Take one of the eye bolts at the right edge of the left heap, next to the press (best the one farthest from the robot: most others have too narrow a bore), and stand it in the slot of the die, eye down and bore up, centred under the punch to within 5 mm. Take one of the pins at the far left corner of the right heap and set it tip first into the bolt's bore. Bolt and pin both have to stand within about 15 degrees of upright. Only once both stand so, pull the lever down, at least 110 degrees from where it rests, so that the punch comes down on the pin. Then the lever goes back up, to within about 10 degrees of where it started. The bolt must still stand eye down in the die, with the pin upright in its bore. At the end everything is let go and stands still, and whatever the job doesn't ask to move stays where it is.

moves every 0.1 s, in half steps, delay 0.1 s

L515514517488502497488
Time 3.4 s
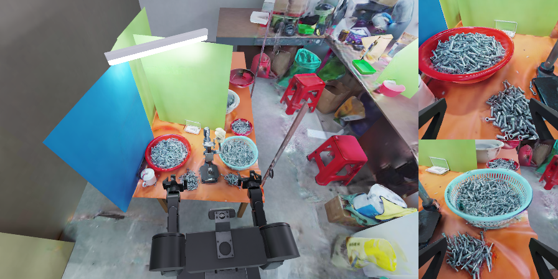C552 R559770391491538592600501509099e582781277 L445769385492535593600502507099e444781269

L530528532474506494488
L542528553471508492478
L550532556471508490485
L537526537481506492493
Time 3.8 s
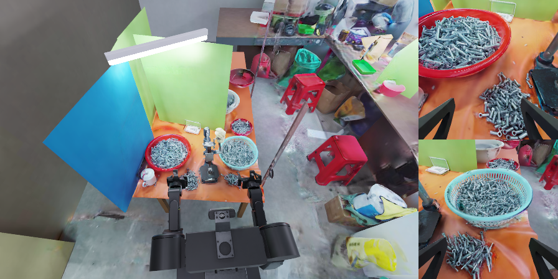C552 R559770391491538592600501509099e582781277 L450774391497552585600500504074e444781278

L535532535477506492485
L539542539469506491485
L535522541481504492493
L539524539479506492485
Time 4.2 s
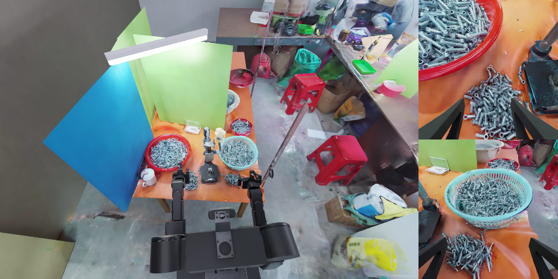C552 R559770391491538592600501509099e582781277 L457779400504566575600494500055e447779292

L541540539469506491485
L535530537478506494492
L541524539479506492485e503478562
L541540539467506491485e500470572
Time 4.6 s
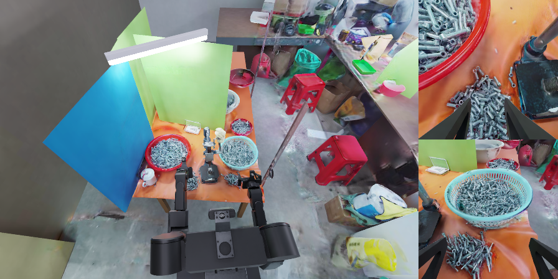C552 R559770391491538592600501509099e582781277 L462784406510577564599489498035e449776303

L527534534476506498493
L527528538482504497487
L539546535474506494487
L540550531474506494494
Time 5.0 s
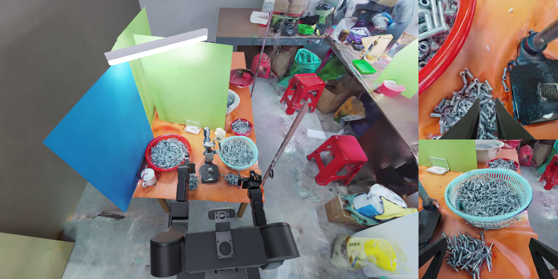C552 R559770391491538592600501509099e582781277 L467790413515585550599485497014e449772313

L530538530488504497500e499474542
L520544522494502500500e492482527
L509550513492502503500
L499536510494498502500
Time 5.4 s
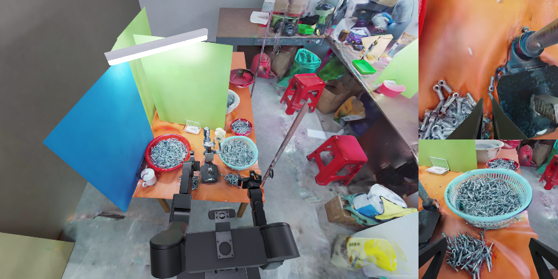C552 R559770391491538592600501509099e582781277 L475797419519588543598481495010e450767321

L499526508
L504522506
L504522502
L508518503e491492509
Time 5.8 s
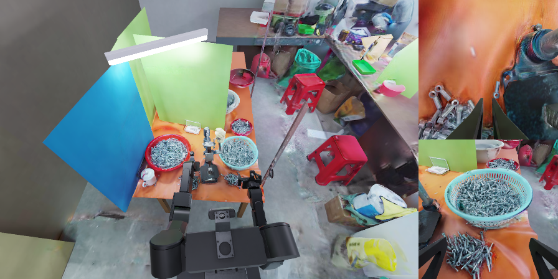C552 R559770391491538592600501509099e582781277 L474802420518589542598481496010e450766323

L508510503e489492509
L500510502500502506500
L490514503
L492520499
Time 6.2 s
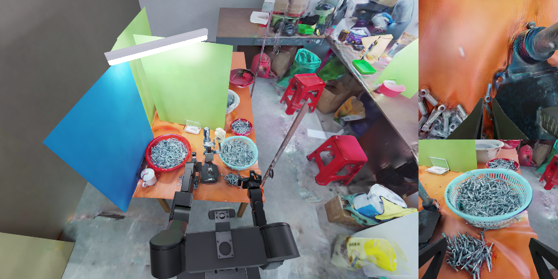C552 R559770391491538592600501509099e582781277 L478804421520588542598480495010e450765324

L492514499
L494508500
L494504500
L494502500
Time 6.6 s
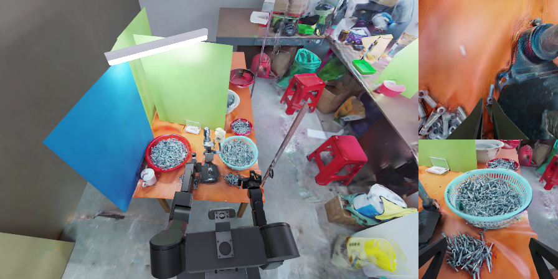C552 R559770391491538592600501509099e582781277 L477805421520589542598480496010e450765324

L494502500
L494502500
L494502500
L494502502
L496502500
L496500500
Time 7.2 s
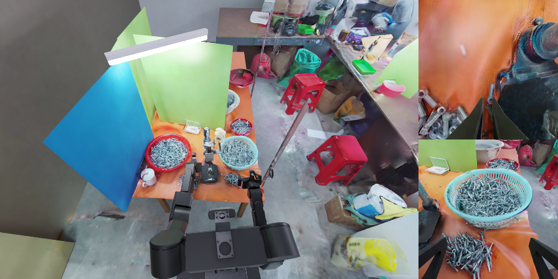C552 R559770391491538592600501509099e582781277 L477806420519589542598481496010e450765324

L496500502
L496500502
hold
hold
hold
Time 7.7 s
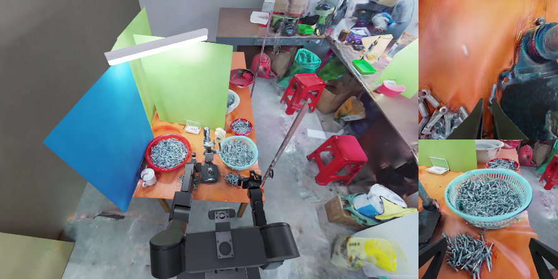C552 R559770391491538592600501509099e582781277 L477806421518589542598482496010e450765324

hold
L502504500
L504510500
L506514500
L508516499
L510510499
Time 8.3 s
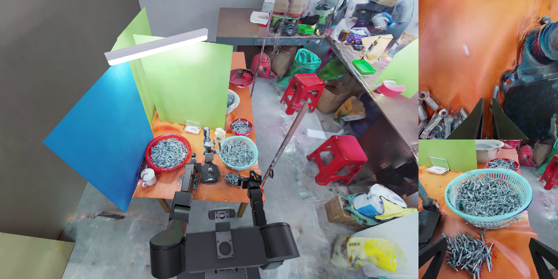C552 R559770391491538592600501509099e582781277 L476808421518589542598482497010e450765324

L510504499
L512500501
L512498501
L512498501
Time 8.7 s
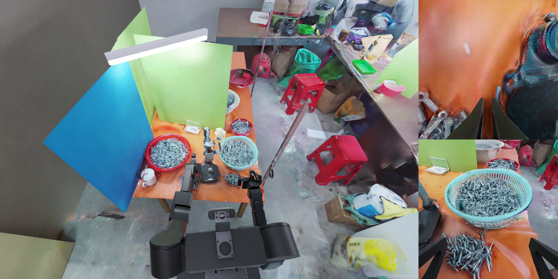C552 R559770391491538592600501509099e582781277 L476809421517589542598482497010e450765324

L506500498
L506500498
L504498500
L504500500
L504500500
L504500500
L504498500
L504500500
L504500500
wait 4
L502500498
hold
L504500498
L504500498
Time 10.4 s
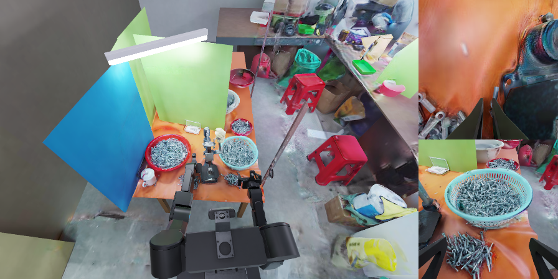C552 R559770391491538592600501509099e582781277 L477809421518589542598482496010e450765324

L504500498
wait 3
L500504498
L502506498
L502508498
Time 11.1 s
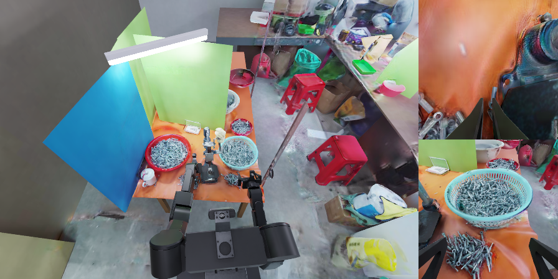C552 R559770391491538592600501509099e582781277 L477808421518589542598482496010e451765324

L502512496
L502514496
L502516496
L500512496
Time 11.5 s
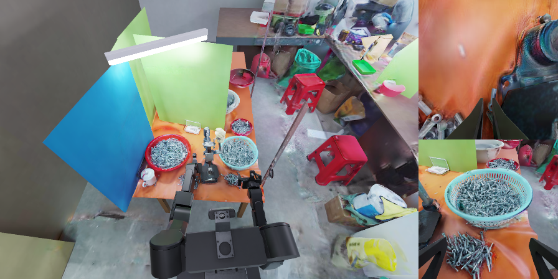C552 R559770391491538592600501509099e582781277 L478809421518589543598482496010e451765324

L500510494e490496501
L500510494e490496503
L498510494
L496508496
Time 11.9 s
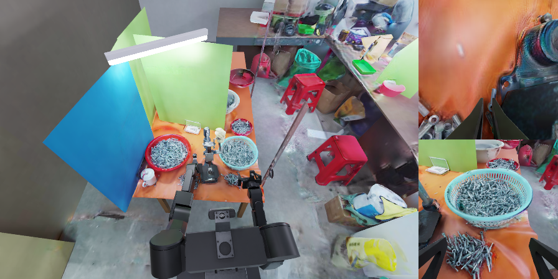C552 R559770391491538592600501509099e582781277 L478809421518589543598482497010e450764325

L498508496
L496510494
L496510494
L496508496
L494508496
L493510493
L491510491
L491510493
L492506495
L494506496
L494506496
L494506496
L494506496
L494506496
L494506496
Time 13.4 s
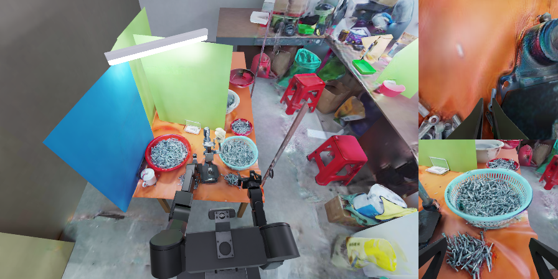C552 R559770391491538592600501509099e582781277 L478810421518588543598482496010e449764325

L494506496
L496506496
L494504496
L496506496
L496504496
L496504496
L496504498
L496504498
L496504498
L496504498
L496504498
L498504498
L498504498
L492504497
L488504499
L484504499
L484502501
L482502501
L482502501
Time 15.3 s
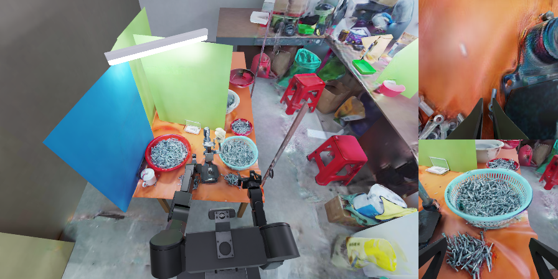C552 R559770391491538592600501509099e582781277 L477810421519588543598482495011e448764324

L480502500
L478502502
L478502502
L478502502
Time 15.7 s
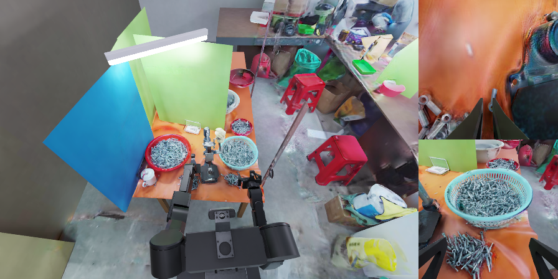C552 R559770391491538592600501509099e582781277 L475810421519588543598482494011e447764324

L482502503
L486502503
L490502503
L490502503
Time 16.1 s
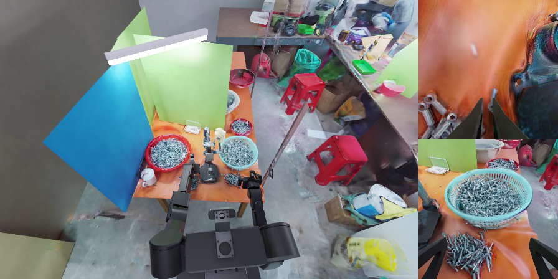C552 R559770391491538592600501509099e582781277 L474810421519588543598482494011e446764324

L490502503
L490502503
L490502503
L490502503
L494492502
L498484500
L506476502500502506500
L515470507503506514500
L521476512505508512506
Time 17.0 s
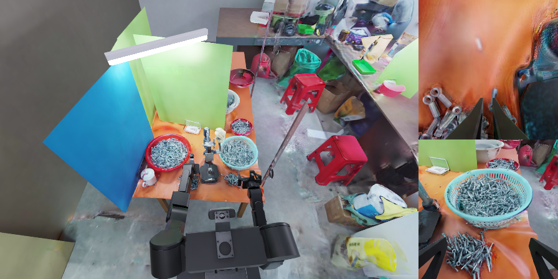C552 R559770391491538592600501509099e582781277 L472809419515591540599486496011e446764324

L527480514507508507506
L523482516506504502500
L521480514506504498500
L519478516506502498500
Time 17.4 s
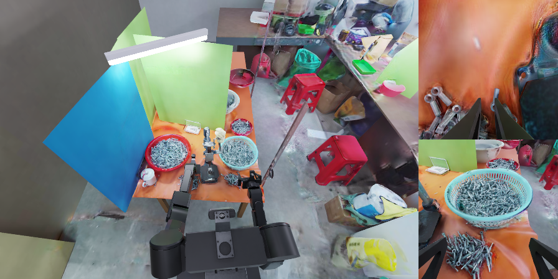C552 R559770391491538592600501509099e582781277 L473809419511591540599491493016e446764324

L519478514
L519480514
L517480513
L515482513
L515482511
L513488507
L507488507
L502490506
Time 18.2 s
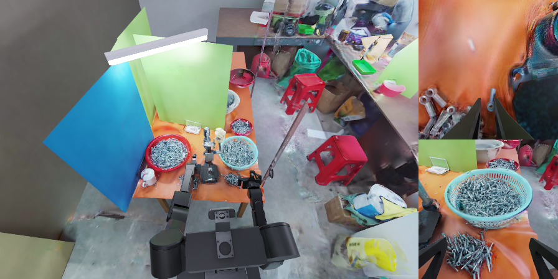C552 R559770391491538592600501509099e582781277 L474809420511591540599491492016e447764325

L502492506
L500494506
L500494504
hold
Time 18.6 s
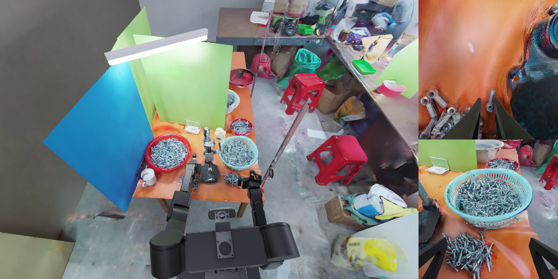C552 R559770391491538592600501509099e582781277 L474808420511590541599491492016e447764325

hold
hold
L502506500
L506512498
L506518496
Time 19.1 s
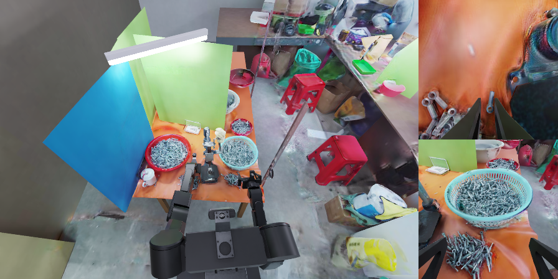C552 R559770391491538592600501509099e582781277 L475807421512590542599491492016e447764325

L502522496
L498526494
L497522492
L498516494
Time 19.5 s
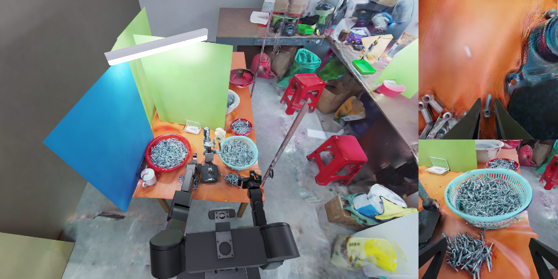C552 R559770391491538592600501509099e582781277 L475809421512590543599491492016e448764325

L498514494
L498512494
L498512494
L498512494
L498512496
L498508496
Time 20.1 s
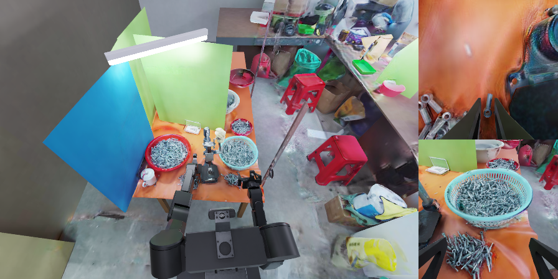C552 R559770391491538592600501509099e582781277 L475810421512590542599491493016e448764325

L500504498
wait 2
L500502496
L499502492
L499502488
L497498488
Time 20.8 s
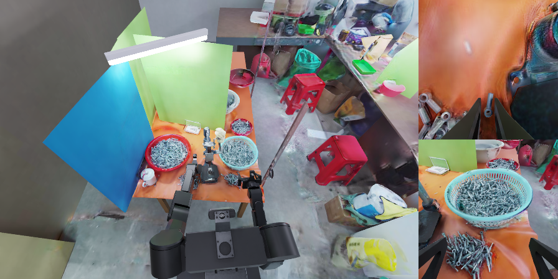C552 R559770391491538592600501509099e582781277 L475810420511590541599491493016e448764325

L497502488
L495506492
L493506493
L493508491
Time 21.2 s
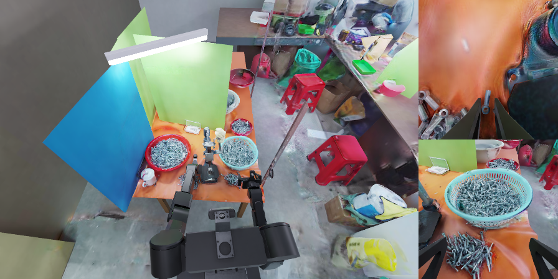C552 R559770391491538592600501509099e582781277 L476810420512590542599490492016e448765324

L493506491
L493506491
L493506493
L493506493
L494506494
L496506494
L496506496
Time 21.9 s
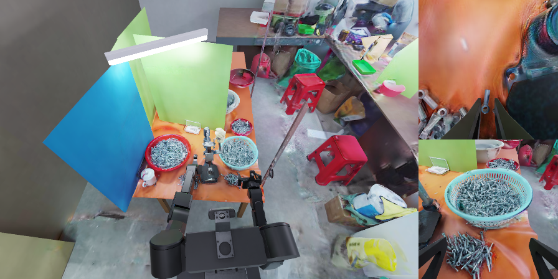C552 R559770391491538592600501509099e582781277 L476810419512590542599490492016e448765324

L496506496
L496504498
L496504498
L496504498
L496502498
L496502498
hold
hold
L496502500
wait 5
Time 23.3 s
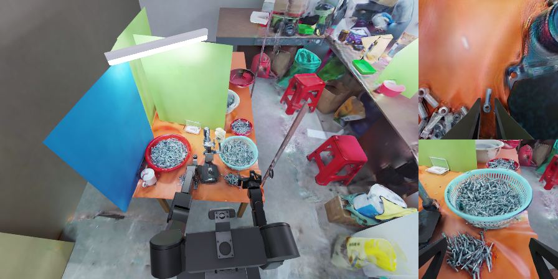C552 R559770391491538592600501509099e582781277 L476810419512590542599491492016e448765323

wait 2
L502500500500500500495
L502500500500500500495
L502500500500500500493
L502498502500500500494
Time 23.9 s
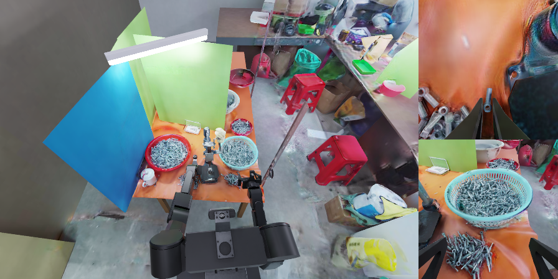C552 R559770391491538592600501509099e582781277 L476810419512590542599491492010e448765323

L502498502500500500495
L502498502500502500495
L502498502500500500495
L500498502500500500505
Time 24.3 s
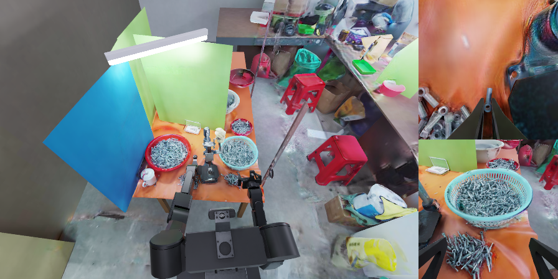C552 R559770391491538592600501509099e582781277 L476811419512590542599491492009e448765323

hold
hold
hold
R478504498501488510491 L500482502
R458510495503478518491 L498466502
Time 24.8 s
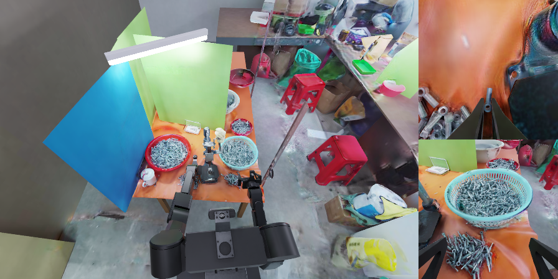C552 R558770391488537592599503512097e582781277 L476810418512590541599491492009e447765323

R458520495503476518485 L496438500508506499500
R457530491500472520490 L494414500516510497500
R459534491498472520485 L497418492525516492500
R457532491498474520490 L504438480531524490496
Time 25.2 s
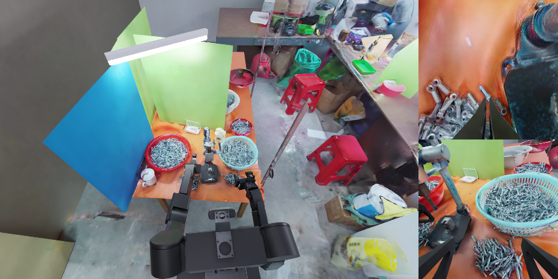C552 R547770390464528589593519531077e584780276 L475802417515590542599490486003e444766321

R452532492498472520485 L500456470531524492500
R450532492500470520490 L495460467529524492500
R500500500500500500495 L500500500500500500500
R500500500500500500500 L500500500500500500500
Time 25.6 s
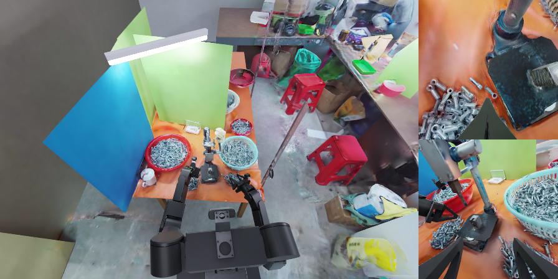C552 R539775388446522582583531546060e587780277 L474798411525583551595489470000e437769313

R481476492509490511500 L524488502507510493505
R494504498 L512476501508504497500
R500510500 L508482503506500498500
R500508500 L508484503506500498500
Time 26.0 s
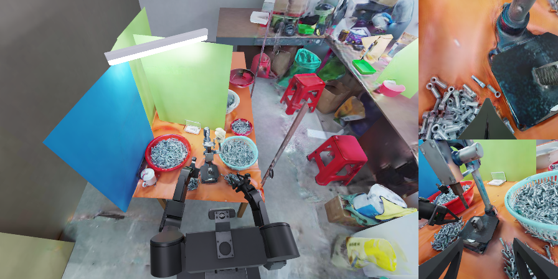C552 R537772388444517581581532549060e588780277 L475799411526583549594488469000e437769313

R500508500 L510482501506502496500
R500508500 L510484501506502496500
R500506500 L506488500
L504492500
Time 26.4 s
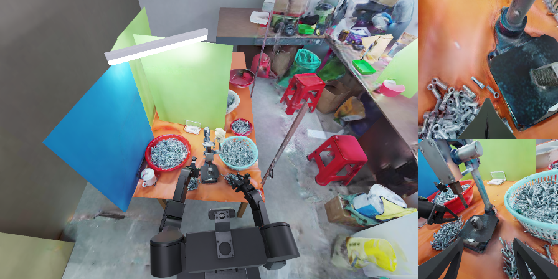C552 R537772388444518581581532549060e588779277 L476798411527582551594489469000e437769313

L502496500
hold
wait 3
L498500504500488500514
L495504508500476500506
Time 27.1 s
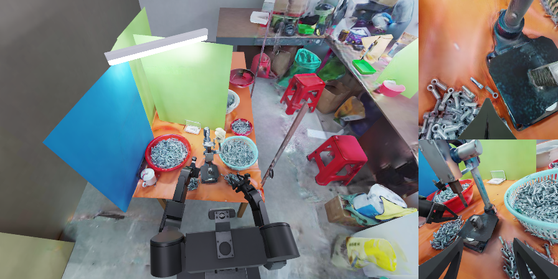C552 R537773388444518581581532549060e588779277 L475798411526581552595489470002e438769312

L505506508500472498500
L515506509500472496500
L511506511500470494508
L503510510498468496508
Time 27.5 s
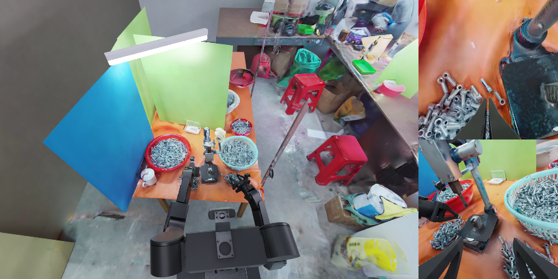C552 R537773388444518581581532549060e588779277 L473798413514581557599488492003e444771312

L503514508498468498508
L506520506496470498505
L507526507494470496507
L505528508496470498505
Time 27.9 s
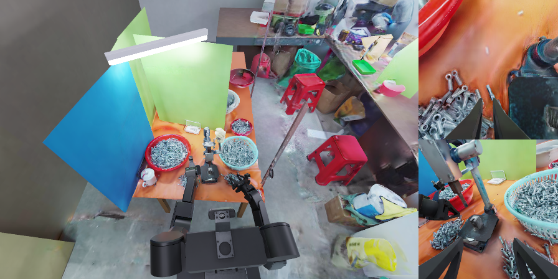C552 R537773388444518581581532549060e588779277 L471800416500580560597486519014e453772313

L511526509496482498500e517492519
L515522507496494498500e501490518
L505512512498498506500
L493506511
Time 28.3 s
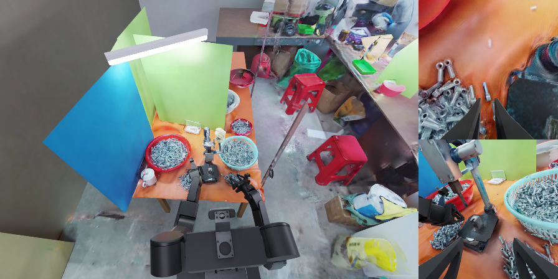C552 R537773388444518581581532549060e588779277 L474804415497581558595484528016e457772313

L499508510
L501510510
L503512508e485490517
L503506508e485490517
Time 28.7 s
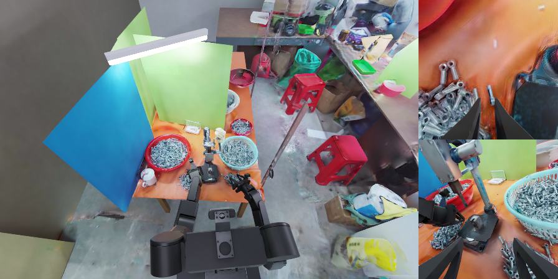C552 R537773388444518581581532549060e588779277 L475807416496582558594483530016e456772314

L495496510502504506500
L481496511
L483498509
L487498509
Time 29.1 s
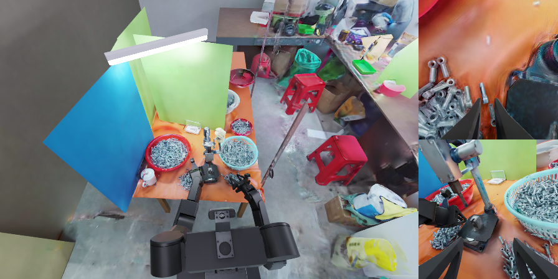C552 R537773388444518581581532549060e588779277 L476807416497581558595484528016e456771315

L487498509
L489498507
L494500504
hold
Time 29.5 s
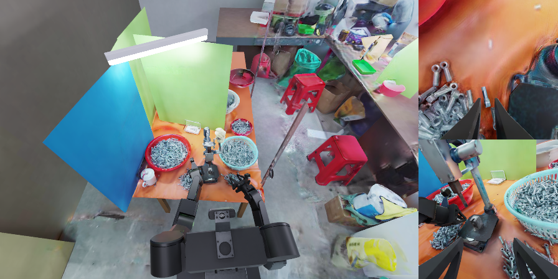C552 R537773388444518581581532549060e588779277 L475807417496581558595484528016e455771316

hold
hold
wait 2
L500504502
L502508502
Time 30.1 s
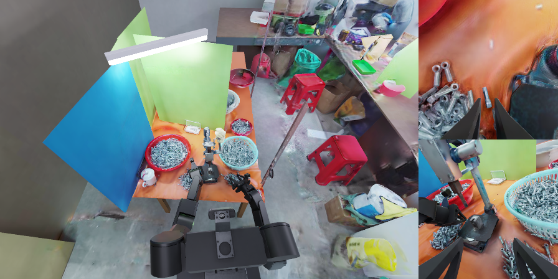C552 R537773388444518581581532549060e588779277 L474807417495581558595485529016e455771316

L502514500
L506516498
L506518498e491496507
L510518499e491494507
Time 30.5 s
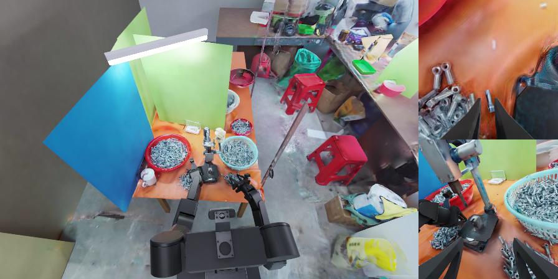C552 R537773388444518581581532549060e588779277 L474809417495581559595485529016e455771316

L502510500
L502504498
L504502496
L504502496
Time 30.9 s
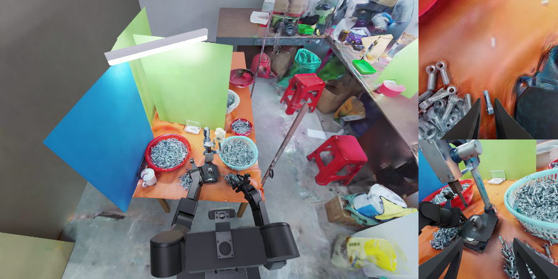C552 R537773388444518581581532549060e588779277 L474810418495581559595485529016e454770317

L504502498
L504502498
L504502496
L504502496
L504502498
L504502498
L504502498
L504502498
L504502498
hold
L502500500500500500494
L502500500500500500494
L502500500500500500492
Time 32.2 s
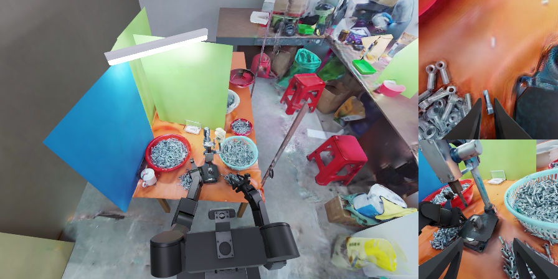C552 R537773388444518581581532549060e588779277 L474810418495581559595485529012e454770317

L500500500500500500493
L500500500500500500495
L500500500500500500495
L500500500500500500495
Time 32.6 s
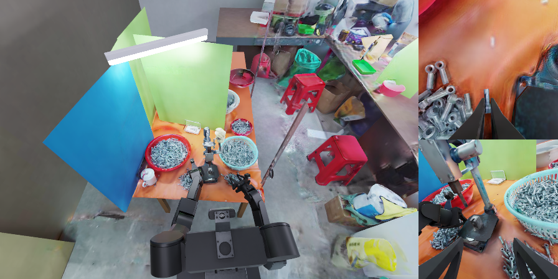C552 R537773388444518581581532549060e588779277 L474810418495581559595485529007e454770317

L500500500500500500504
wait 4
R482498499492496501460 L496482500
R464498499484492505460 L494466500
R446482500483488511473 L494442498506502502500
R440476503485488511493 L490424497512506503500
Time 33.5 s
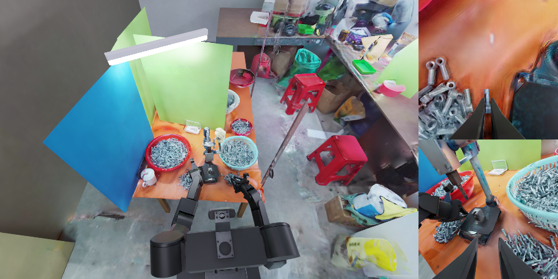C552 R535776387441527576580537548020e587780279 L475808416496583556595486529007e453770317

R436474501485488511500 L495428488522516506500
R436474499483488513500 L498448470529522508500
R440472499485490513500 L504470454529524508500
R438472499485488511500 L506472454527524508500e449518440
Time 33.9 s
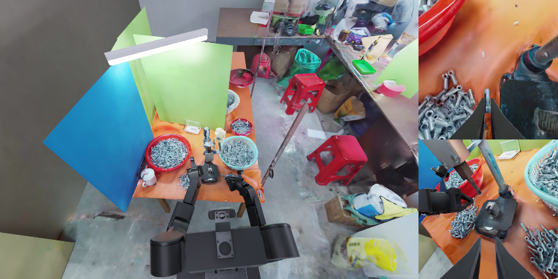C552 R524775387434536566573550547016e581781285 L475796413501572570598487513007e446772310

R438474499485488511500 L509464463528524506500e448510448
R442476503487490511500 L509458465531526509500
R445484506489492509500 L509464459529526508500
R449494508491492507500 L510470455525526508500
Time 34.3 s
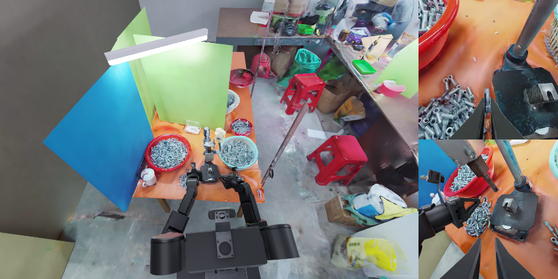C552 R514773387428540557568558545016e576781291 L477790406511556582599492492007e437774300

R455498510493494507500 L509468459528524506500
R459500513494496506500 L511466461530524506500
R461502513496498506500e490496527 L517474459528526506500
R463500515e494496526 L519476459526524506500
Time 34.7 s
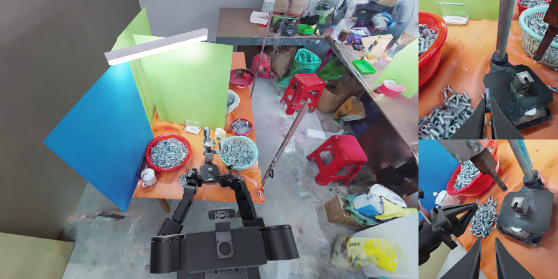C552 R509774389426540554565561544016e572781294 L479785400522541589597500476007e430774293

R469504514 L527478464526522504500
R475506516 L537478467530524502500
R477504514 L540490473526520500500
R475500510 L534500481518514499500
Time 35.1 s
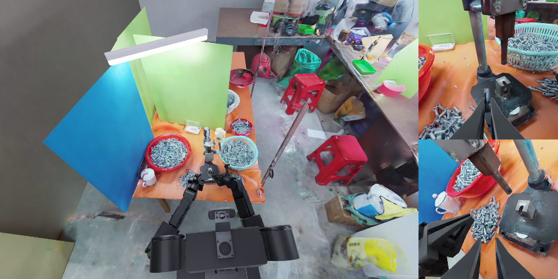C552 R505777391425541553565562544016e572781298 L486780395536522591592508462007e424773288

R475496510e498496520 L531506486512512499500
R477494508e502496520 L523512492508508501500
R484494503 L519512493506506500500
R498496504 L518510495506506498500
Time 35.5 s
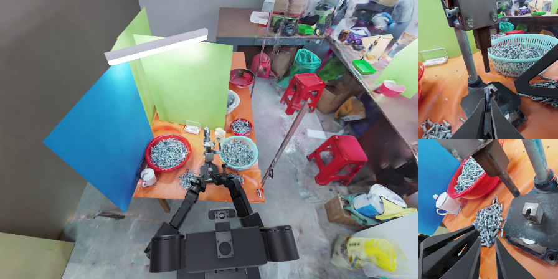C552 R501777392425540552564563545016e571780300 L491779393543512589589512456007e424773288

R500496504 L516508495506504498500
R500496504 L516508497506504498500
R500496502 L522504496506506498500
R500494502e513496511 L524506496504504498500
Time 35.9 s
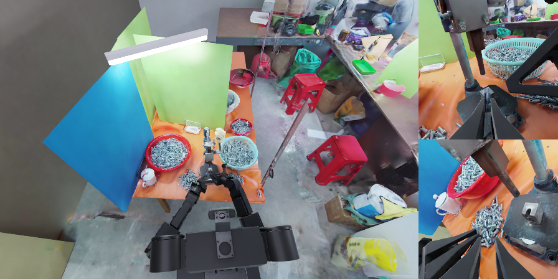C552 R501777392425540552564563544016e571780301 L493779392546507589588514454007e425773288

R498494502e511496511 L516502497
R500494502 L512502499
R498494500 L506500500
R498496500 L506502498
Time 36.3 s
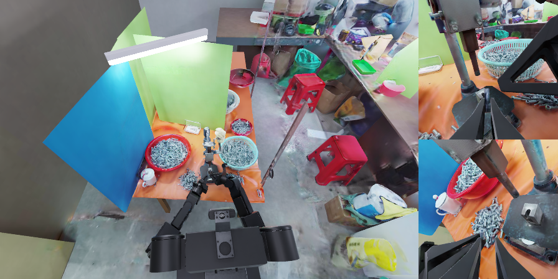C552 R501777393425540552564563544016e573780302 L495780392547506588587514453006e425773288

L506502498
L506500500
L506500500
L504500500
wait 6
R494498504502506504500
R487498507501512508500
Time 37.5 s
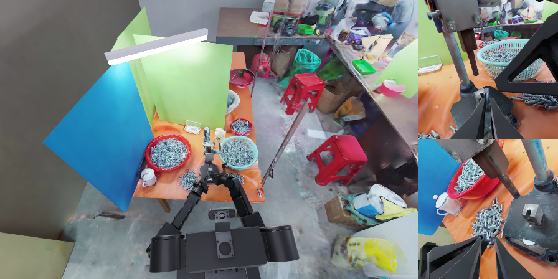C552 R501776393425539554564563544016e572780302 L496780392547506588587513452006e426774288

R484504503500510506500
R480508500498508506500
R488516501498506504500
R488522501e506498504
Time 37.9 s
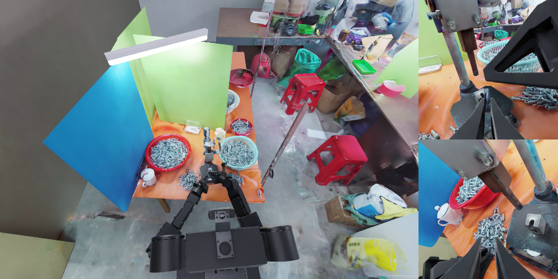C552 R498774396427534560564564542016e569780301 L496780392547506588587513452006e426774288

R488528501494500500500e511496511
R490526499494498496500
R504518504
R504516502 L502496498
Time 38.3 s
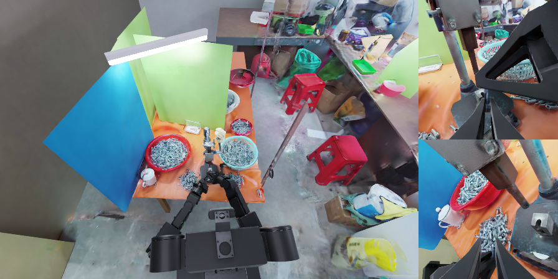C552 R496775395427533560563566541016e569780302 L496780392547506588587513453006e426774288

R504514502
R504514502 L502496498
R504516502
R504514500
R504512498
R504510498
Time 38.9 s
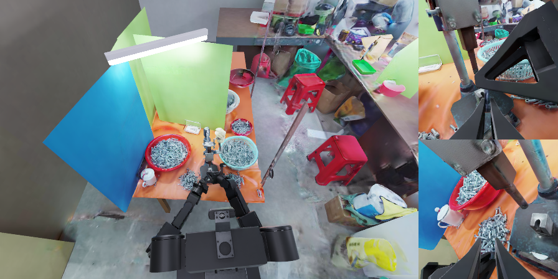C552 R496776396427533560564566540016e569780302 L496781392547506588587513453006e426774288

R502510498
R502508500
R502506500
R500494500
R498492500
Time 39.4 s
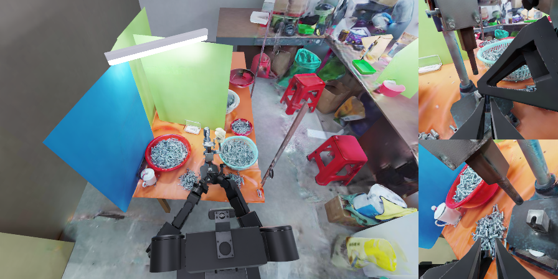C552 R496778396428536559565566539016e570780303 L496781392547506588587513453006e426774288

R498490500
R498492500
R498492500
R498494500
R498496500
hold
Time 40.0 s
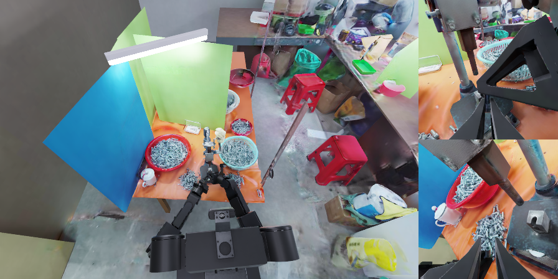C552 R496777396428535559564565540016e570780303 L496780392547506588587513453006e426774288

hold
R498498500500500500494
R500498500500500500494
R500498500502500500491
R500500500500500500493
R500500500500498500495
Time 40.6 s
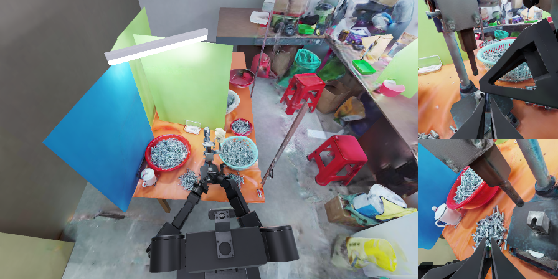C552 R496777396428535560565565540005e570780303 L496780392547505588587513453006e426774288

R500500500500500500495
hold
hold
R500500500500500500504
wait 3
L500502502500500500514
L500502500500502500510
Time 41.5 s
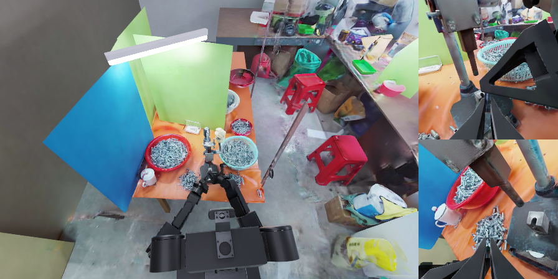C552 R496777396428535560565565540004e570780303 L496780392547505588587513453008e426774288

L498502502500500500506
L496504502
L498504502
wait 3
L491500487
L484498473
L480504478498512500500
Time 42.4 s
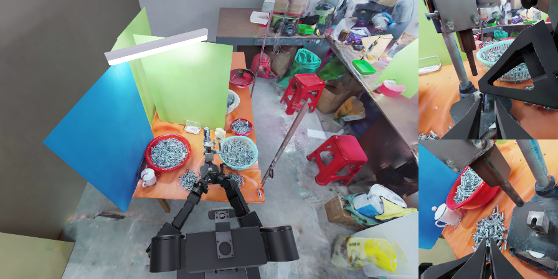C552 R496777396428535560565565540004e570780303 L496780391548505588587513452016e425773288

L471512490496524498500
R504502506510492497500e529492516 L469522516496530502500
R505508510521486492500e546486528 L469524542496530504500
R519526520523484484500 L468530552496530504500
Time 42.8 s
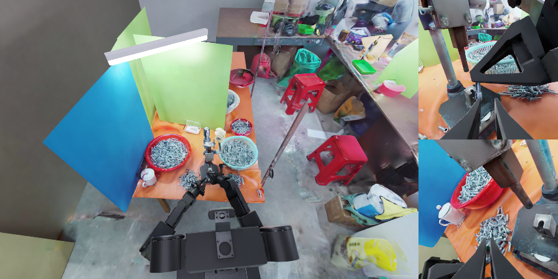C552 R495776396425531559563563546004e572779304 L495781388565504576576507435016e418769291

R517532519523482484500 L460536553494526504500
R513534517523482484500 L454542554492524503500
R516534521523484484500 L458540551494528504500
R520530524524484482500 L460542551492528503500
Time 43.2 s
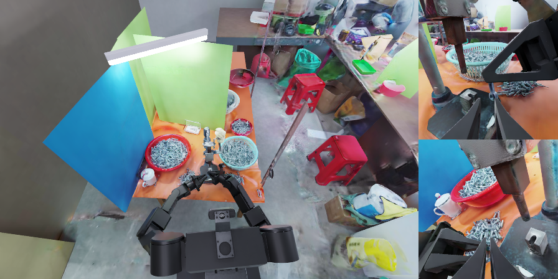C552 R496778398420525554559546566004e581775310 L493784395582502557557504418016e414760307

R522530524524486482500 L462542553492526505500
R520528526523484484500 L468540550492524503500
R520530524523484484500 L482534545492524501500
R522528530523486484500 L487526533494512504500
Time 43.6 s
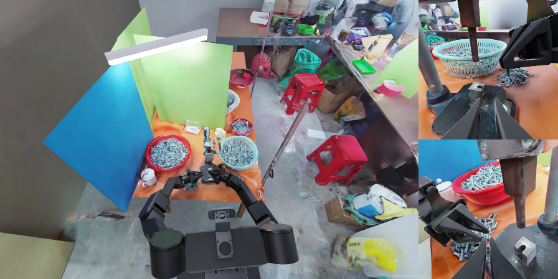C552 R497781401415522548553525581004e587770318 L488789402593502536536501407016e417750325

R522528530523486484500 L486518523494498506500
R515526537515490487500 L488512503
R511520539507496491500 L490512499
R508516529502500494500 L492508497
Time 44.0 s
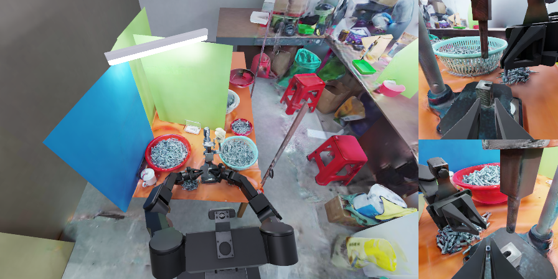C552 R499784405412521543545508589004e589765326 L487791406594504533533500406016e421745333

R502512520 L492508497
R499512518 L494506498
R500508522 L496506498
R494502522 L498504498
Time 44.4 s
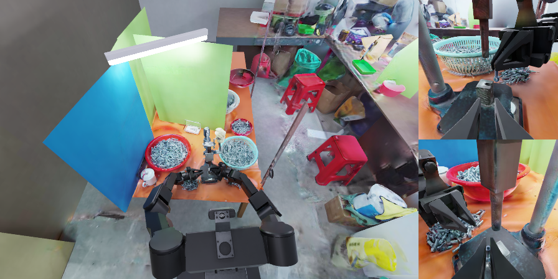C552 R500786409413523543546507589004e589763330 L487791406594504533533500406016e421745333

R490504519 L498504498
R491506517
R493508513
R495506508
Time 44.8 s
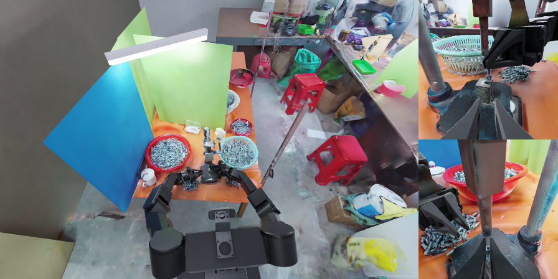C552 R499786412413523543546507589004e588762332 L487791406594505533533500406016e422745333

R496502504
R494500504
R494500504
R494500504
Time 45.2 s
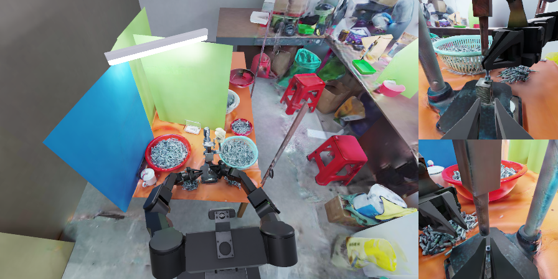C552 R499787412413523543546507589004e587761333 L487791406594505533533500406016e422745333

R496500502
hold
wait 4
R496502500
hold
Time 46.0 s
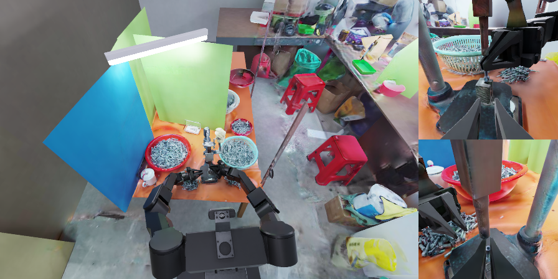C552 R499787413413523543546507589004e587761333 L487791406594505533533500406016e422745333

hold
hold
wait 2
R504506500
R506512500
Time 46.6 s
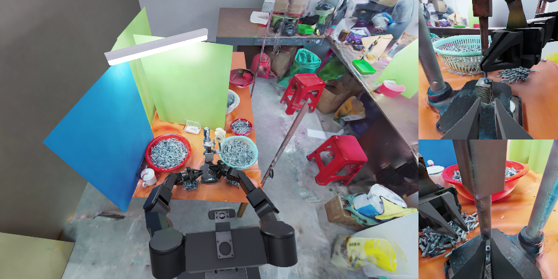C552 R498787413413523543545507589004e586761333 L487791406594505533533500406016e422745333

R504512500
R504508500
R502506498
R502504498
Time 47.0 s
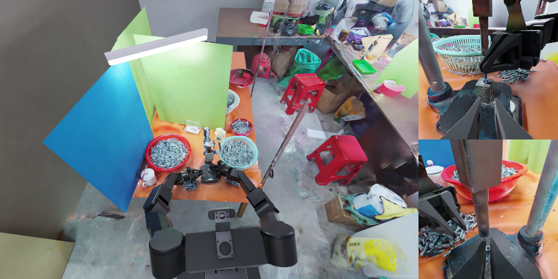C552 R498788413413522543546507589004e586761333 L487791406594505533533500406016e422745333

R502502498
hold
R502508498
R502514500
R502520500
R502522502
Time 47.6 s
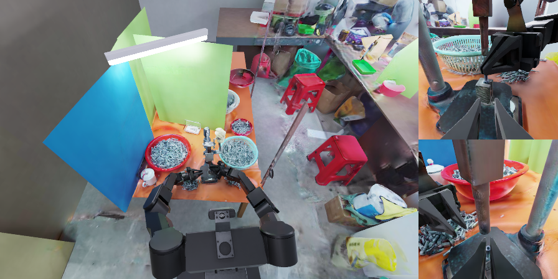C552 R498789412412522543545506589004e586761333 L487791406594505533533500406016e422745333

R502512502
R502512504
R502512504
R502510504
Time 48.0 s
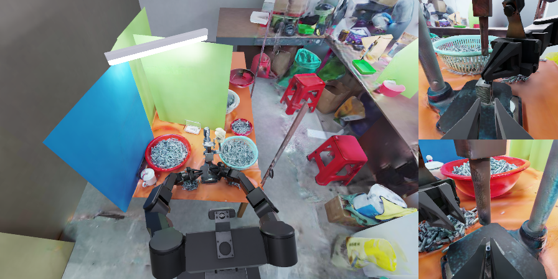C552 R498792412412523543545507589004e586761334 L487791406594505533533500406016e422745333

R502504504
R502502504
R502502504
R502502502
R502502504
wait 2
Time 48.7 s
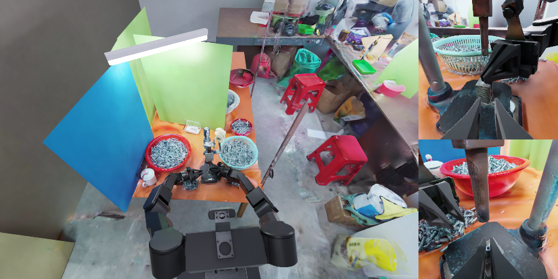C552 R498792413412522543545507589004e585761334 L487791406594505533533500406016e422745333

hold
hold
hold
R502502500500500498514
R502502500500500498507
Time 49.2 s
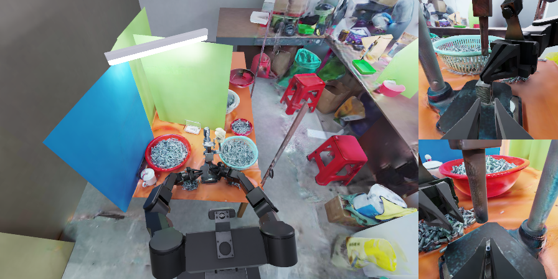C552 R498792413413523543546507589006e585761334 L487791406594505533533500406016e422745333

hold
R500500496
hold
hold
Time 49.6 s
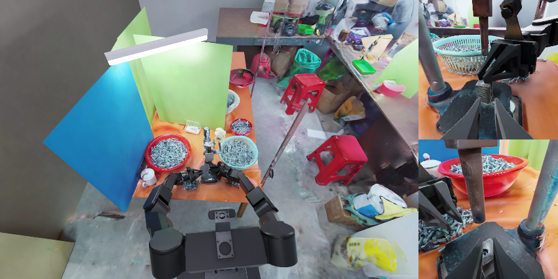C552 R499792413413523543546506589012e585761334 L487791406594505533533500406016e422745333

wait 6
R511490493
R525484488
R539488483493510489500
R555500486486520477500
R541490483490518479500
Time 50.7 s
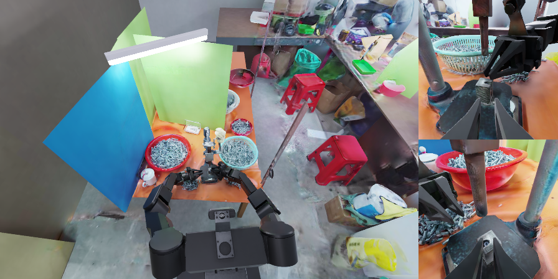C552 R503792411417533545550507586012e588762331 L487791406594505533533500406016e422745333

R529484486490518479500
R527484490489518481500
R529488488489518481500
R533496489488520477500
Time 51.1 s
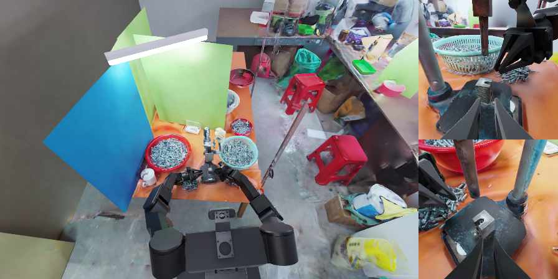C552 R509793408432553551562506578012e591766324 L487791406594505533533500406016e422745333

R531496488488520477500
R527494488488518479500
R523494490488518479500
R521496490488518477500
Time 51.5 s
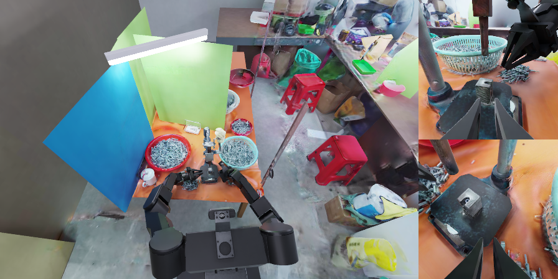C552 R517794406452571552574500568012e591767322 L487791406594505533533500406016e422745333

R513498487488516479500
R509500487488516479500
R513504489486516479500
R508518499489512485500
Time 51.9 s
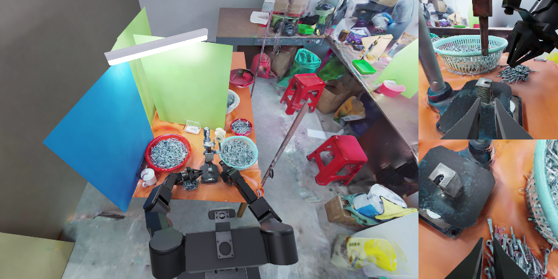C552 R524796403475584548582492557012e589767323 L487791406594505533533500406016e422745333

R505522512497508490500
R507530513495506492500
R505532508496504496500
R503526512
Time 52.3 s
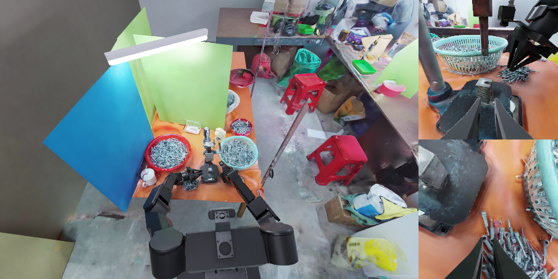C552 R526801404483587546584489552012e587767324 L487791406594505533533500406016e422745333

R499522510
R499518508
R498514506
R497512508
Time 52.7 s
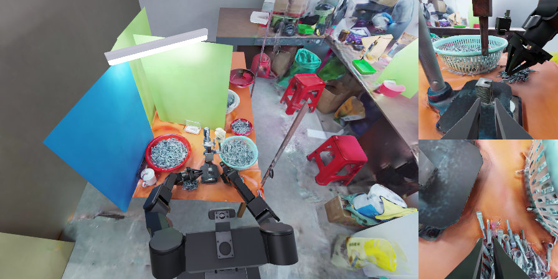C552 R528804405484588546585488552012e587767324 L487791406594505533533500406016e422745333

R498516506
R498516506
R498510504
R496504504
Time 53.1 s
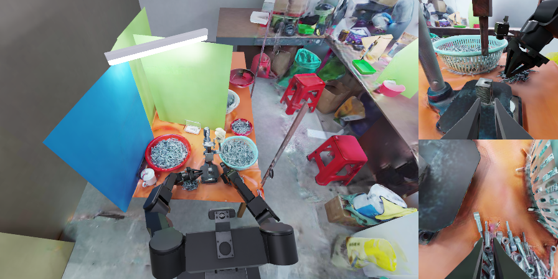C552 R528807406484588546585488552012e587767324 L487791406594505533533500406016e422745333

R494502504
R494502504
R494502504
R496500504
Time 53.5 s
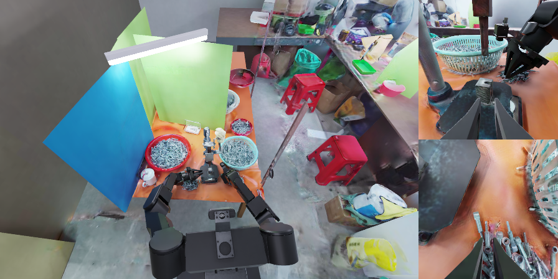C552 R528807406484588545585488552012e586768324 L487791406594505533533500406016e422745333

R498498502
hold
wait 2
R498504502
R498508504
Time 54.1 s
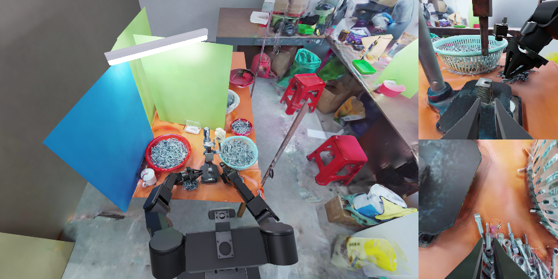C552 R527807406484588546585488552012e586767324 L487791406594505533533500406016e422745333

R502514504
R504516502
R504510500
R502506498
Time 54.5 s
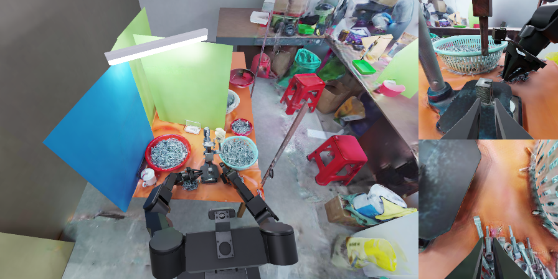C552 R527809407484587546585489552012e585767324 L487791406594505533533500406016e422745333

hold
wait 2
R502506500
R502506500
R504506500
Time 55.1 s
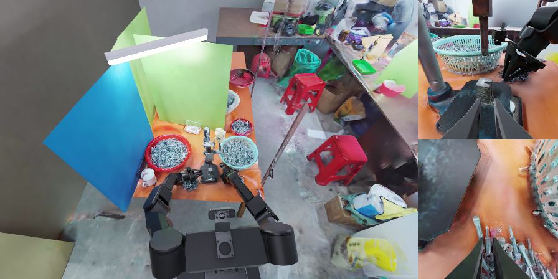C552 R527810407484587546585488552012e585767324 L487791406594505533533500406016e422745333

R506506500
R508506501
R508510501
R510514501
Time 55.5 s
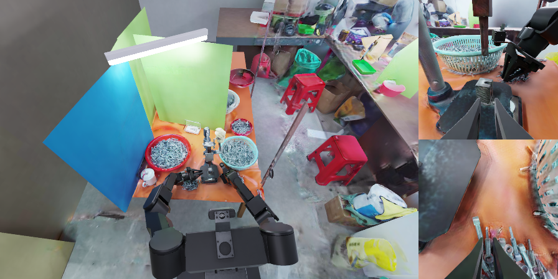C552 R527810407484587546585488552012e585767324 L487791406594505533533500406016e422745333

R510512499
R510512497
R510512497
R508512495
R510512495
R508512497
R508510499
R508508497
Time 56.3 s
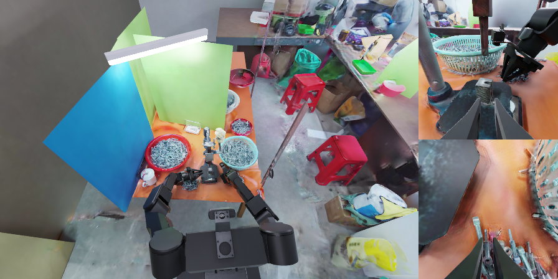C552 R527810408483587547585488552012e585767325 L487791406594505533533500406016e422745333

R506508496
R506508496
R508508497
R508508497
R508508499
R508508499
R508508499
R508508497
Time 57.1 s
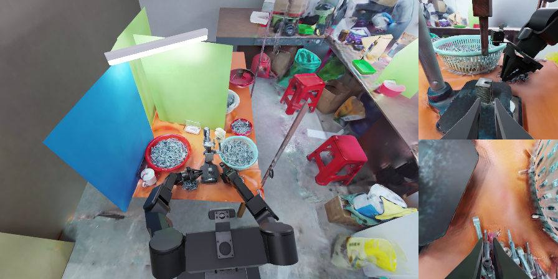C552 R527810408483587547585488552012e585767325 L487791406594505533533500406016e422745333

R510508497
R508506499
R508508497
R508508497
R510506499
R508506499
R508508499498500498495
R508508497498500498495
R510508499498502500495
R510506497498502500495
R510506497
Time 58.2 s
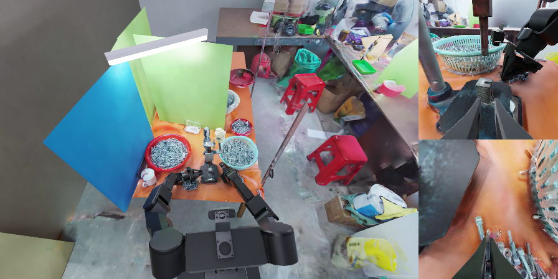C552 R527810408483587547584488553004e585767325 L487791406594505533533500406016e422745333

R510506497
R510506497
R508506497498502498506
R508506497
R508506497
R508506497
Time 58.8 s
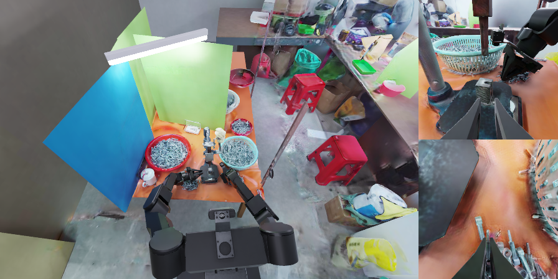C552 R527810408483587547584488552004e585767325 L487791406594505533533500406016e422745333

R508506497
R508506497
R508506497
R508506497
R502498498
R496490500
R490480499
R484468501
R476464494502498506500
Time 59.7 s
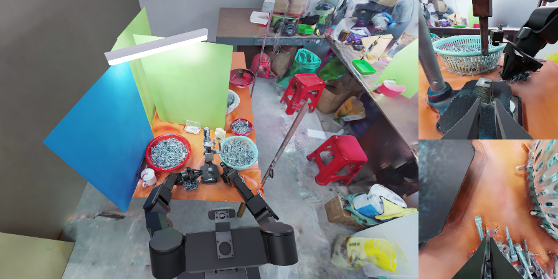C552 R529810408486589544585488551004e585767325 L487791406594505533533500406016e422745333

R471460488503498510500
R464466479503500512500
R462478471499500514500
R458482469499500518500
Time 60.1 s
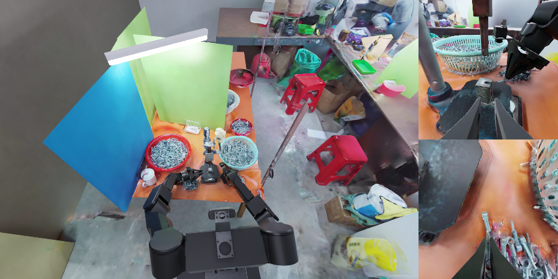C552 R527808404484589542586491550004e585768324 L487791406594505533533500406016e422745333

R458480473499502518500
R467486481501500512500
R472488494505498508500
R480490500506498506500
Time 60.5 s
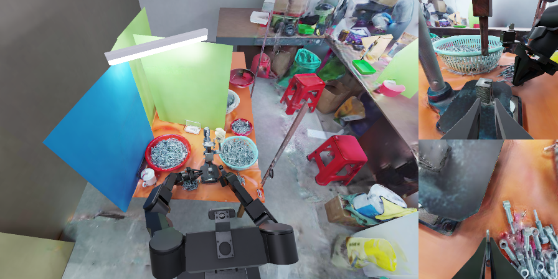C552 R523810399479590539587498549004e584770320 L487791406594505533533500406016e422745333

R482496501504498506500
R484494501504500506516
R484492499502500504516
R484492499502500504510
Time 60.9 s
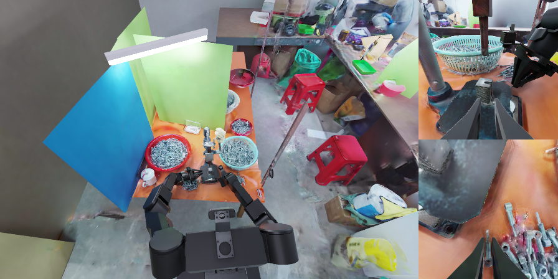C552 R523811399478589540587499550018e584771320 L487791406594505533533500406016e422745333

R484486501
R484486501
R484486501
R488486501
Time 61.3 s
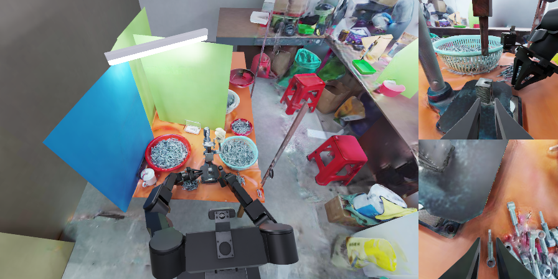C552 R522811399478589540587499550018e583771319 L487791406594505533533500406016e422745333

R494488502
R500488496
R505490490
R505494492
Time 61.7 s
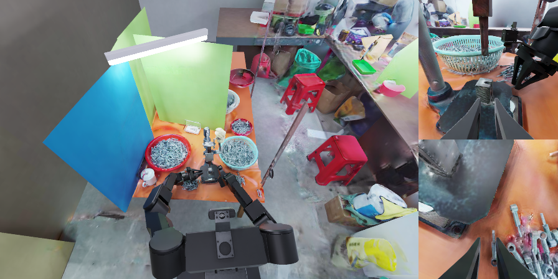C552 R520809398476588541587500550018e583771319 L487791406594505533533500406016e422745333

R511496493
R513494491
R513496489
R517500491
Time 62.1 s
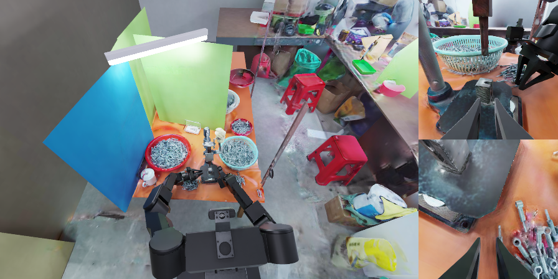C552 R519808396475588541587502550018e583772317 L487791406594505533533500406016e422745333

R523502492
R522502496
R520500500
R516498503
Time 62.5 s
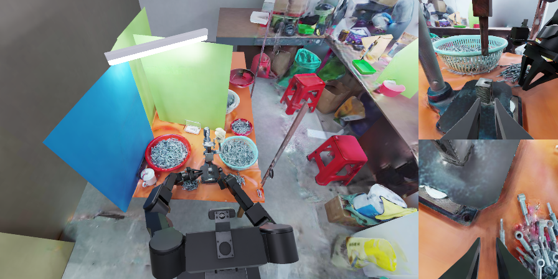C552 R520808394475588541586502550018e584773315 L487791406594505533533500406016e422745333

R516498503
R516500503
R516500503
R512500503
R506500502
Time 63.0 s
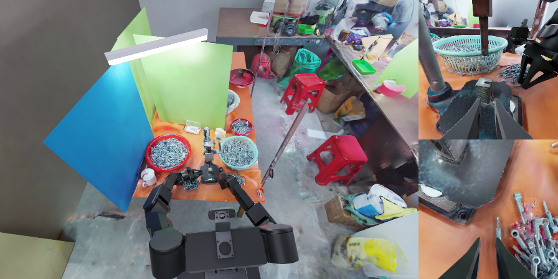C552 R522808394476588541587501550018e585772315 L487791406594505533533500406016e422745333

hold
hold
R506498502
R510498503
R512498503
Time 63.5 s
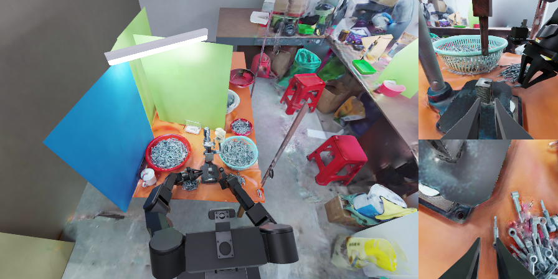C552 R523808394476588541587500550018e586772315 L487791406594505533533500406016e422745333

R510498503
R508500503
R508500503
R506500502
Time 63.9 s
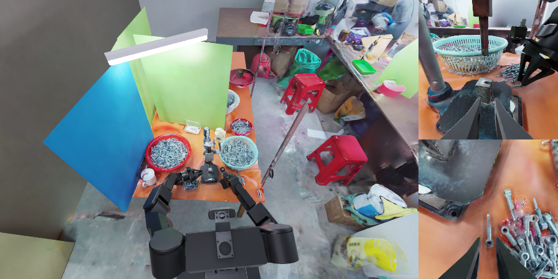C552 R525808395477588541587500550018e587772315 L487791406594505533533500406016e422745333

hold
hold
hold
hold
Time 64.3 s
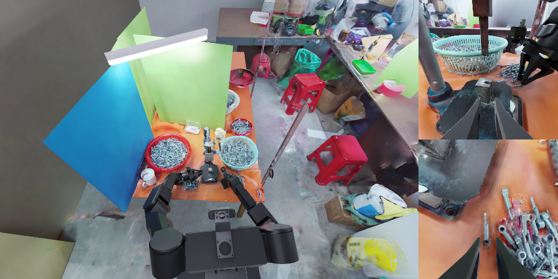C552 R526808395477588541587500550018e588772315 L487791406594505533533500406016e422745333

hold
R496506498
R494510498
R494514498
R496522496
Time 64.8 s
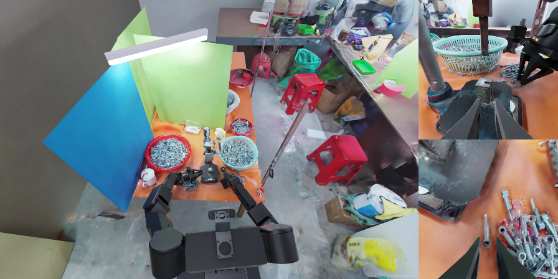C552 R525808395476588542587500549018e588772315 L487791406594505533533500406016e422745333

R496522494
R497516492
R495512492
R495512492
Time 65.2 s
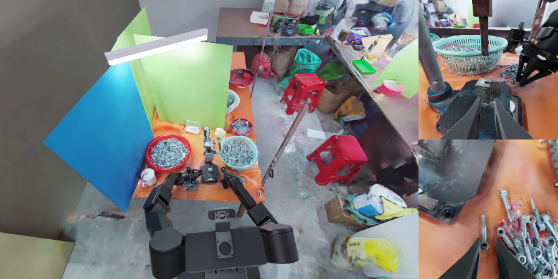C552 R526810396476588542587500549018e588772315 L487791406594505533533500406016e422745333

R495512492
R495512492
R496510494
R498506496
R496504498
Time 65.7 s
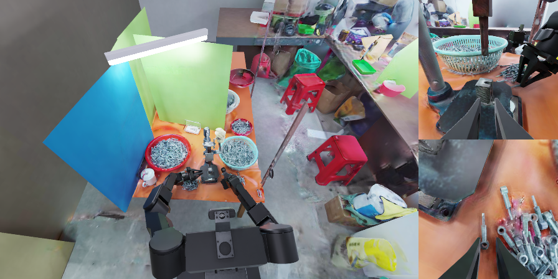C552 R526811395477588541587500549018e588772315 L487791406594505533533500406016e422745333

R496504498
R496502498
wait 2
R494500498
R492500495
R491500493
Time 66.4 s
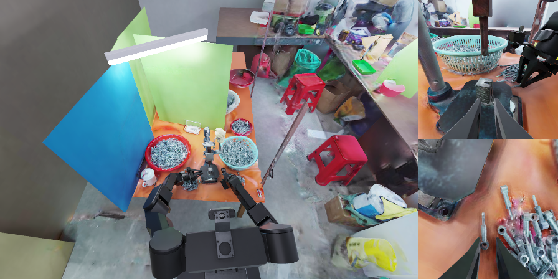C552 R526811395477588541587500549018e587772315 L487791406594505533533500406016e422745333

R489500493
R489500493500498502492
R489500493500498502492
R491500493498498500490
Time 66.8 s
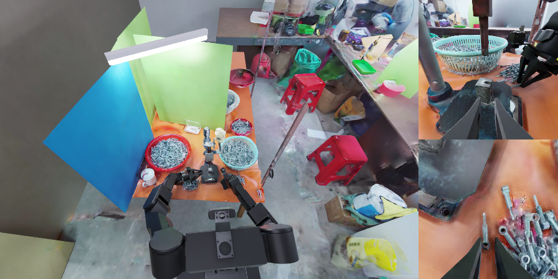C552 R526811395477588541587500549013e587772315 L487791406594505533533500406016e422745333

R496500496498500500492
R496500498500500500493
R496498498500500500495
R496500498500500500495
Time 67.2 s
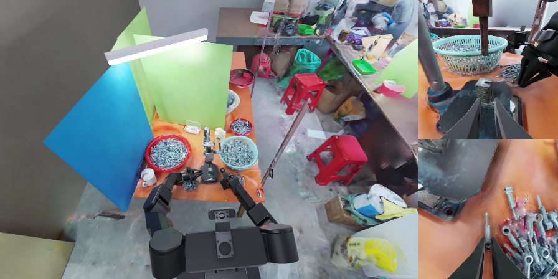C552 R525811395477588541587500549008e587772315 L487791406594505533533500406016e422745333

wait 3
R496500498
hold
hold
R498484498
R500470498
R500446502507492507492
R501426510513488511492
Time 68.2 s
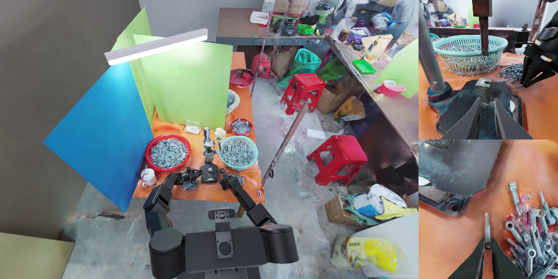C552 R522808392474588539585502552008e588772314 L487791406594505533533500406016e422745333

R511430517519484512492
R522444524523482514492
R526456524521482514492
R522460522521482514492
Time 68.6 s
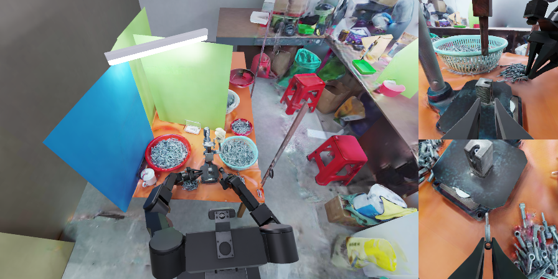C552 R520799392460581543577504564008e592771314 L487791406594505533533500406016e422745333

R518462524521482514492
R520460524521482514492
R522464526519484512492
R526468528517488509492
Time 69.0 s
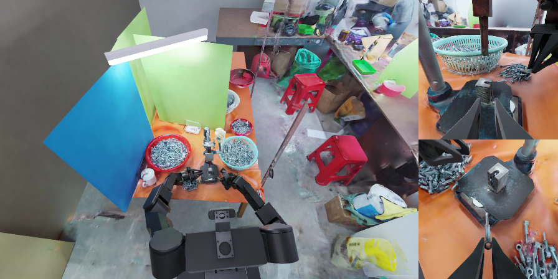C552 R518794392442569544563504577008e598768314 L487791406594505533533500406016e422745333

R528476530512496505492
R528484528506504498492
R524484526504504498492
R522484524
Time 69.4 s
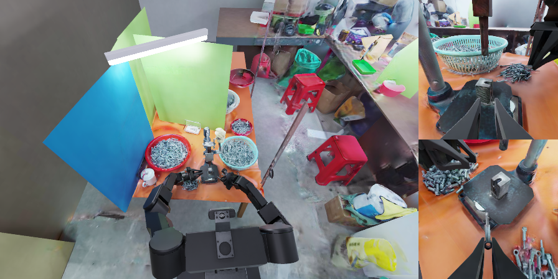C552 R518792392437565544559502581008e601766314 L487791406594505533533500406016e422745333

R522484526504504498492
R524484526504506498492
R520486520
R511494509
R504496504
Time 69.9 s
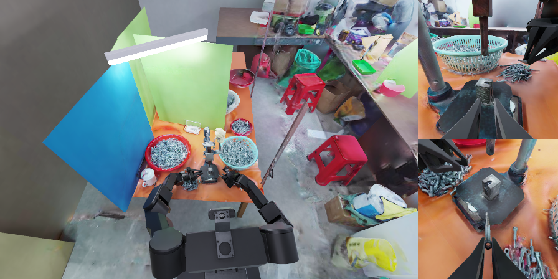C552 R521791395439564546561501580008e602766315 L487791406594505533533500406016e422745333

R502498504
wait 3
Re500500500
R500500502504498496492e500498502
R498500504508496495492e500498504
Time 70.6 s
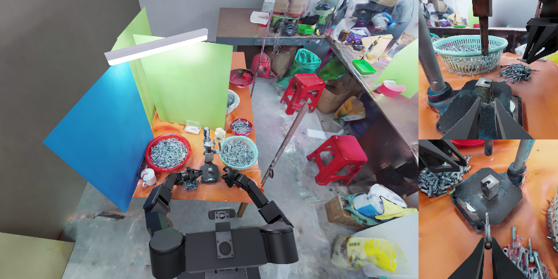C552 R521791395439564547561500579008e602765315 L487791406594505533533500406016e422745333

R496500506511494491492e499496508
R494502504515492487492e499496510
R490504503519490483492e499494510
R486506499520488481492e499494512
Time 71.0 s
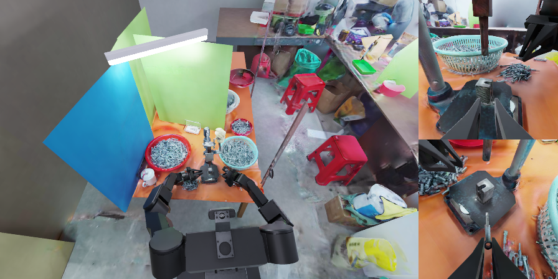C552 R521790398442563551558488580008e602765317 L487791406594505533533500406016e422745333

R482500501524486482492e499494514
R480496502526484480492e499492516
R478494498528482478492e499492516
R474492498532478476492e499492516
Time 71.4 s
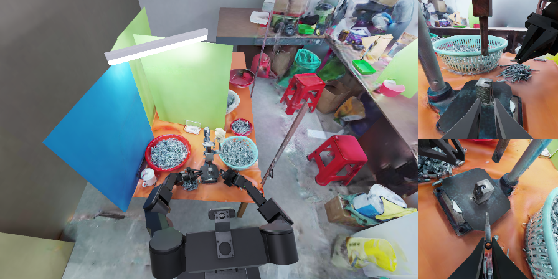C552 R520791400447562558548465581008e602763319 L487791406594505533533500406016e422745333

R472492496532476474492e499490518
R470490496532476474492e496490520
R470488496534472473492e496490520
R468490493534470473492e498488520
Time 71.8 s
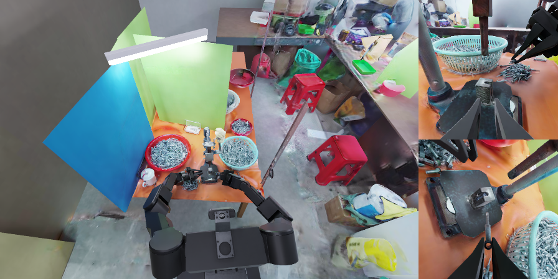C552 R516789402449557565526438574008e602761323 L487791406594505533533500406016e422745333

R471492492534472471492e498488520
R469492487535470469492e498488520
R467492485535468469492e496488520
R469494485535468467492e496488520
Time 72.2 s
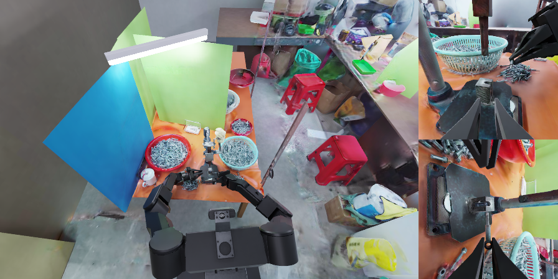C552 R512788402449551569496418557008e601759327 L487791406594505533533500406016e422745333

R471496486533468466492e496486520
R473496484531468466492e496486520
R475496484531468464492e496486520
R477496484531470464492e497486518
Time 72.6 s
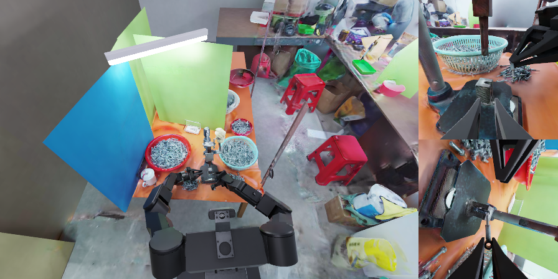C552 R509788402447548570463413531008e600757331 L487791406594505533533500406016e422745333

R479498486529470466492e497488518
R481498484527472466492e497488518
R487498487527476466492e497486518
R485496487527474468492e497486516
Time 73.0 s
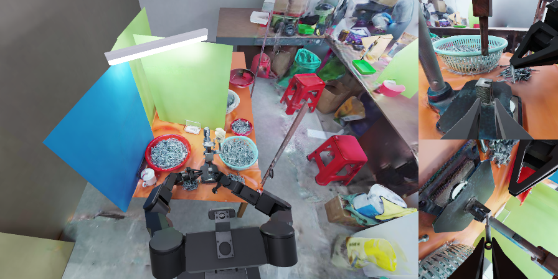C552 R507788402447547571437422504008e600754334 L487791406594505533533500406016e422745333

R487496487525476468492e497488516
R489496487522480470492e497488514
R489492489522482472492e497490514
R489492489520482474492e497490512
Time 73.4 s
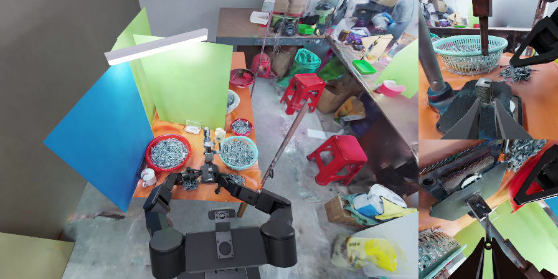C552 R507787402448546572421441481008e599752337 L487791406594505533533500406016e422745333

R489492489518484475492e497490512
R493492489518486477492e497490510
R491492489516488481492e499492508
R493492489513490483492e499494508
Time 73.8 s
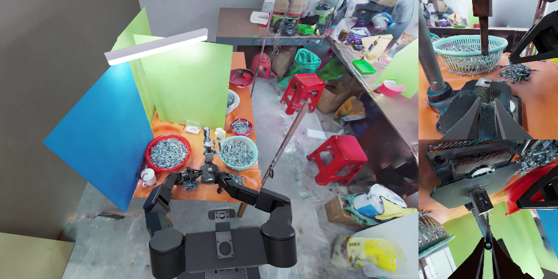C552 R507785403450546574414460467008e599750339 L487791406594505533533500406016e422745333

R491492489511490487492e500494506
R491492489511490491492e500494504
R493496489509492493492e500496504
R493498489502494494492e500498502
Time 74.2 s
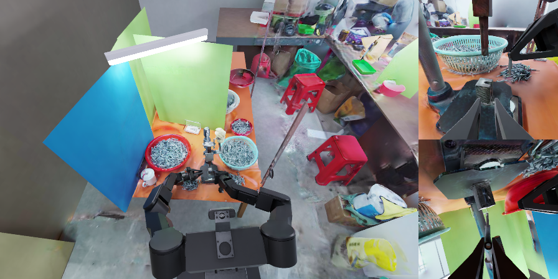C552 R507784403452544575413471461008e598749340 L487791406594505533533500406016e422745333

R491498489e498500502
R491496489
R489494489
R491496491
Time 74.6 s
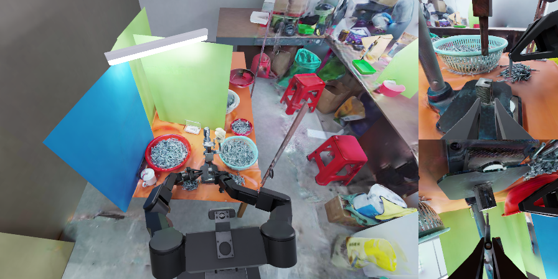C552 R507784402452545575413473460008e599748341 L487791406594505533533500406016e422745333

R493498491
R496500496
R496500496
hold
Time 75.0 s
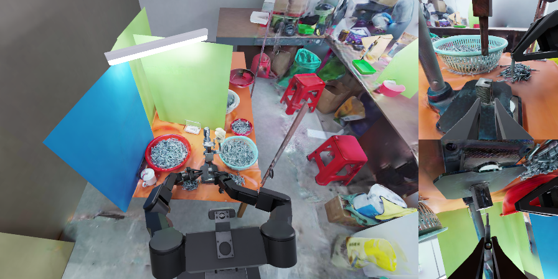C552 R506784402451545574413473459008e598748341 L487791406594505533533500406016e422745333

hold
R493500509
R488500521
R487502535
R483504537
R484504523
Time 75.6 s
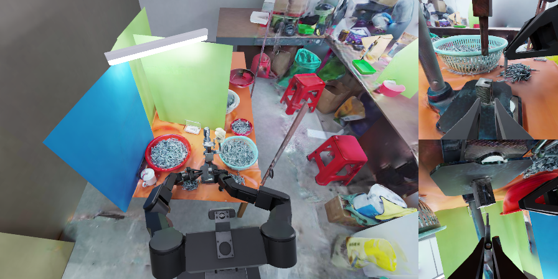C552 R505784405451544575413474458008e597747342 L487791406594505533533500406016e422745333

R488504521
R492508521
R492506521
R492504519
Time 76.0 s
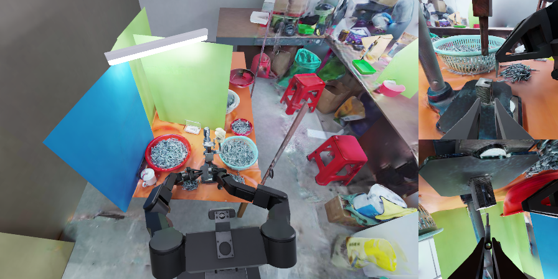C552 R503785409451545575413474458008e595747344 L487791406594505533533500406016e422745333

R492504519
R494502520
R495502516498500504492
R497504514498498506492
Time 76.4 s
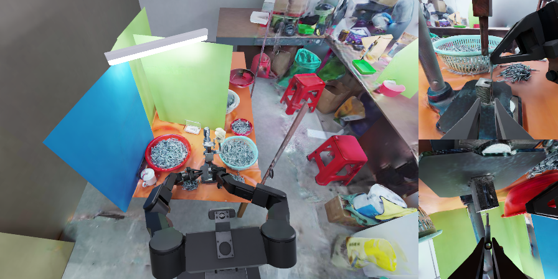C552 R503785410450545574413474457008e594747345 L487791406594505533533500406016e422745333

R503506514499498508492
R507508513499500508492
R511510511
R509510509
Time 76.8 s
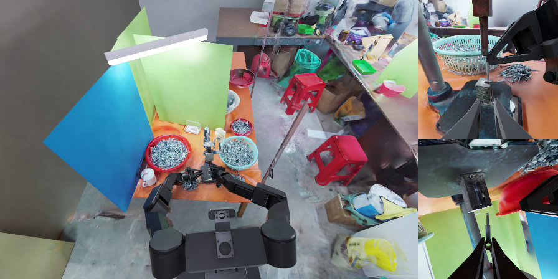C552 R501785411445542572417470453008e594746345 L487791406594505533533500406016e422745333

R509508507
R507508507
R507508507
R507508507
R506506502
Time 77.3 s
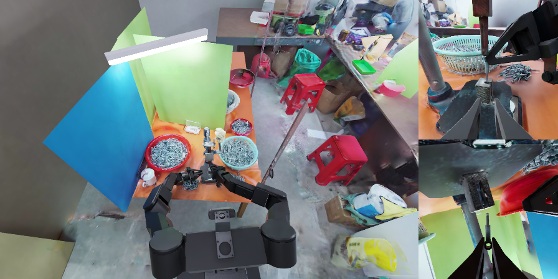C552 R501785412445542572416470454008e594747345 L487791406594505533533500406016e422745333

R502506498
R498506496
hold
hold
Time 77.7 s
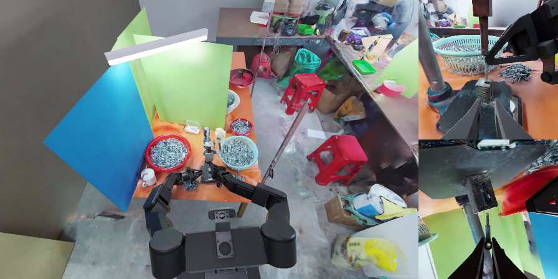C552 R502786412446543572416469455008e594747344 L487791406594505533533500406016e422745333

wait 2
R500502500500498502492
R500506500
R502510502500500502492
R500508500500498504492
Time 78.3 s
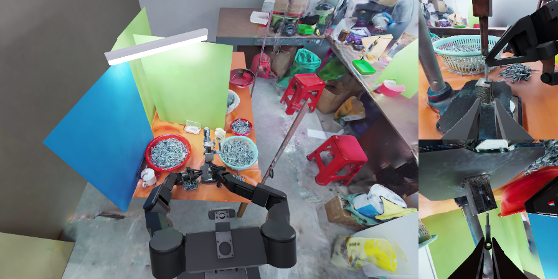C552 R502786412445542572417468454008e594747344 L487791406594505533533500406016e422745333

R500506500
hold
hold
hold
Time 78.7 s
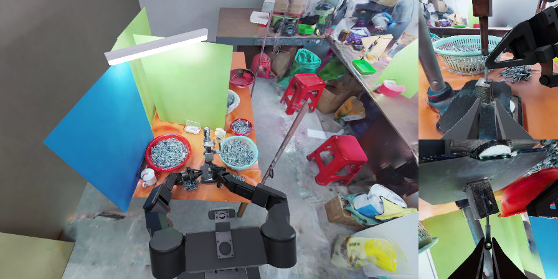C552 R502787412444542572417467454008e594748344 L487791406594505533533500406016e422745333

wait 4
R500500500
R502502502500498502492
hold
R504502500
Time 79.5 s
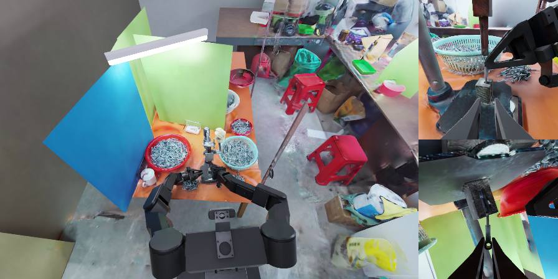C552 R502787412443541571418466453008e594748344 L487791406594505533533500406016e422745333

R504502498
R506502500500498502492
R506504500
R506504500
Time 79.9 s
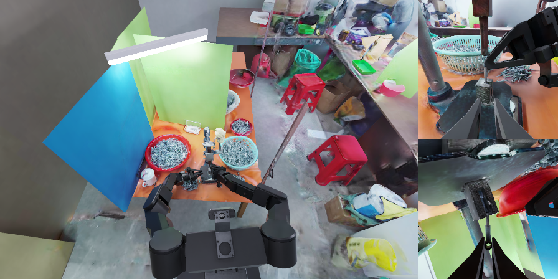C552 R502787413441540570419465452008e595747344 L487791406594505533533500406016e422745333

R508504499
R508504499
R508502501
R508502501
R506502500
R506502500
hold
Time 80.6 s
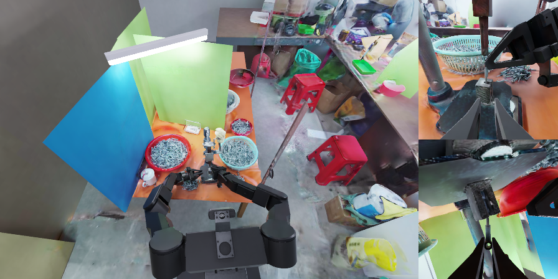C552 R502788413441540570419465452008e595747343 L487791406594505533533500406016e422745333

hold
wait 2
R498500500500500494492
R496500500501500488492
R492498501503498484492
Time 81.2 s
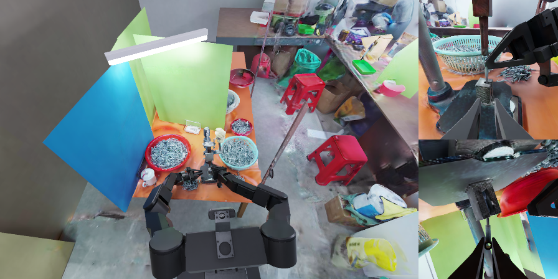C552 R503788412442541571418466453008e595747344 L487791406594505533533499406016e422745333

R492502499501498482492
R492502499501498482492
R492502499503498482492
R494502500503500488492
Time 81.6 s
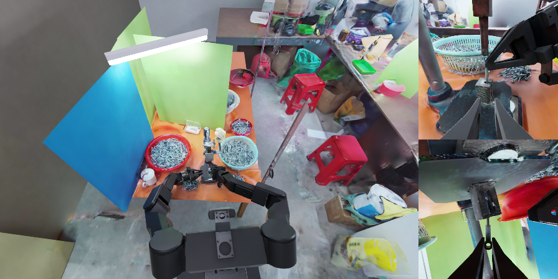C552 R502788412447547571415477452008e593746346 L487791406594505533533499406016e422745333

R494502500
R496502500
R496502500
R496502500
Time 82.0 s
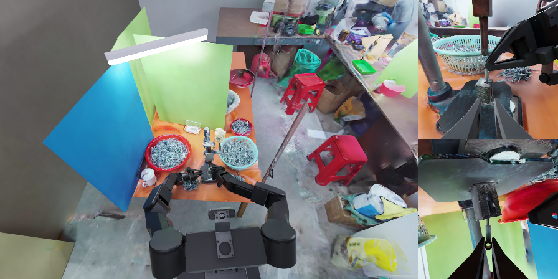C552 R502788412448547571415478453008e592745347 L487791406594505533533499406016e422745333

R496500502
R496500502
R496500502
hold
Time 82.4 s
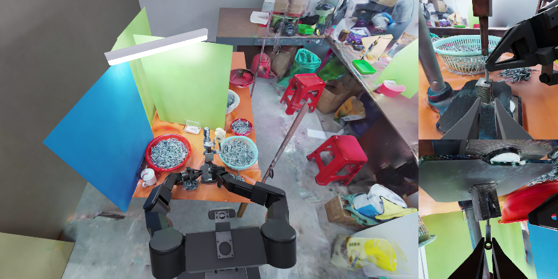C552 R502788412449548571415479452008e592745347 L487791406594505533533499406016e422745333

hold
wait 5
R498500502500500494492
R496500502501500486492
R494502502501500484492
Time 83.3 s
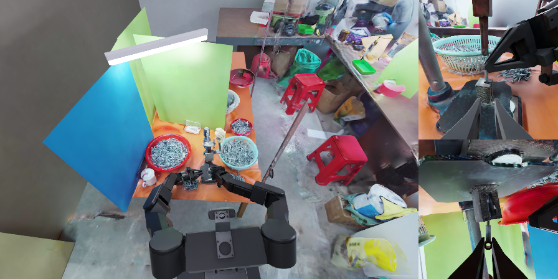C552 R501789412451550571414483452008e591744348 L487791406594505533533499406016e422745333

R490502499501498486492
R492502499501498486492
R494504500501500484492
R494504500501500492492e486478519
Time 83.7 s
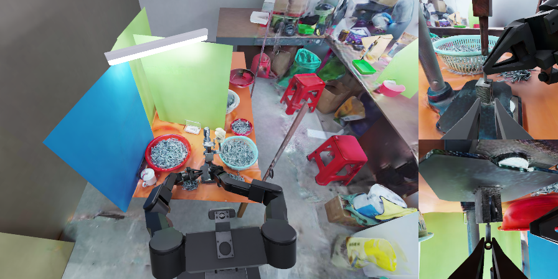C552 R500789413456554572413493452008e588742351 L487791406594505533533499406016e422745333

R496504498e493482513
R494500496
R494500496
R493502493
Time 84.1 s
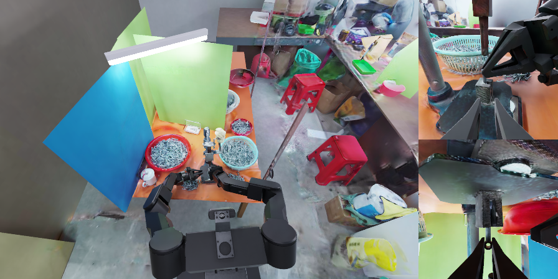C552 R500790413458556572412496452008e586739353 L487791406594505533533499406016e422745333

R493504493
R494504494
R496504494
R496504494
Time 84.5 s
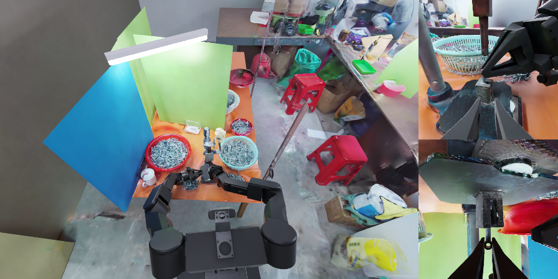C552 R500791413458555572412495452008e586739353 L487791406594505533533499406016e422745333

R496504494
R496502494
R496500496
R496498496
R498500496
R496500496
R496498496
hold
hold
R496500496
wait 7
R500500502
hold
hold
R502502504
R502502504
R502502506
R504504506
R504502504
R504502504
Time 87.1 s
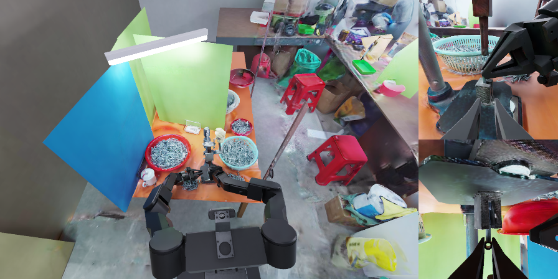C552 R500791413457555572413495452008e586739353 L487791406594505533533499406016e422745333

R504502504
R504502504
R502502502
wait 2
R500500502500500500522
R502500502500500498522
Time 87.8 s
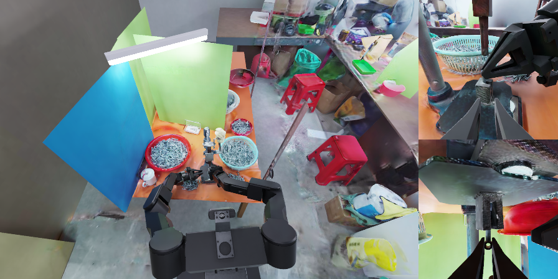C552 R500791413458555572412495452010e586739353 L487791406594505533533499406016e422745333

R500500500500500498517
R498496500
R496496500
R496496500
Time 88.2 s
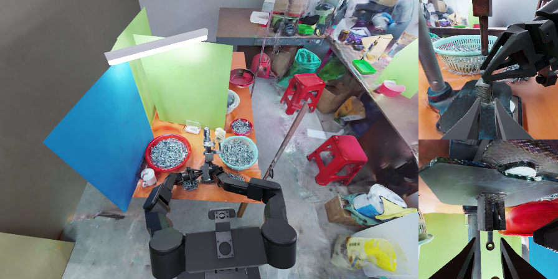C552 R500791413458556572412496452028e586739353 L487791406594505533533499406016e422745333

R496498498
R496500498
R496500498
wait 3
R505496484
R514492471
R526478454500494500514
R542480447498494498514
R539488465500496498508
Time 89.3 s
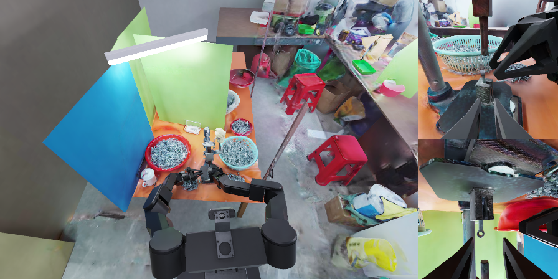C552 R501788407457555571413496450038e589738353 L487791406594505533533499406016e422745333

R529480460500492496522e540472499
R532472450498490494521e546460504
R536460455498488494526
R538454471502492496517
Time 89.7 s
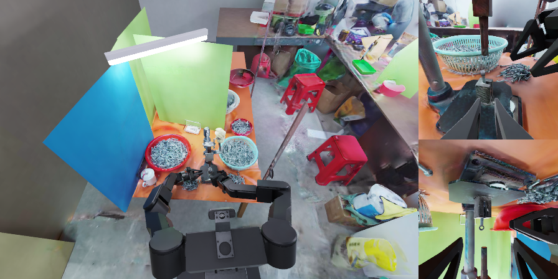C552 R507785398455558568416498445064e597735352 L487791406594505533533499406016e422745333

R522472482502494498509
R511488491
R510494503
R510494505
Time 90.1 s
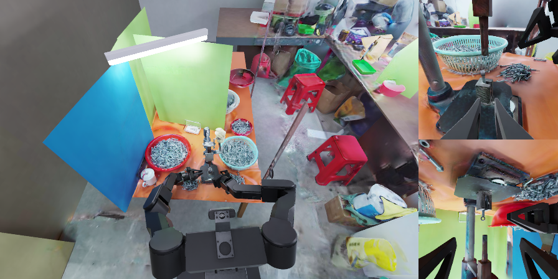C552 R509782394453559566418499443076e601731352 L487791406594505533533499406016e422745333

R510494505
R510494505
R506496502
R504498502
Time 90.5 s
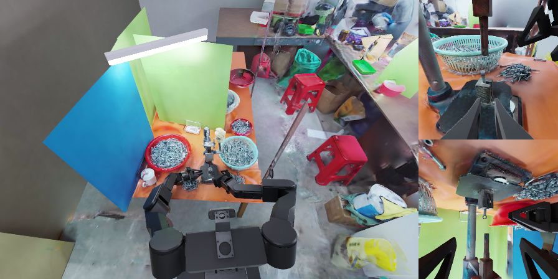C552 R510781395454558566418500443076e602730352 L487791406594505533533499406016e422745333

hold
hold
R496496500500500504500e500502500
R480488496499498510500e496504500
R458474493496496520500e492508501
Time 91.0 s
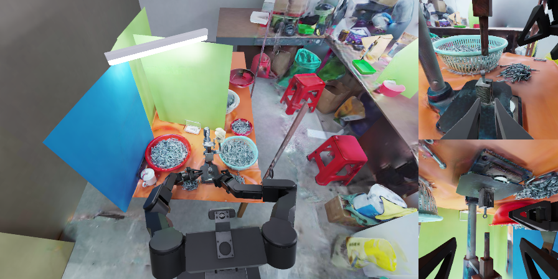C552 R510780395453558566418499442076e602730351 L487791406594505533533499406016e422745333

R433454489495494532500e486514501
R415434483497492544500e480518500
R394414471494488556500e470524502
R390400467491488561500e466530499
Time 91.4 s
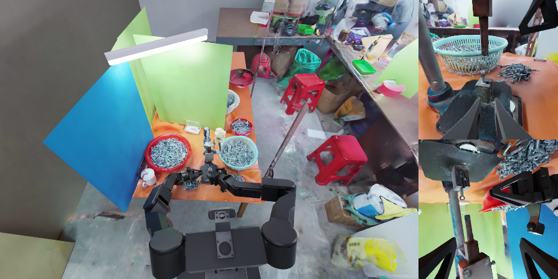C552 R499770394437546563423479439076e601731352 L487791406594505533533499406016e422745333

R398376470492492570500e464534499
R408354473490496579500e460536497
R426336474485498585500e460538495
R449324480483502591500e458538495
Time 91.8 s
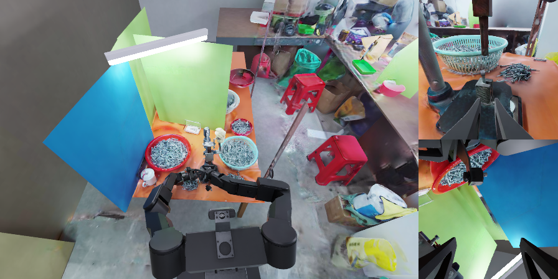C552 R481743389419511558448440439076e595736352 L487791406594505533533499406016e422745333

R479318488478506597500e456538493
R510326499474508596500e455540488
R539338511468512598500e455542486
R566360523460514599500e453542484
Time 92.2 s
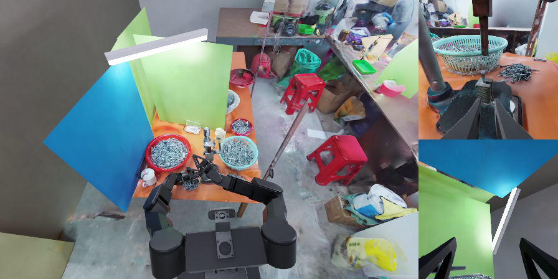C552 R480707389432467565499411454076e588742351 L487791406594505533533499406016e422745333

R584388529456514595500e451542482
R595422538451514590500e451542480
R597454538445512588500e451540480
R593486536441510584500e452538478
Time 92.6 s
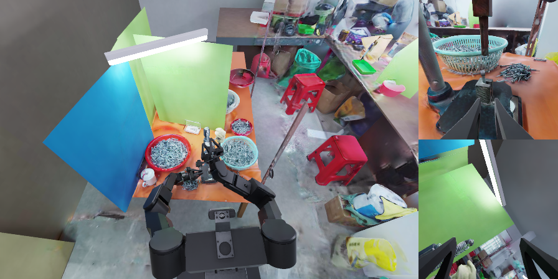C552 R499686396468459585556419482076e579749348 L487791406594505533533499406016e422745333

R584510529442508576500e454536476
R570530524440502567500e456534476
R553542514443498562500e458532477
R542548507447498556500e460528477
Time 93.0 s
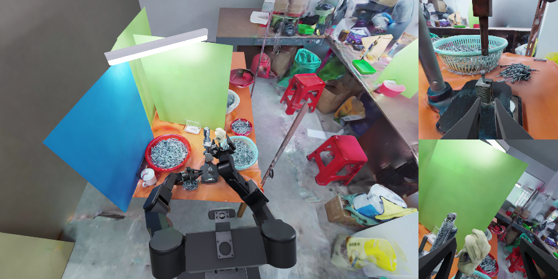C552 R515689402487489599589455507076e572754345 L487791406594505533533499406016e422745333

R524550500452494548500e462526479
R514544495459494541500e465522481
R509536493467494532500e471518484
R502528494476494524500e477516486
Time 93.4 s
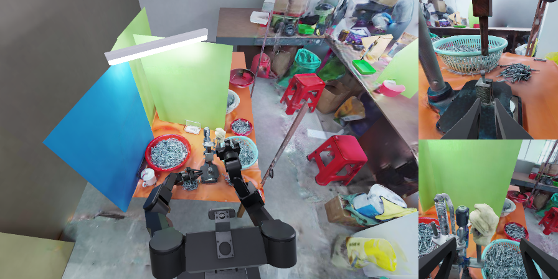C552 R520698403483517597598489519076e567757342 L487791406594505533533499406016e422745333

R502522496485496517500e483512487
R496514496491498507500e487510491
R496510498494498504500
R496508498
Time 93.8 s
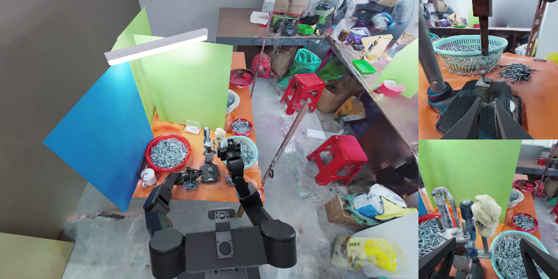C552 R521700402480523595598498522076e565758341 L487791406594505533533499406016e422745333

R496506498
R498506498
R496506498
R498506500
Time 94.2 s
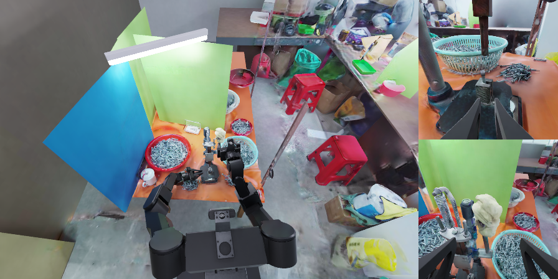C552 R521701402479524595598499522076e564759341 L487791406594505533533499406016e422745333

hold
hold
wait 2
R495500514500502502500
R490500525498504502500
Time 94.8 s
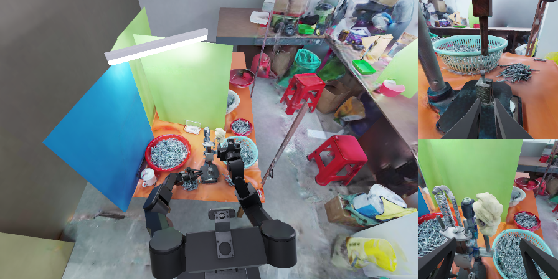C552 R520701402478524595597500522076e564759341 L487791406594505533533499406016e422745333

R482504551492506497500
R478504569492506497500e493464538
R488494553496506498500e503466534
R488504545494502494500
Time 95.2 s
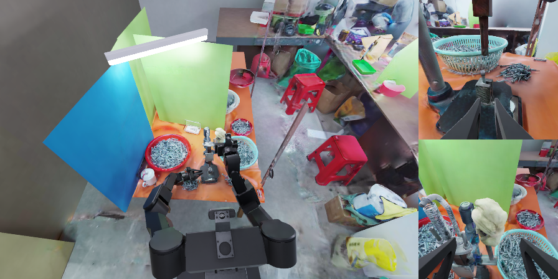C552 R517702410481527594598503519076e561756344 L487791406594505533533499406016e422745333

R488510545493502493500
R492508546493502493500
R493504540e516472525
R495504534496502498500e518474524
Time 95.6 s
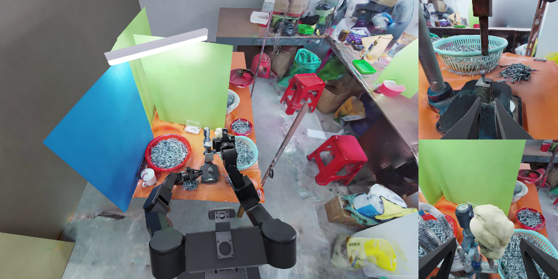C552 R515704417481532593598503519076e561753347 L487791406594505533533499406016e422745333

R498504528497502492500
R504502524498502494500
R504502520
R506502523
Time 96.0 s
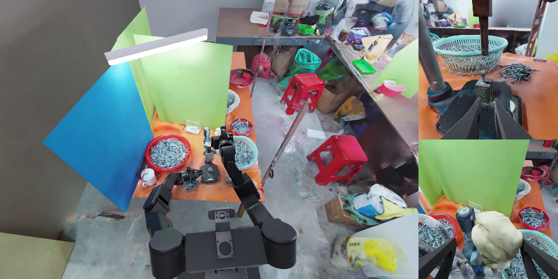C552 R513705421481534592598503519076e562750349 L487791406594505533533499406016e422745333

R506500523e525478516
R508500523e527476518
R511496519503502492500
R507498511
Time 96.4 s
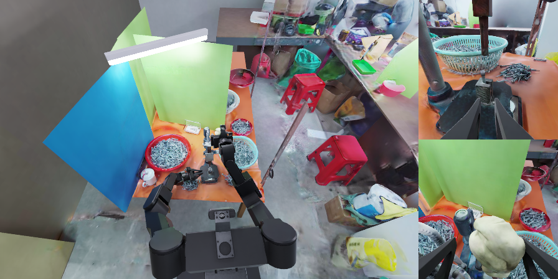C552 R513706424481534592598503520076e564748351 L487791406594505533533499406016e422745333

R505498508
R505496508
R506496506
R506496506
R506496506
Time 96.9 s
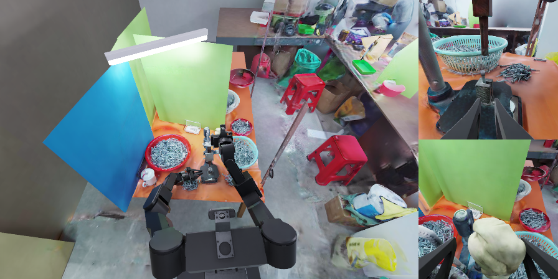C552 R513706424481534592598503519076e564748351 L487791406594505533533499406016e422745333

R504500504
hold
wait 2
R502498500500502500495
R502498500500500500495
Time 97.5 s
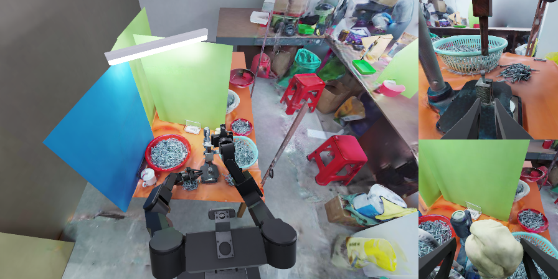C552 R514706425482534592598501519076e565747351 L487791406594505533533499406016e422745333

R500498500500500500492
R500500500500500500492
R500500500500500500492
R500500500500500500492
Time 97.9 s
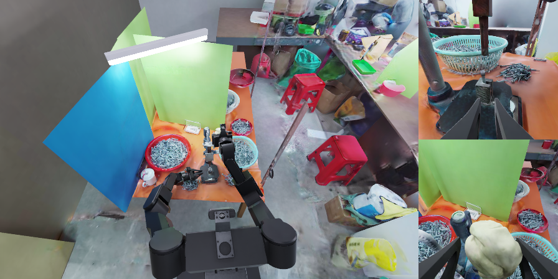C552 R514705425482534592598501519064e565747352 L487791406594505533533499406016e422745333

R500500500500500500492
R500500500500500500492
R496500498500500500492
R496500498500500500492
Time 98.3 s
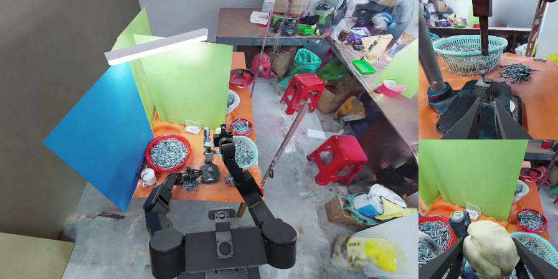C552 R514705425482534592598501518056e565747352 L487791406594505533533499406016e422745333

R496500500500500500495
R498500500500500500495
R500502500500500500506
hold
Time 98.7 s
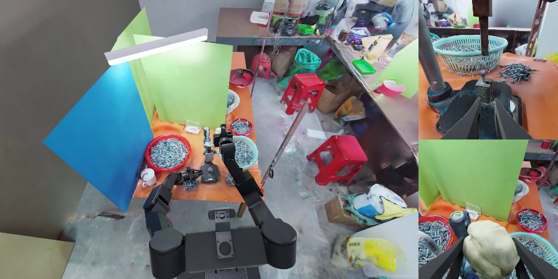C552 R514705425482534592598501518056e565747352 L487791406594505533533499406016e422745333

hold
hold
R500502494
R501502490
R504500478504500500500
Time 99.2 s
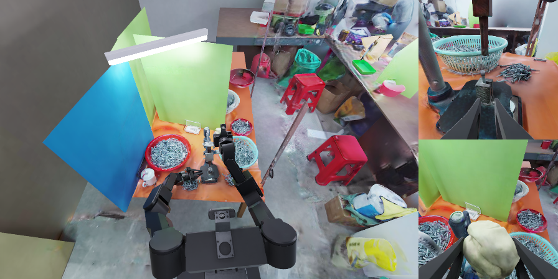C552 R514705425483534592598501518056e565747351 L487791406594505533533499406016e422745333

R505498468506500500500
R503498456508500503500
R504500450508500503500e517518483
R505504440510498503500e522524478
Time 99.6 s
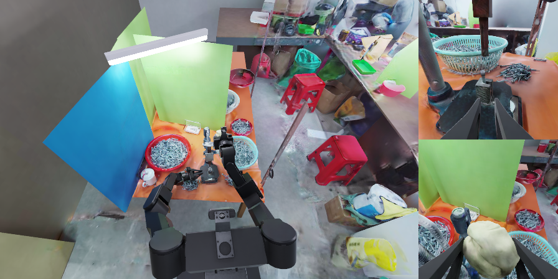C552 R515705420484531594599501516056e565750349 L487791406594505533533499406016e422745333

R505508436512498501500
R505516432512498503500
R505518432510498503500
R505524434510498503500
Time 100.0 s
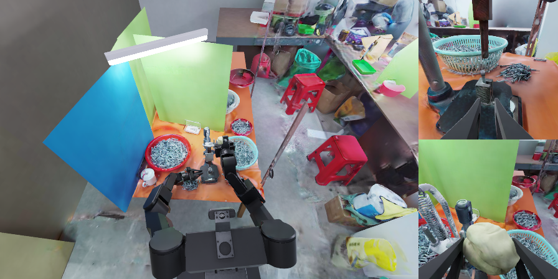C552 R517707409485523596599501515056e568756344 L487791406594505533533499406016e422745333

R505528436510498503500
R507534436508498501500
R507536440508498501500
R506540444508498501500
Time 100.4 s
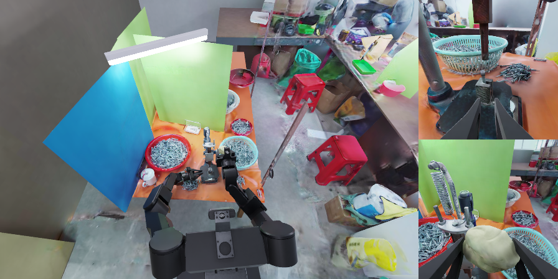C552 R518712398486516598599501514056e570764334 L487791406594505533533499406016e422745333

R506544444508498501500e514548425
R506550448508496501500e518544421
R506554450506498502500
R506556454504498502500
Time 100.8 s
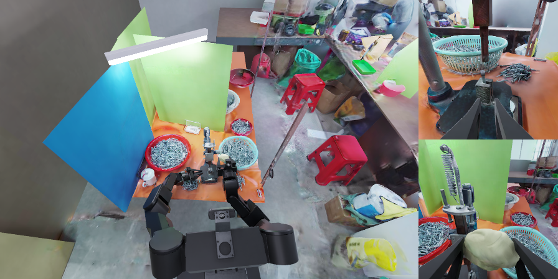C552 R519719389486507599599500514056e573772321 L487791406594505533533499406016e422745333

R505558458504498502500
R505562462506498500500
R505564464504498500500
R504568470504498498500
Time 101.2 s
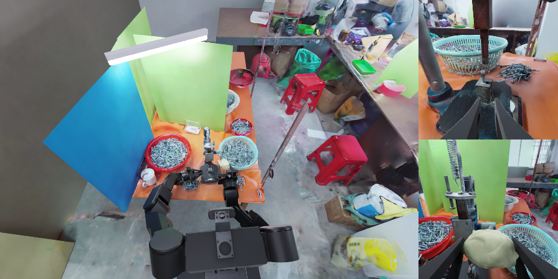C552 R520729382487500599599501513056e578777308 L487791406594505533533499406016e422745333

R504568474504498500500
R504574478502498500500
R503576482502498498500
R503578486502500498500
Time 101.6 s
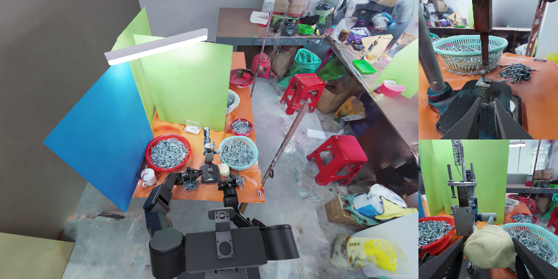C552 R521740378486490598599501514056e584779298 L487791406594505533533499406016e422745333

R503584490500500498500
R502588496500500498500
R502590500500500496500
R501592508498500494500
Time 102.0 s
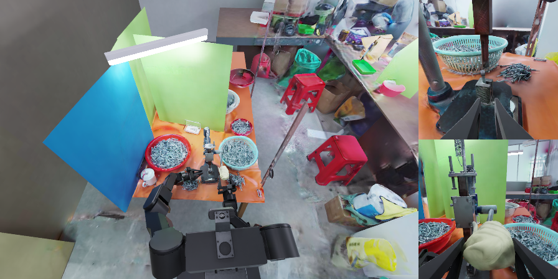C552 R521749377486482597599503515056e586779292 L487791406594505533533499406016e422745333

R501592512498500496500
R501588518500500496500
R498584522500502496500
R500580528500502498500
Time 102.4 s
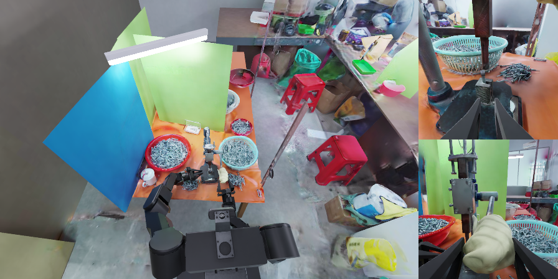C552 R520762379485476596599501515056e587779291 L487791406594505533533499406016e422745333

R502572530500502500500
R502554522
R502548520496504498500
R504540520
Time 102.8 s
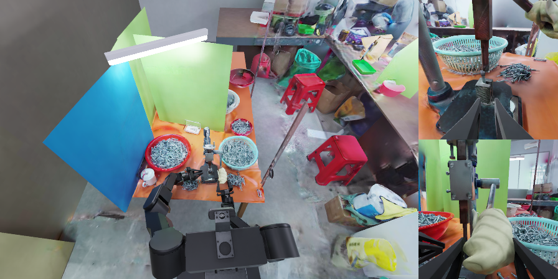C552 R519771383485473595599499516056e585779291 L487791406594505533533499406016e422745333

R504542520496504500500
R505532514
R505530512496502500500
R505528512
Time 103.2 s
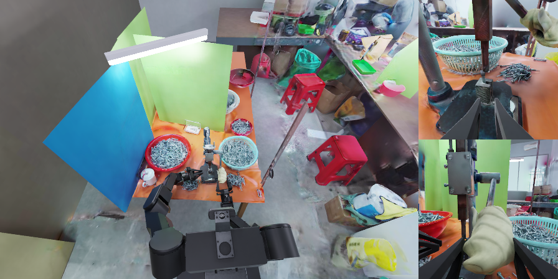C552 R519775386485471594599499515056e583780293 L487791406594505533533499406016e422745333

R505530514496502502500
R505528514
R505528512496504500500
R505526512
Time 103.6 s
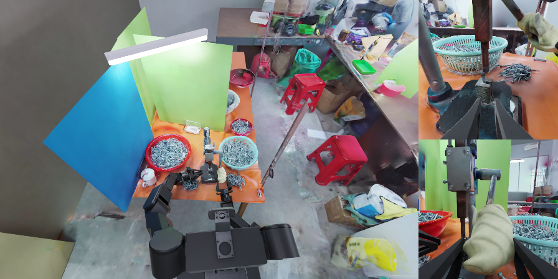C552 R519777387485469594599499516056e582780294 L487791406594505533533499406016e422745333

R505522510
R506518506494502502500
R506516504
R506516504
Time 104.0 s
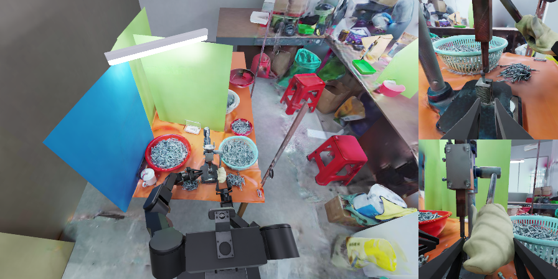C552 R519779388485469594599499516056e581780294 L487791406594505533533499406016e422745333

R506516504
R506516504
R506512502
R504508502
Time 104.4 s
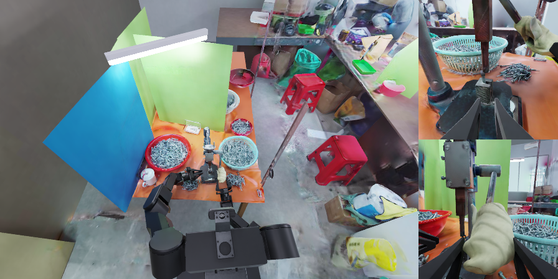C552 R519779389485470594599500516056e581780295 L487791406594505533533499406016e422745333

R504506500
R504506500
R504504500
R504504500
R504500496
R505496492
R505488484496502498500
R508478477
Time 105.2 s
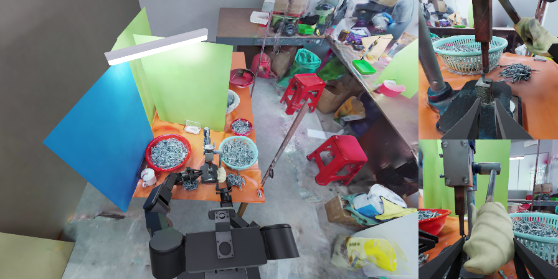C552 R519779389485472595599500515056e581780294 L487791406594505533533499406016e422745333

R507464466498500502500
R507456462496498500500
R509444459498498500500
R509438459498498500500
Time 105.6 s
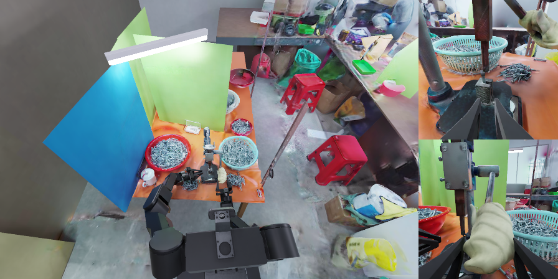C552 R519775385487479597599500514056e582780292 L487791406594505533533499406016e422745333

R509434461498498500500
R509430463498498500500
R507428468498498502500
R506426470500498502500
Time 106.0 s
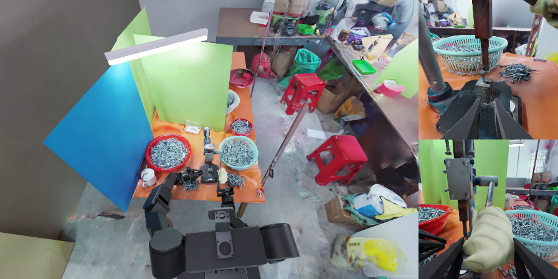C552 R520766381487487598599500513056e585780290 L487791406594505533533499406016e422745333

R506422474502496502500
R506418478502496502500
R505416484502498500500
R505412488502498502500
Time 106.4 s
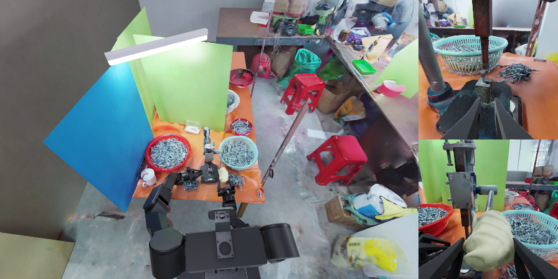C552 R521757378486494599599499514056e586779291 L487791406594505533533499406016e422745333

R503410492502498502500
R502406496506498504500
R502404502506498504500
R501400508506500504500
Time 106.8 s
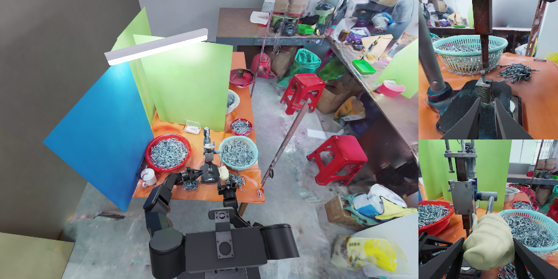C552 R521749377485503599599498515056e585778296 L487791406594505533533499406016e422745333

R503396516507500507500
R500402520506500506500
R500414524504500502500
R500422526502500502500
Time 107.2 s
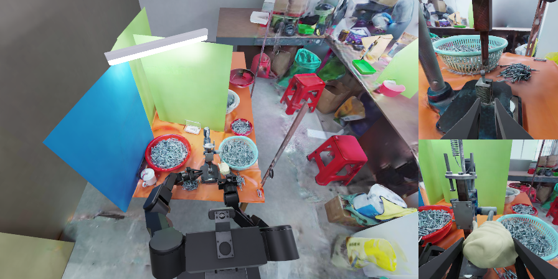C552 R520734381485507599599500515056e580777307 L487791406594505533533499406016e422745333

R500430528500502500500
R498434530500502500500
R497440534500500500500
R497442536500500500500
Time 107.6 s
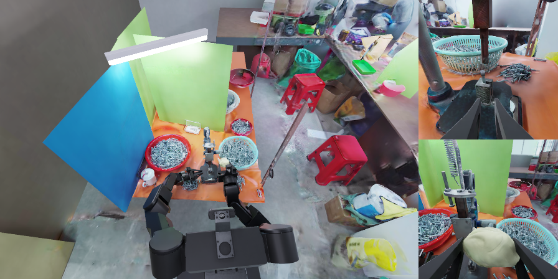C552 R520725386485512598599500515056e575773317 L487791406594505533533499406016e422745333

R497446540498502500500
R495450542496502500500
R495454544496500500500
R494458546496500500500
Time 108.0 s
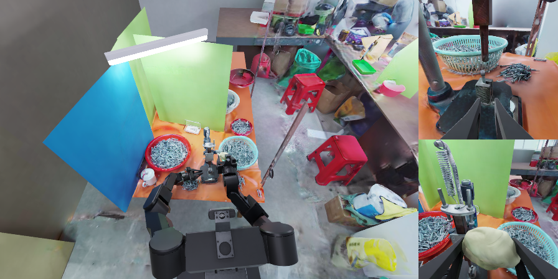C552 R519715395485518597599500515056e571767330 L487791406594505533533499406016e422745333

R494464546496500500500e479470542
R494466548496500498500e479470540
R494470548494500500500
R492472552494498500500
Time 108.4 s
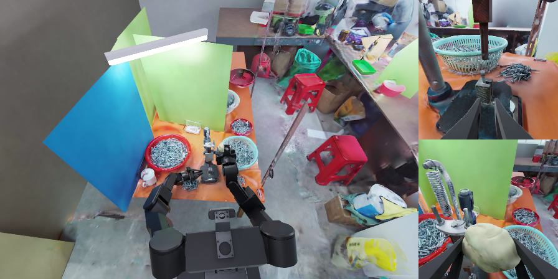C552 R518710403484523596599500516056e568761338 L487791406594505533533499406016e422745333

R492476552494498498500
R492482550494500498500
R495486532
R496490526498500500500
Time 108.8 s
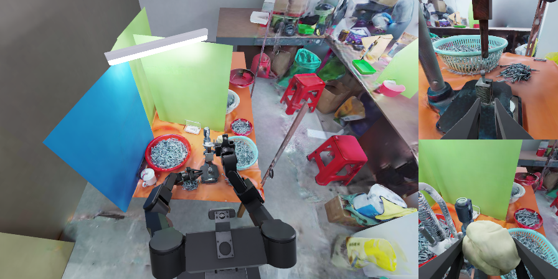C552 R516707413484528594599500517056e566755345 L487791406594505533533499406016e422745333

R496488524498498500500
R496490526
R497492516e507480517
R497492514500500498500e511480515
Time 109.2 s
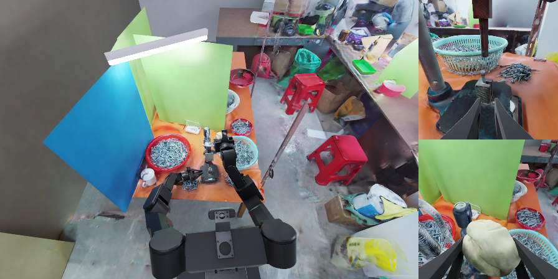C552 R515706418483531593598502518056e566751348 L487791406594505533533499406016e422745333

R495492512
R495492512
R495492510502498496500
R495492510
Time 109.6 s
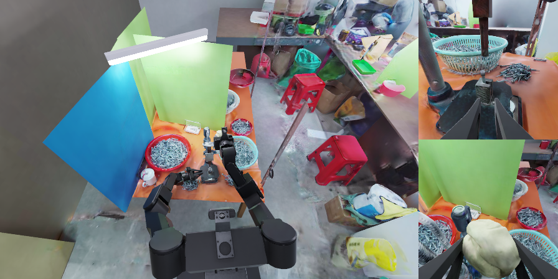C552 R515706421483533593598503517055e566749350 L487791406594505533533499406016e422745333

R495492510502498496500
R496492506e511486511
R498492502e511488509
R496492496504498494500
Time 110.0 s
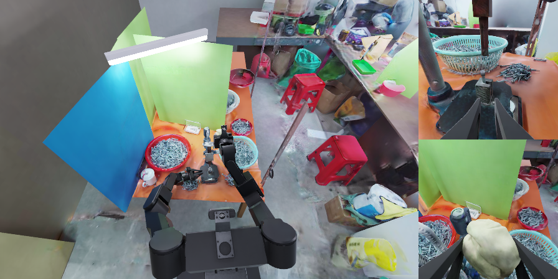C552 R515706423482535592598503518055e566748351 L487791406594505533533499406016e422745333

R496492494504498494500
R496492496504498494500
R498492496506500496500
R498492496504500496500
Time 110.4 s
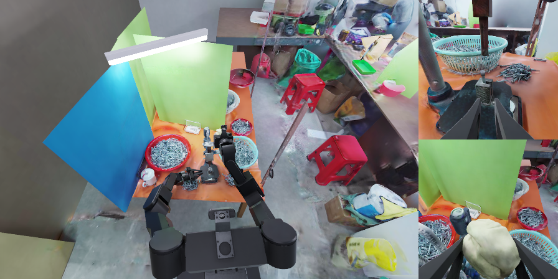C552 R515706423482535592598503518055e567747351 L487791406594505533533499406016e422745333

R496494494
R496494496
R496494496
R496494496
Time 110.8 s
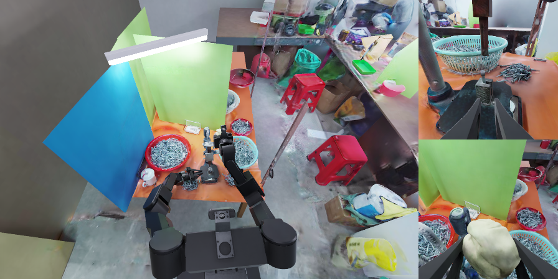C552 R515706423483534592598501518056e567747352 L487791406594505533533499406016e421745332

R496494498
R496494498502498500520 L487492489500490502508
R496494498502498500520 L472482480498480506508
R504496500500500504513 L453470454500476504514
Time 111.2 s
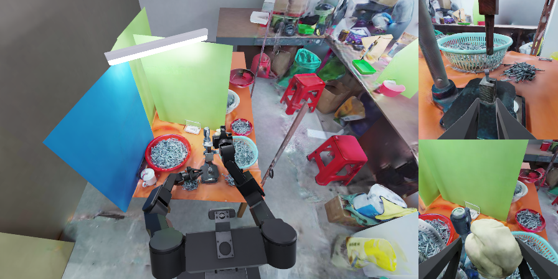C552 R514706422482533593598499519073e567747352 L485791405591509541541498409023e417748326

R506496502 L448462452500472506511
R511492483502502502500 L464454453502478504512
R515488465506502502500 L479452460506482502508
R514486449508500503500 L494464477504492500500
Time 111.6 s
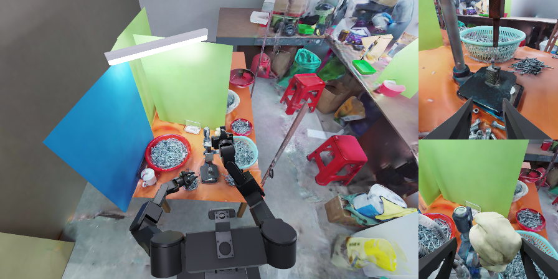C552 R514703419482531593598500519075e568747351 L474787399579515559560499420038e406753308

R516498451504500502500e521514488 L503480484
R513504457e521514488 L502490498
R513502467504500498500 L500492500
R508504475 L500492500
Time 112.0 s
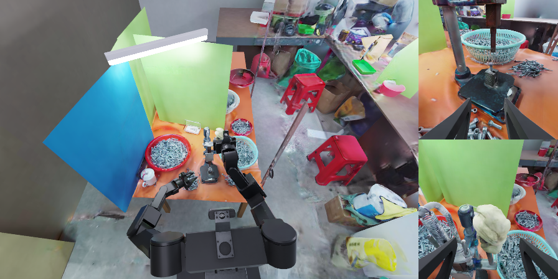C552 R516701412482528594598501519075e569748351 L475786397580514559559499419039e404754304

R510510481 L500492500
R509508483 L498494500
R507508485500500498500 L496496500
R507510487 L496498502
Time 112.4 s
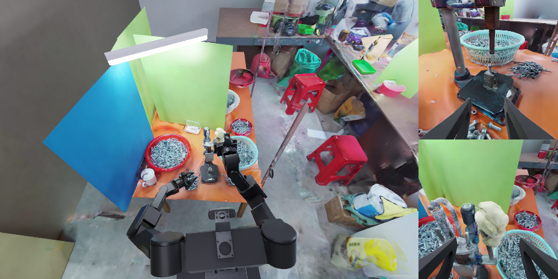C552 R517699407481527594598501519075e570749350 L475785397580514558559499419039e404754304

R509512487500502500500e499520484
R509510485e495520484
R505512488
R504504496
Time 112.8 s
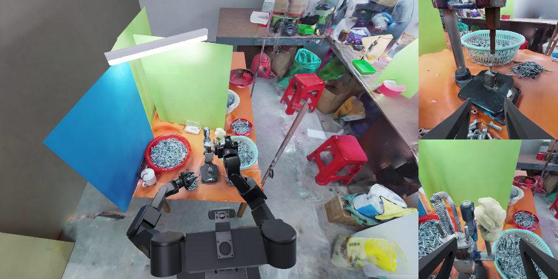C552 R518700405482526595598499519075e570750348 L475785397580514558559499419039e404754304

R502506500
R502506500
R502508500
R502506500
R500506500
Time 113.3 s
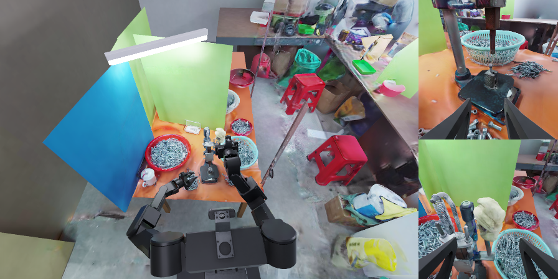C552 R519700405482526595598500519075e570751348 L475785397580514558559499419039e404754304

hold
hold
hold
hold
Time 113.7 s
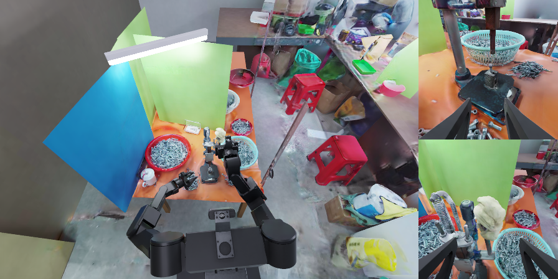C552 R518700405482527595598500518075e570751348 L475785397580514558559499419039e404754304

hold
hold
hold
hold
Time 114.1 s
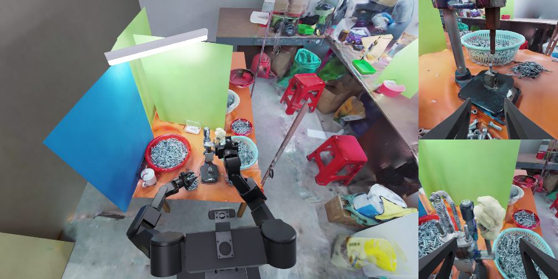C552 R519700405482527595598500518075e570751348 L475785397580514558559499419039e404754304

hold
hold
hold
hold
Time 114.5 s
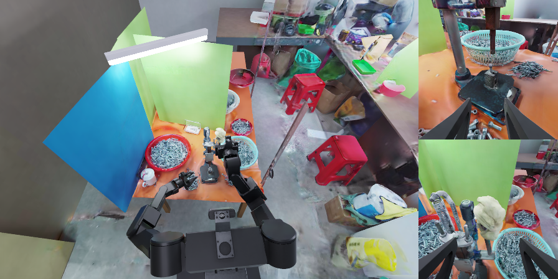C552 R519700405482527595598500518075e570751348 L475785397580514558559499419039e404754304

hold
hold
hold
hold
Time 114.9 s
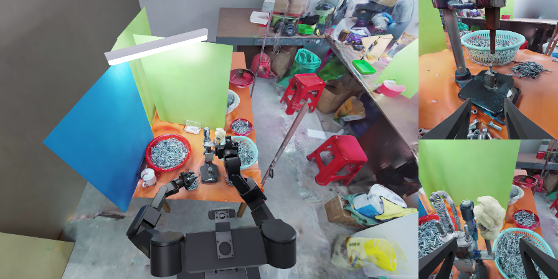C552 R519700405482527595598500518075e570751348 L475785397580514558559499419039e404754304

done
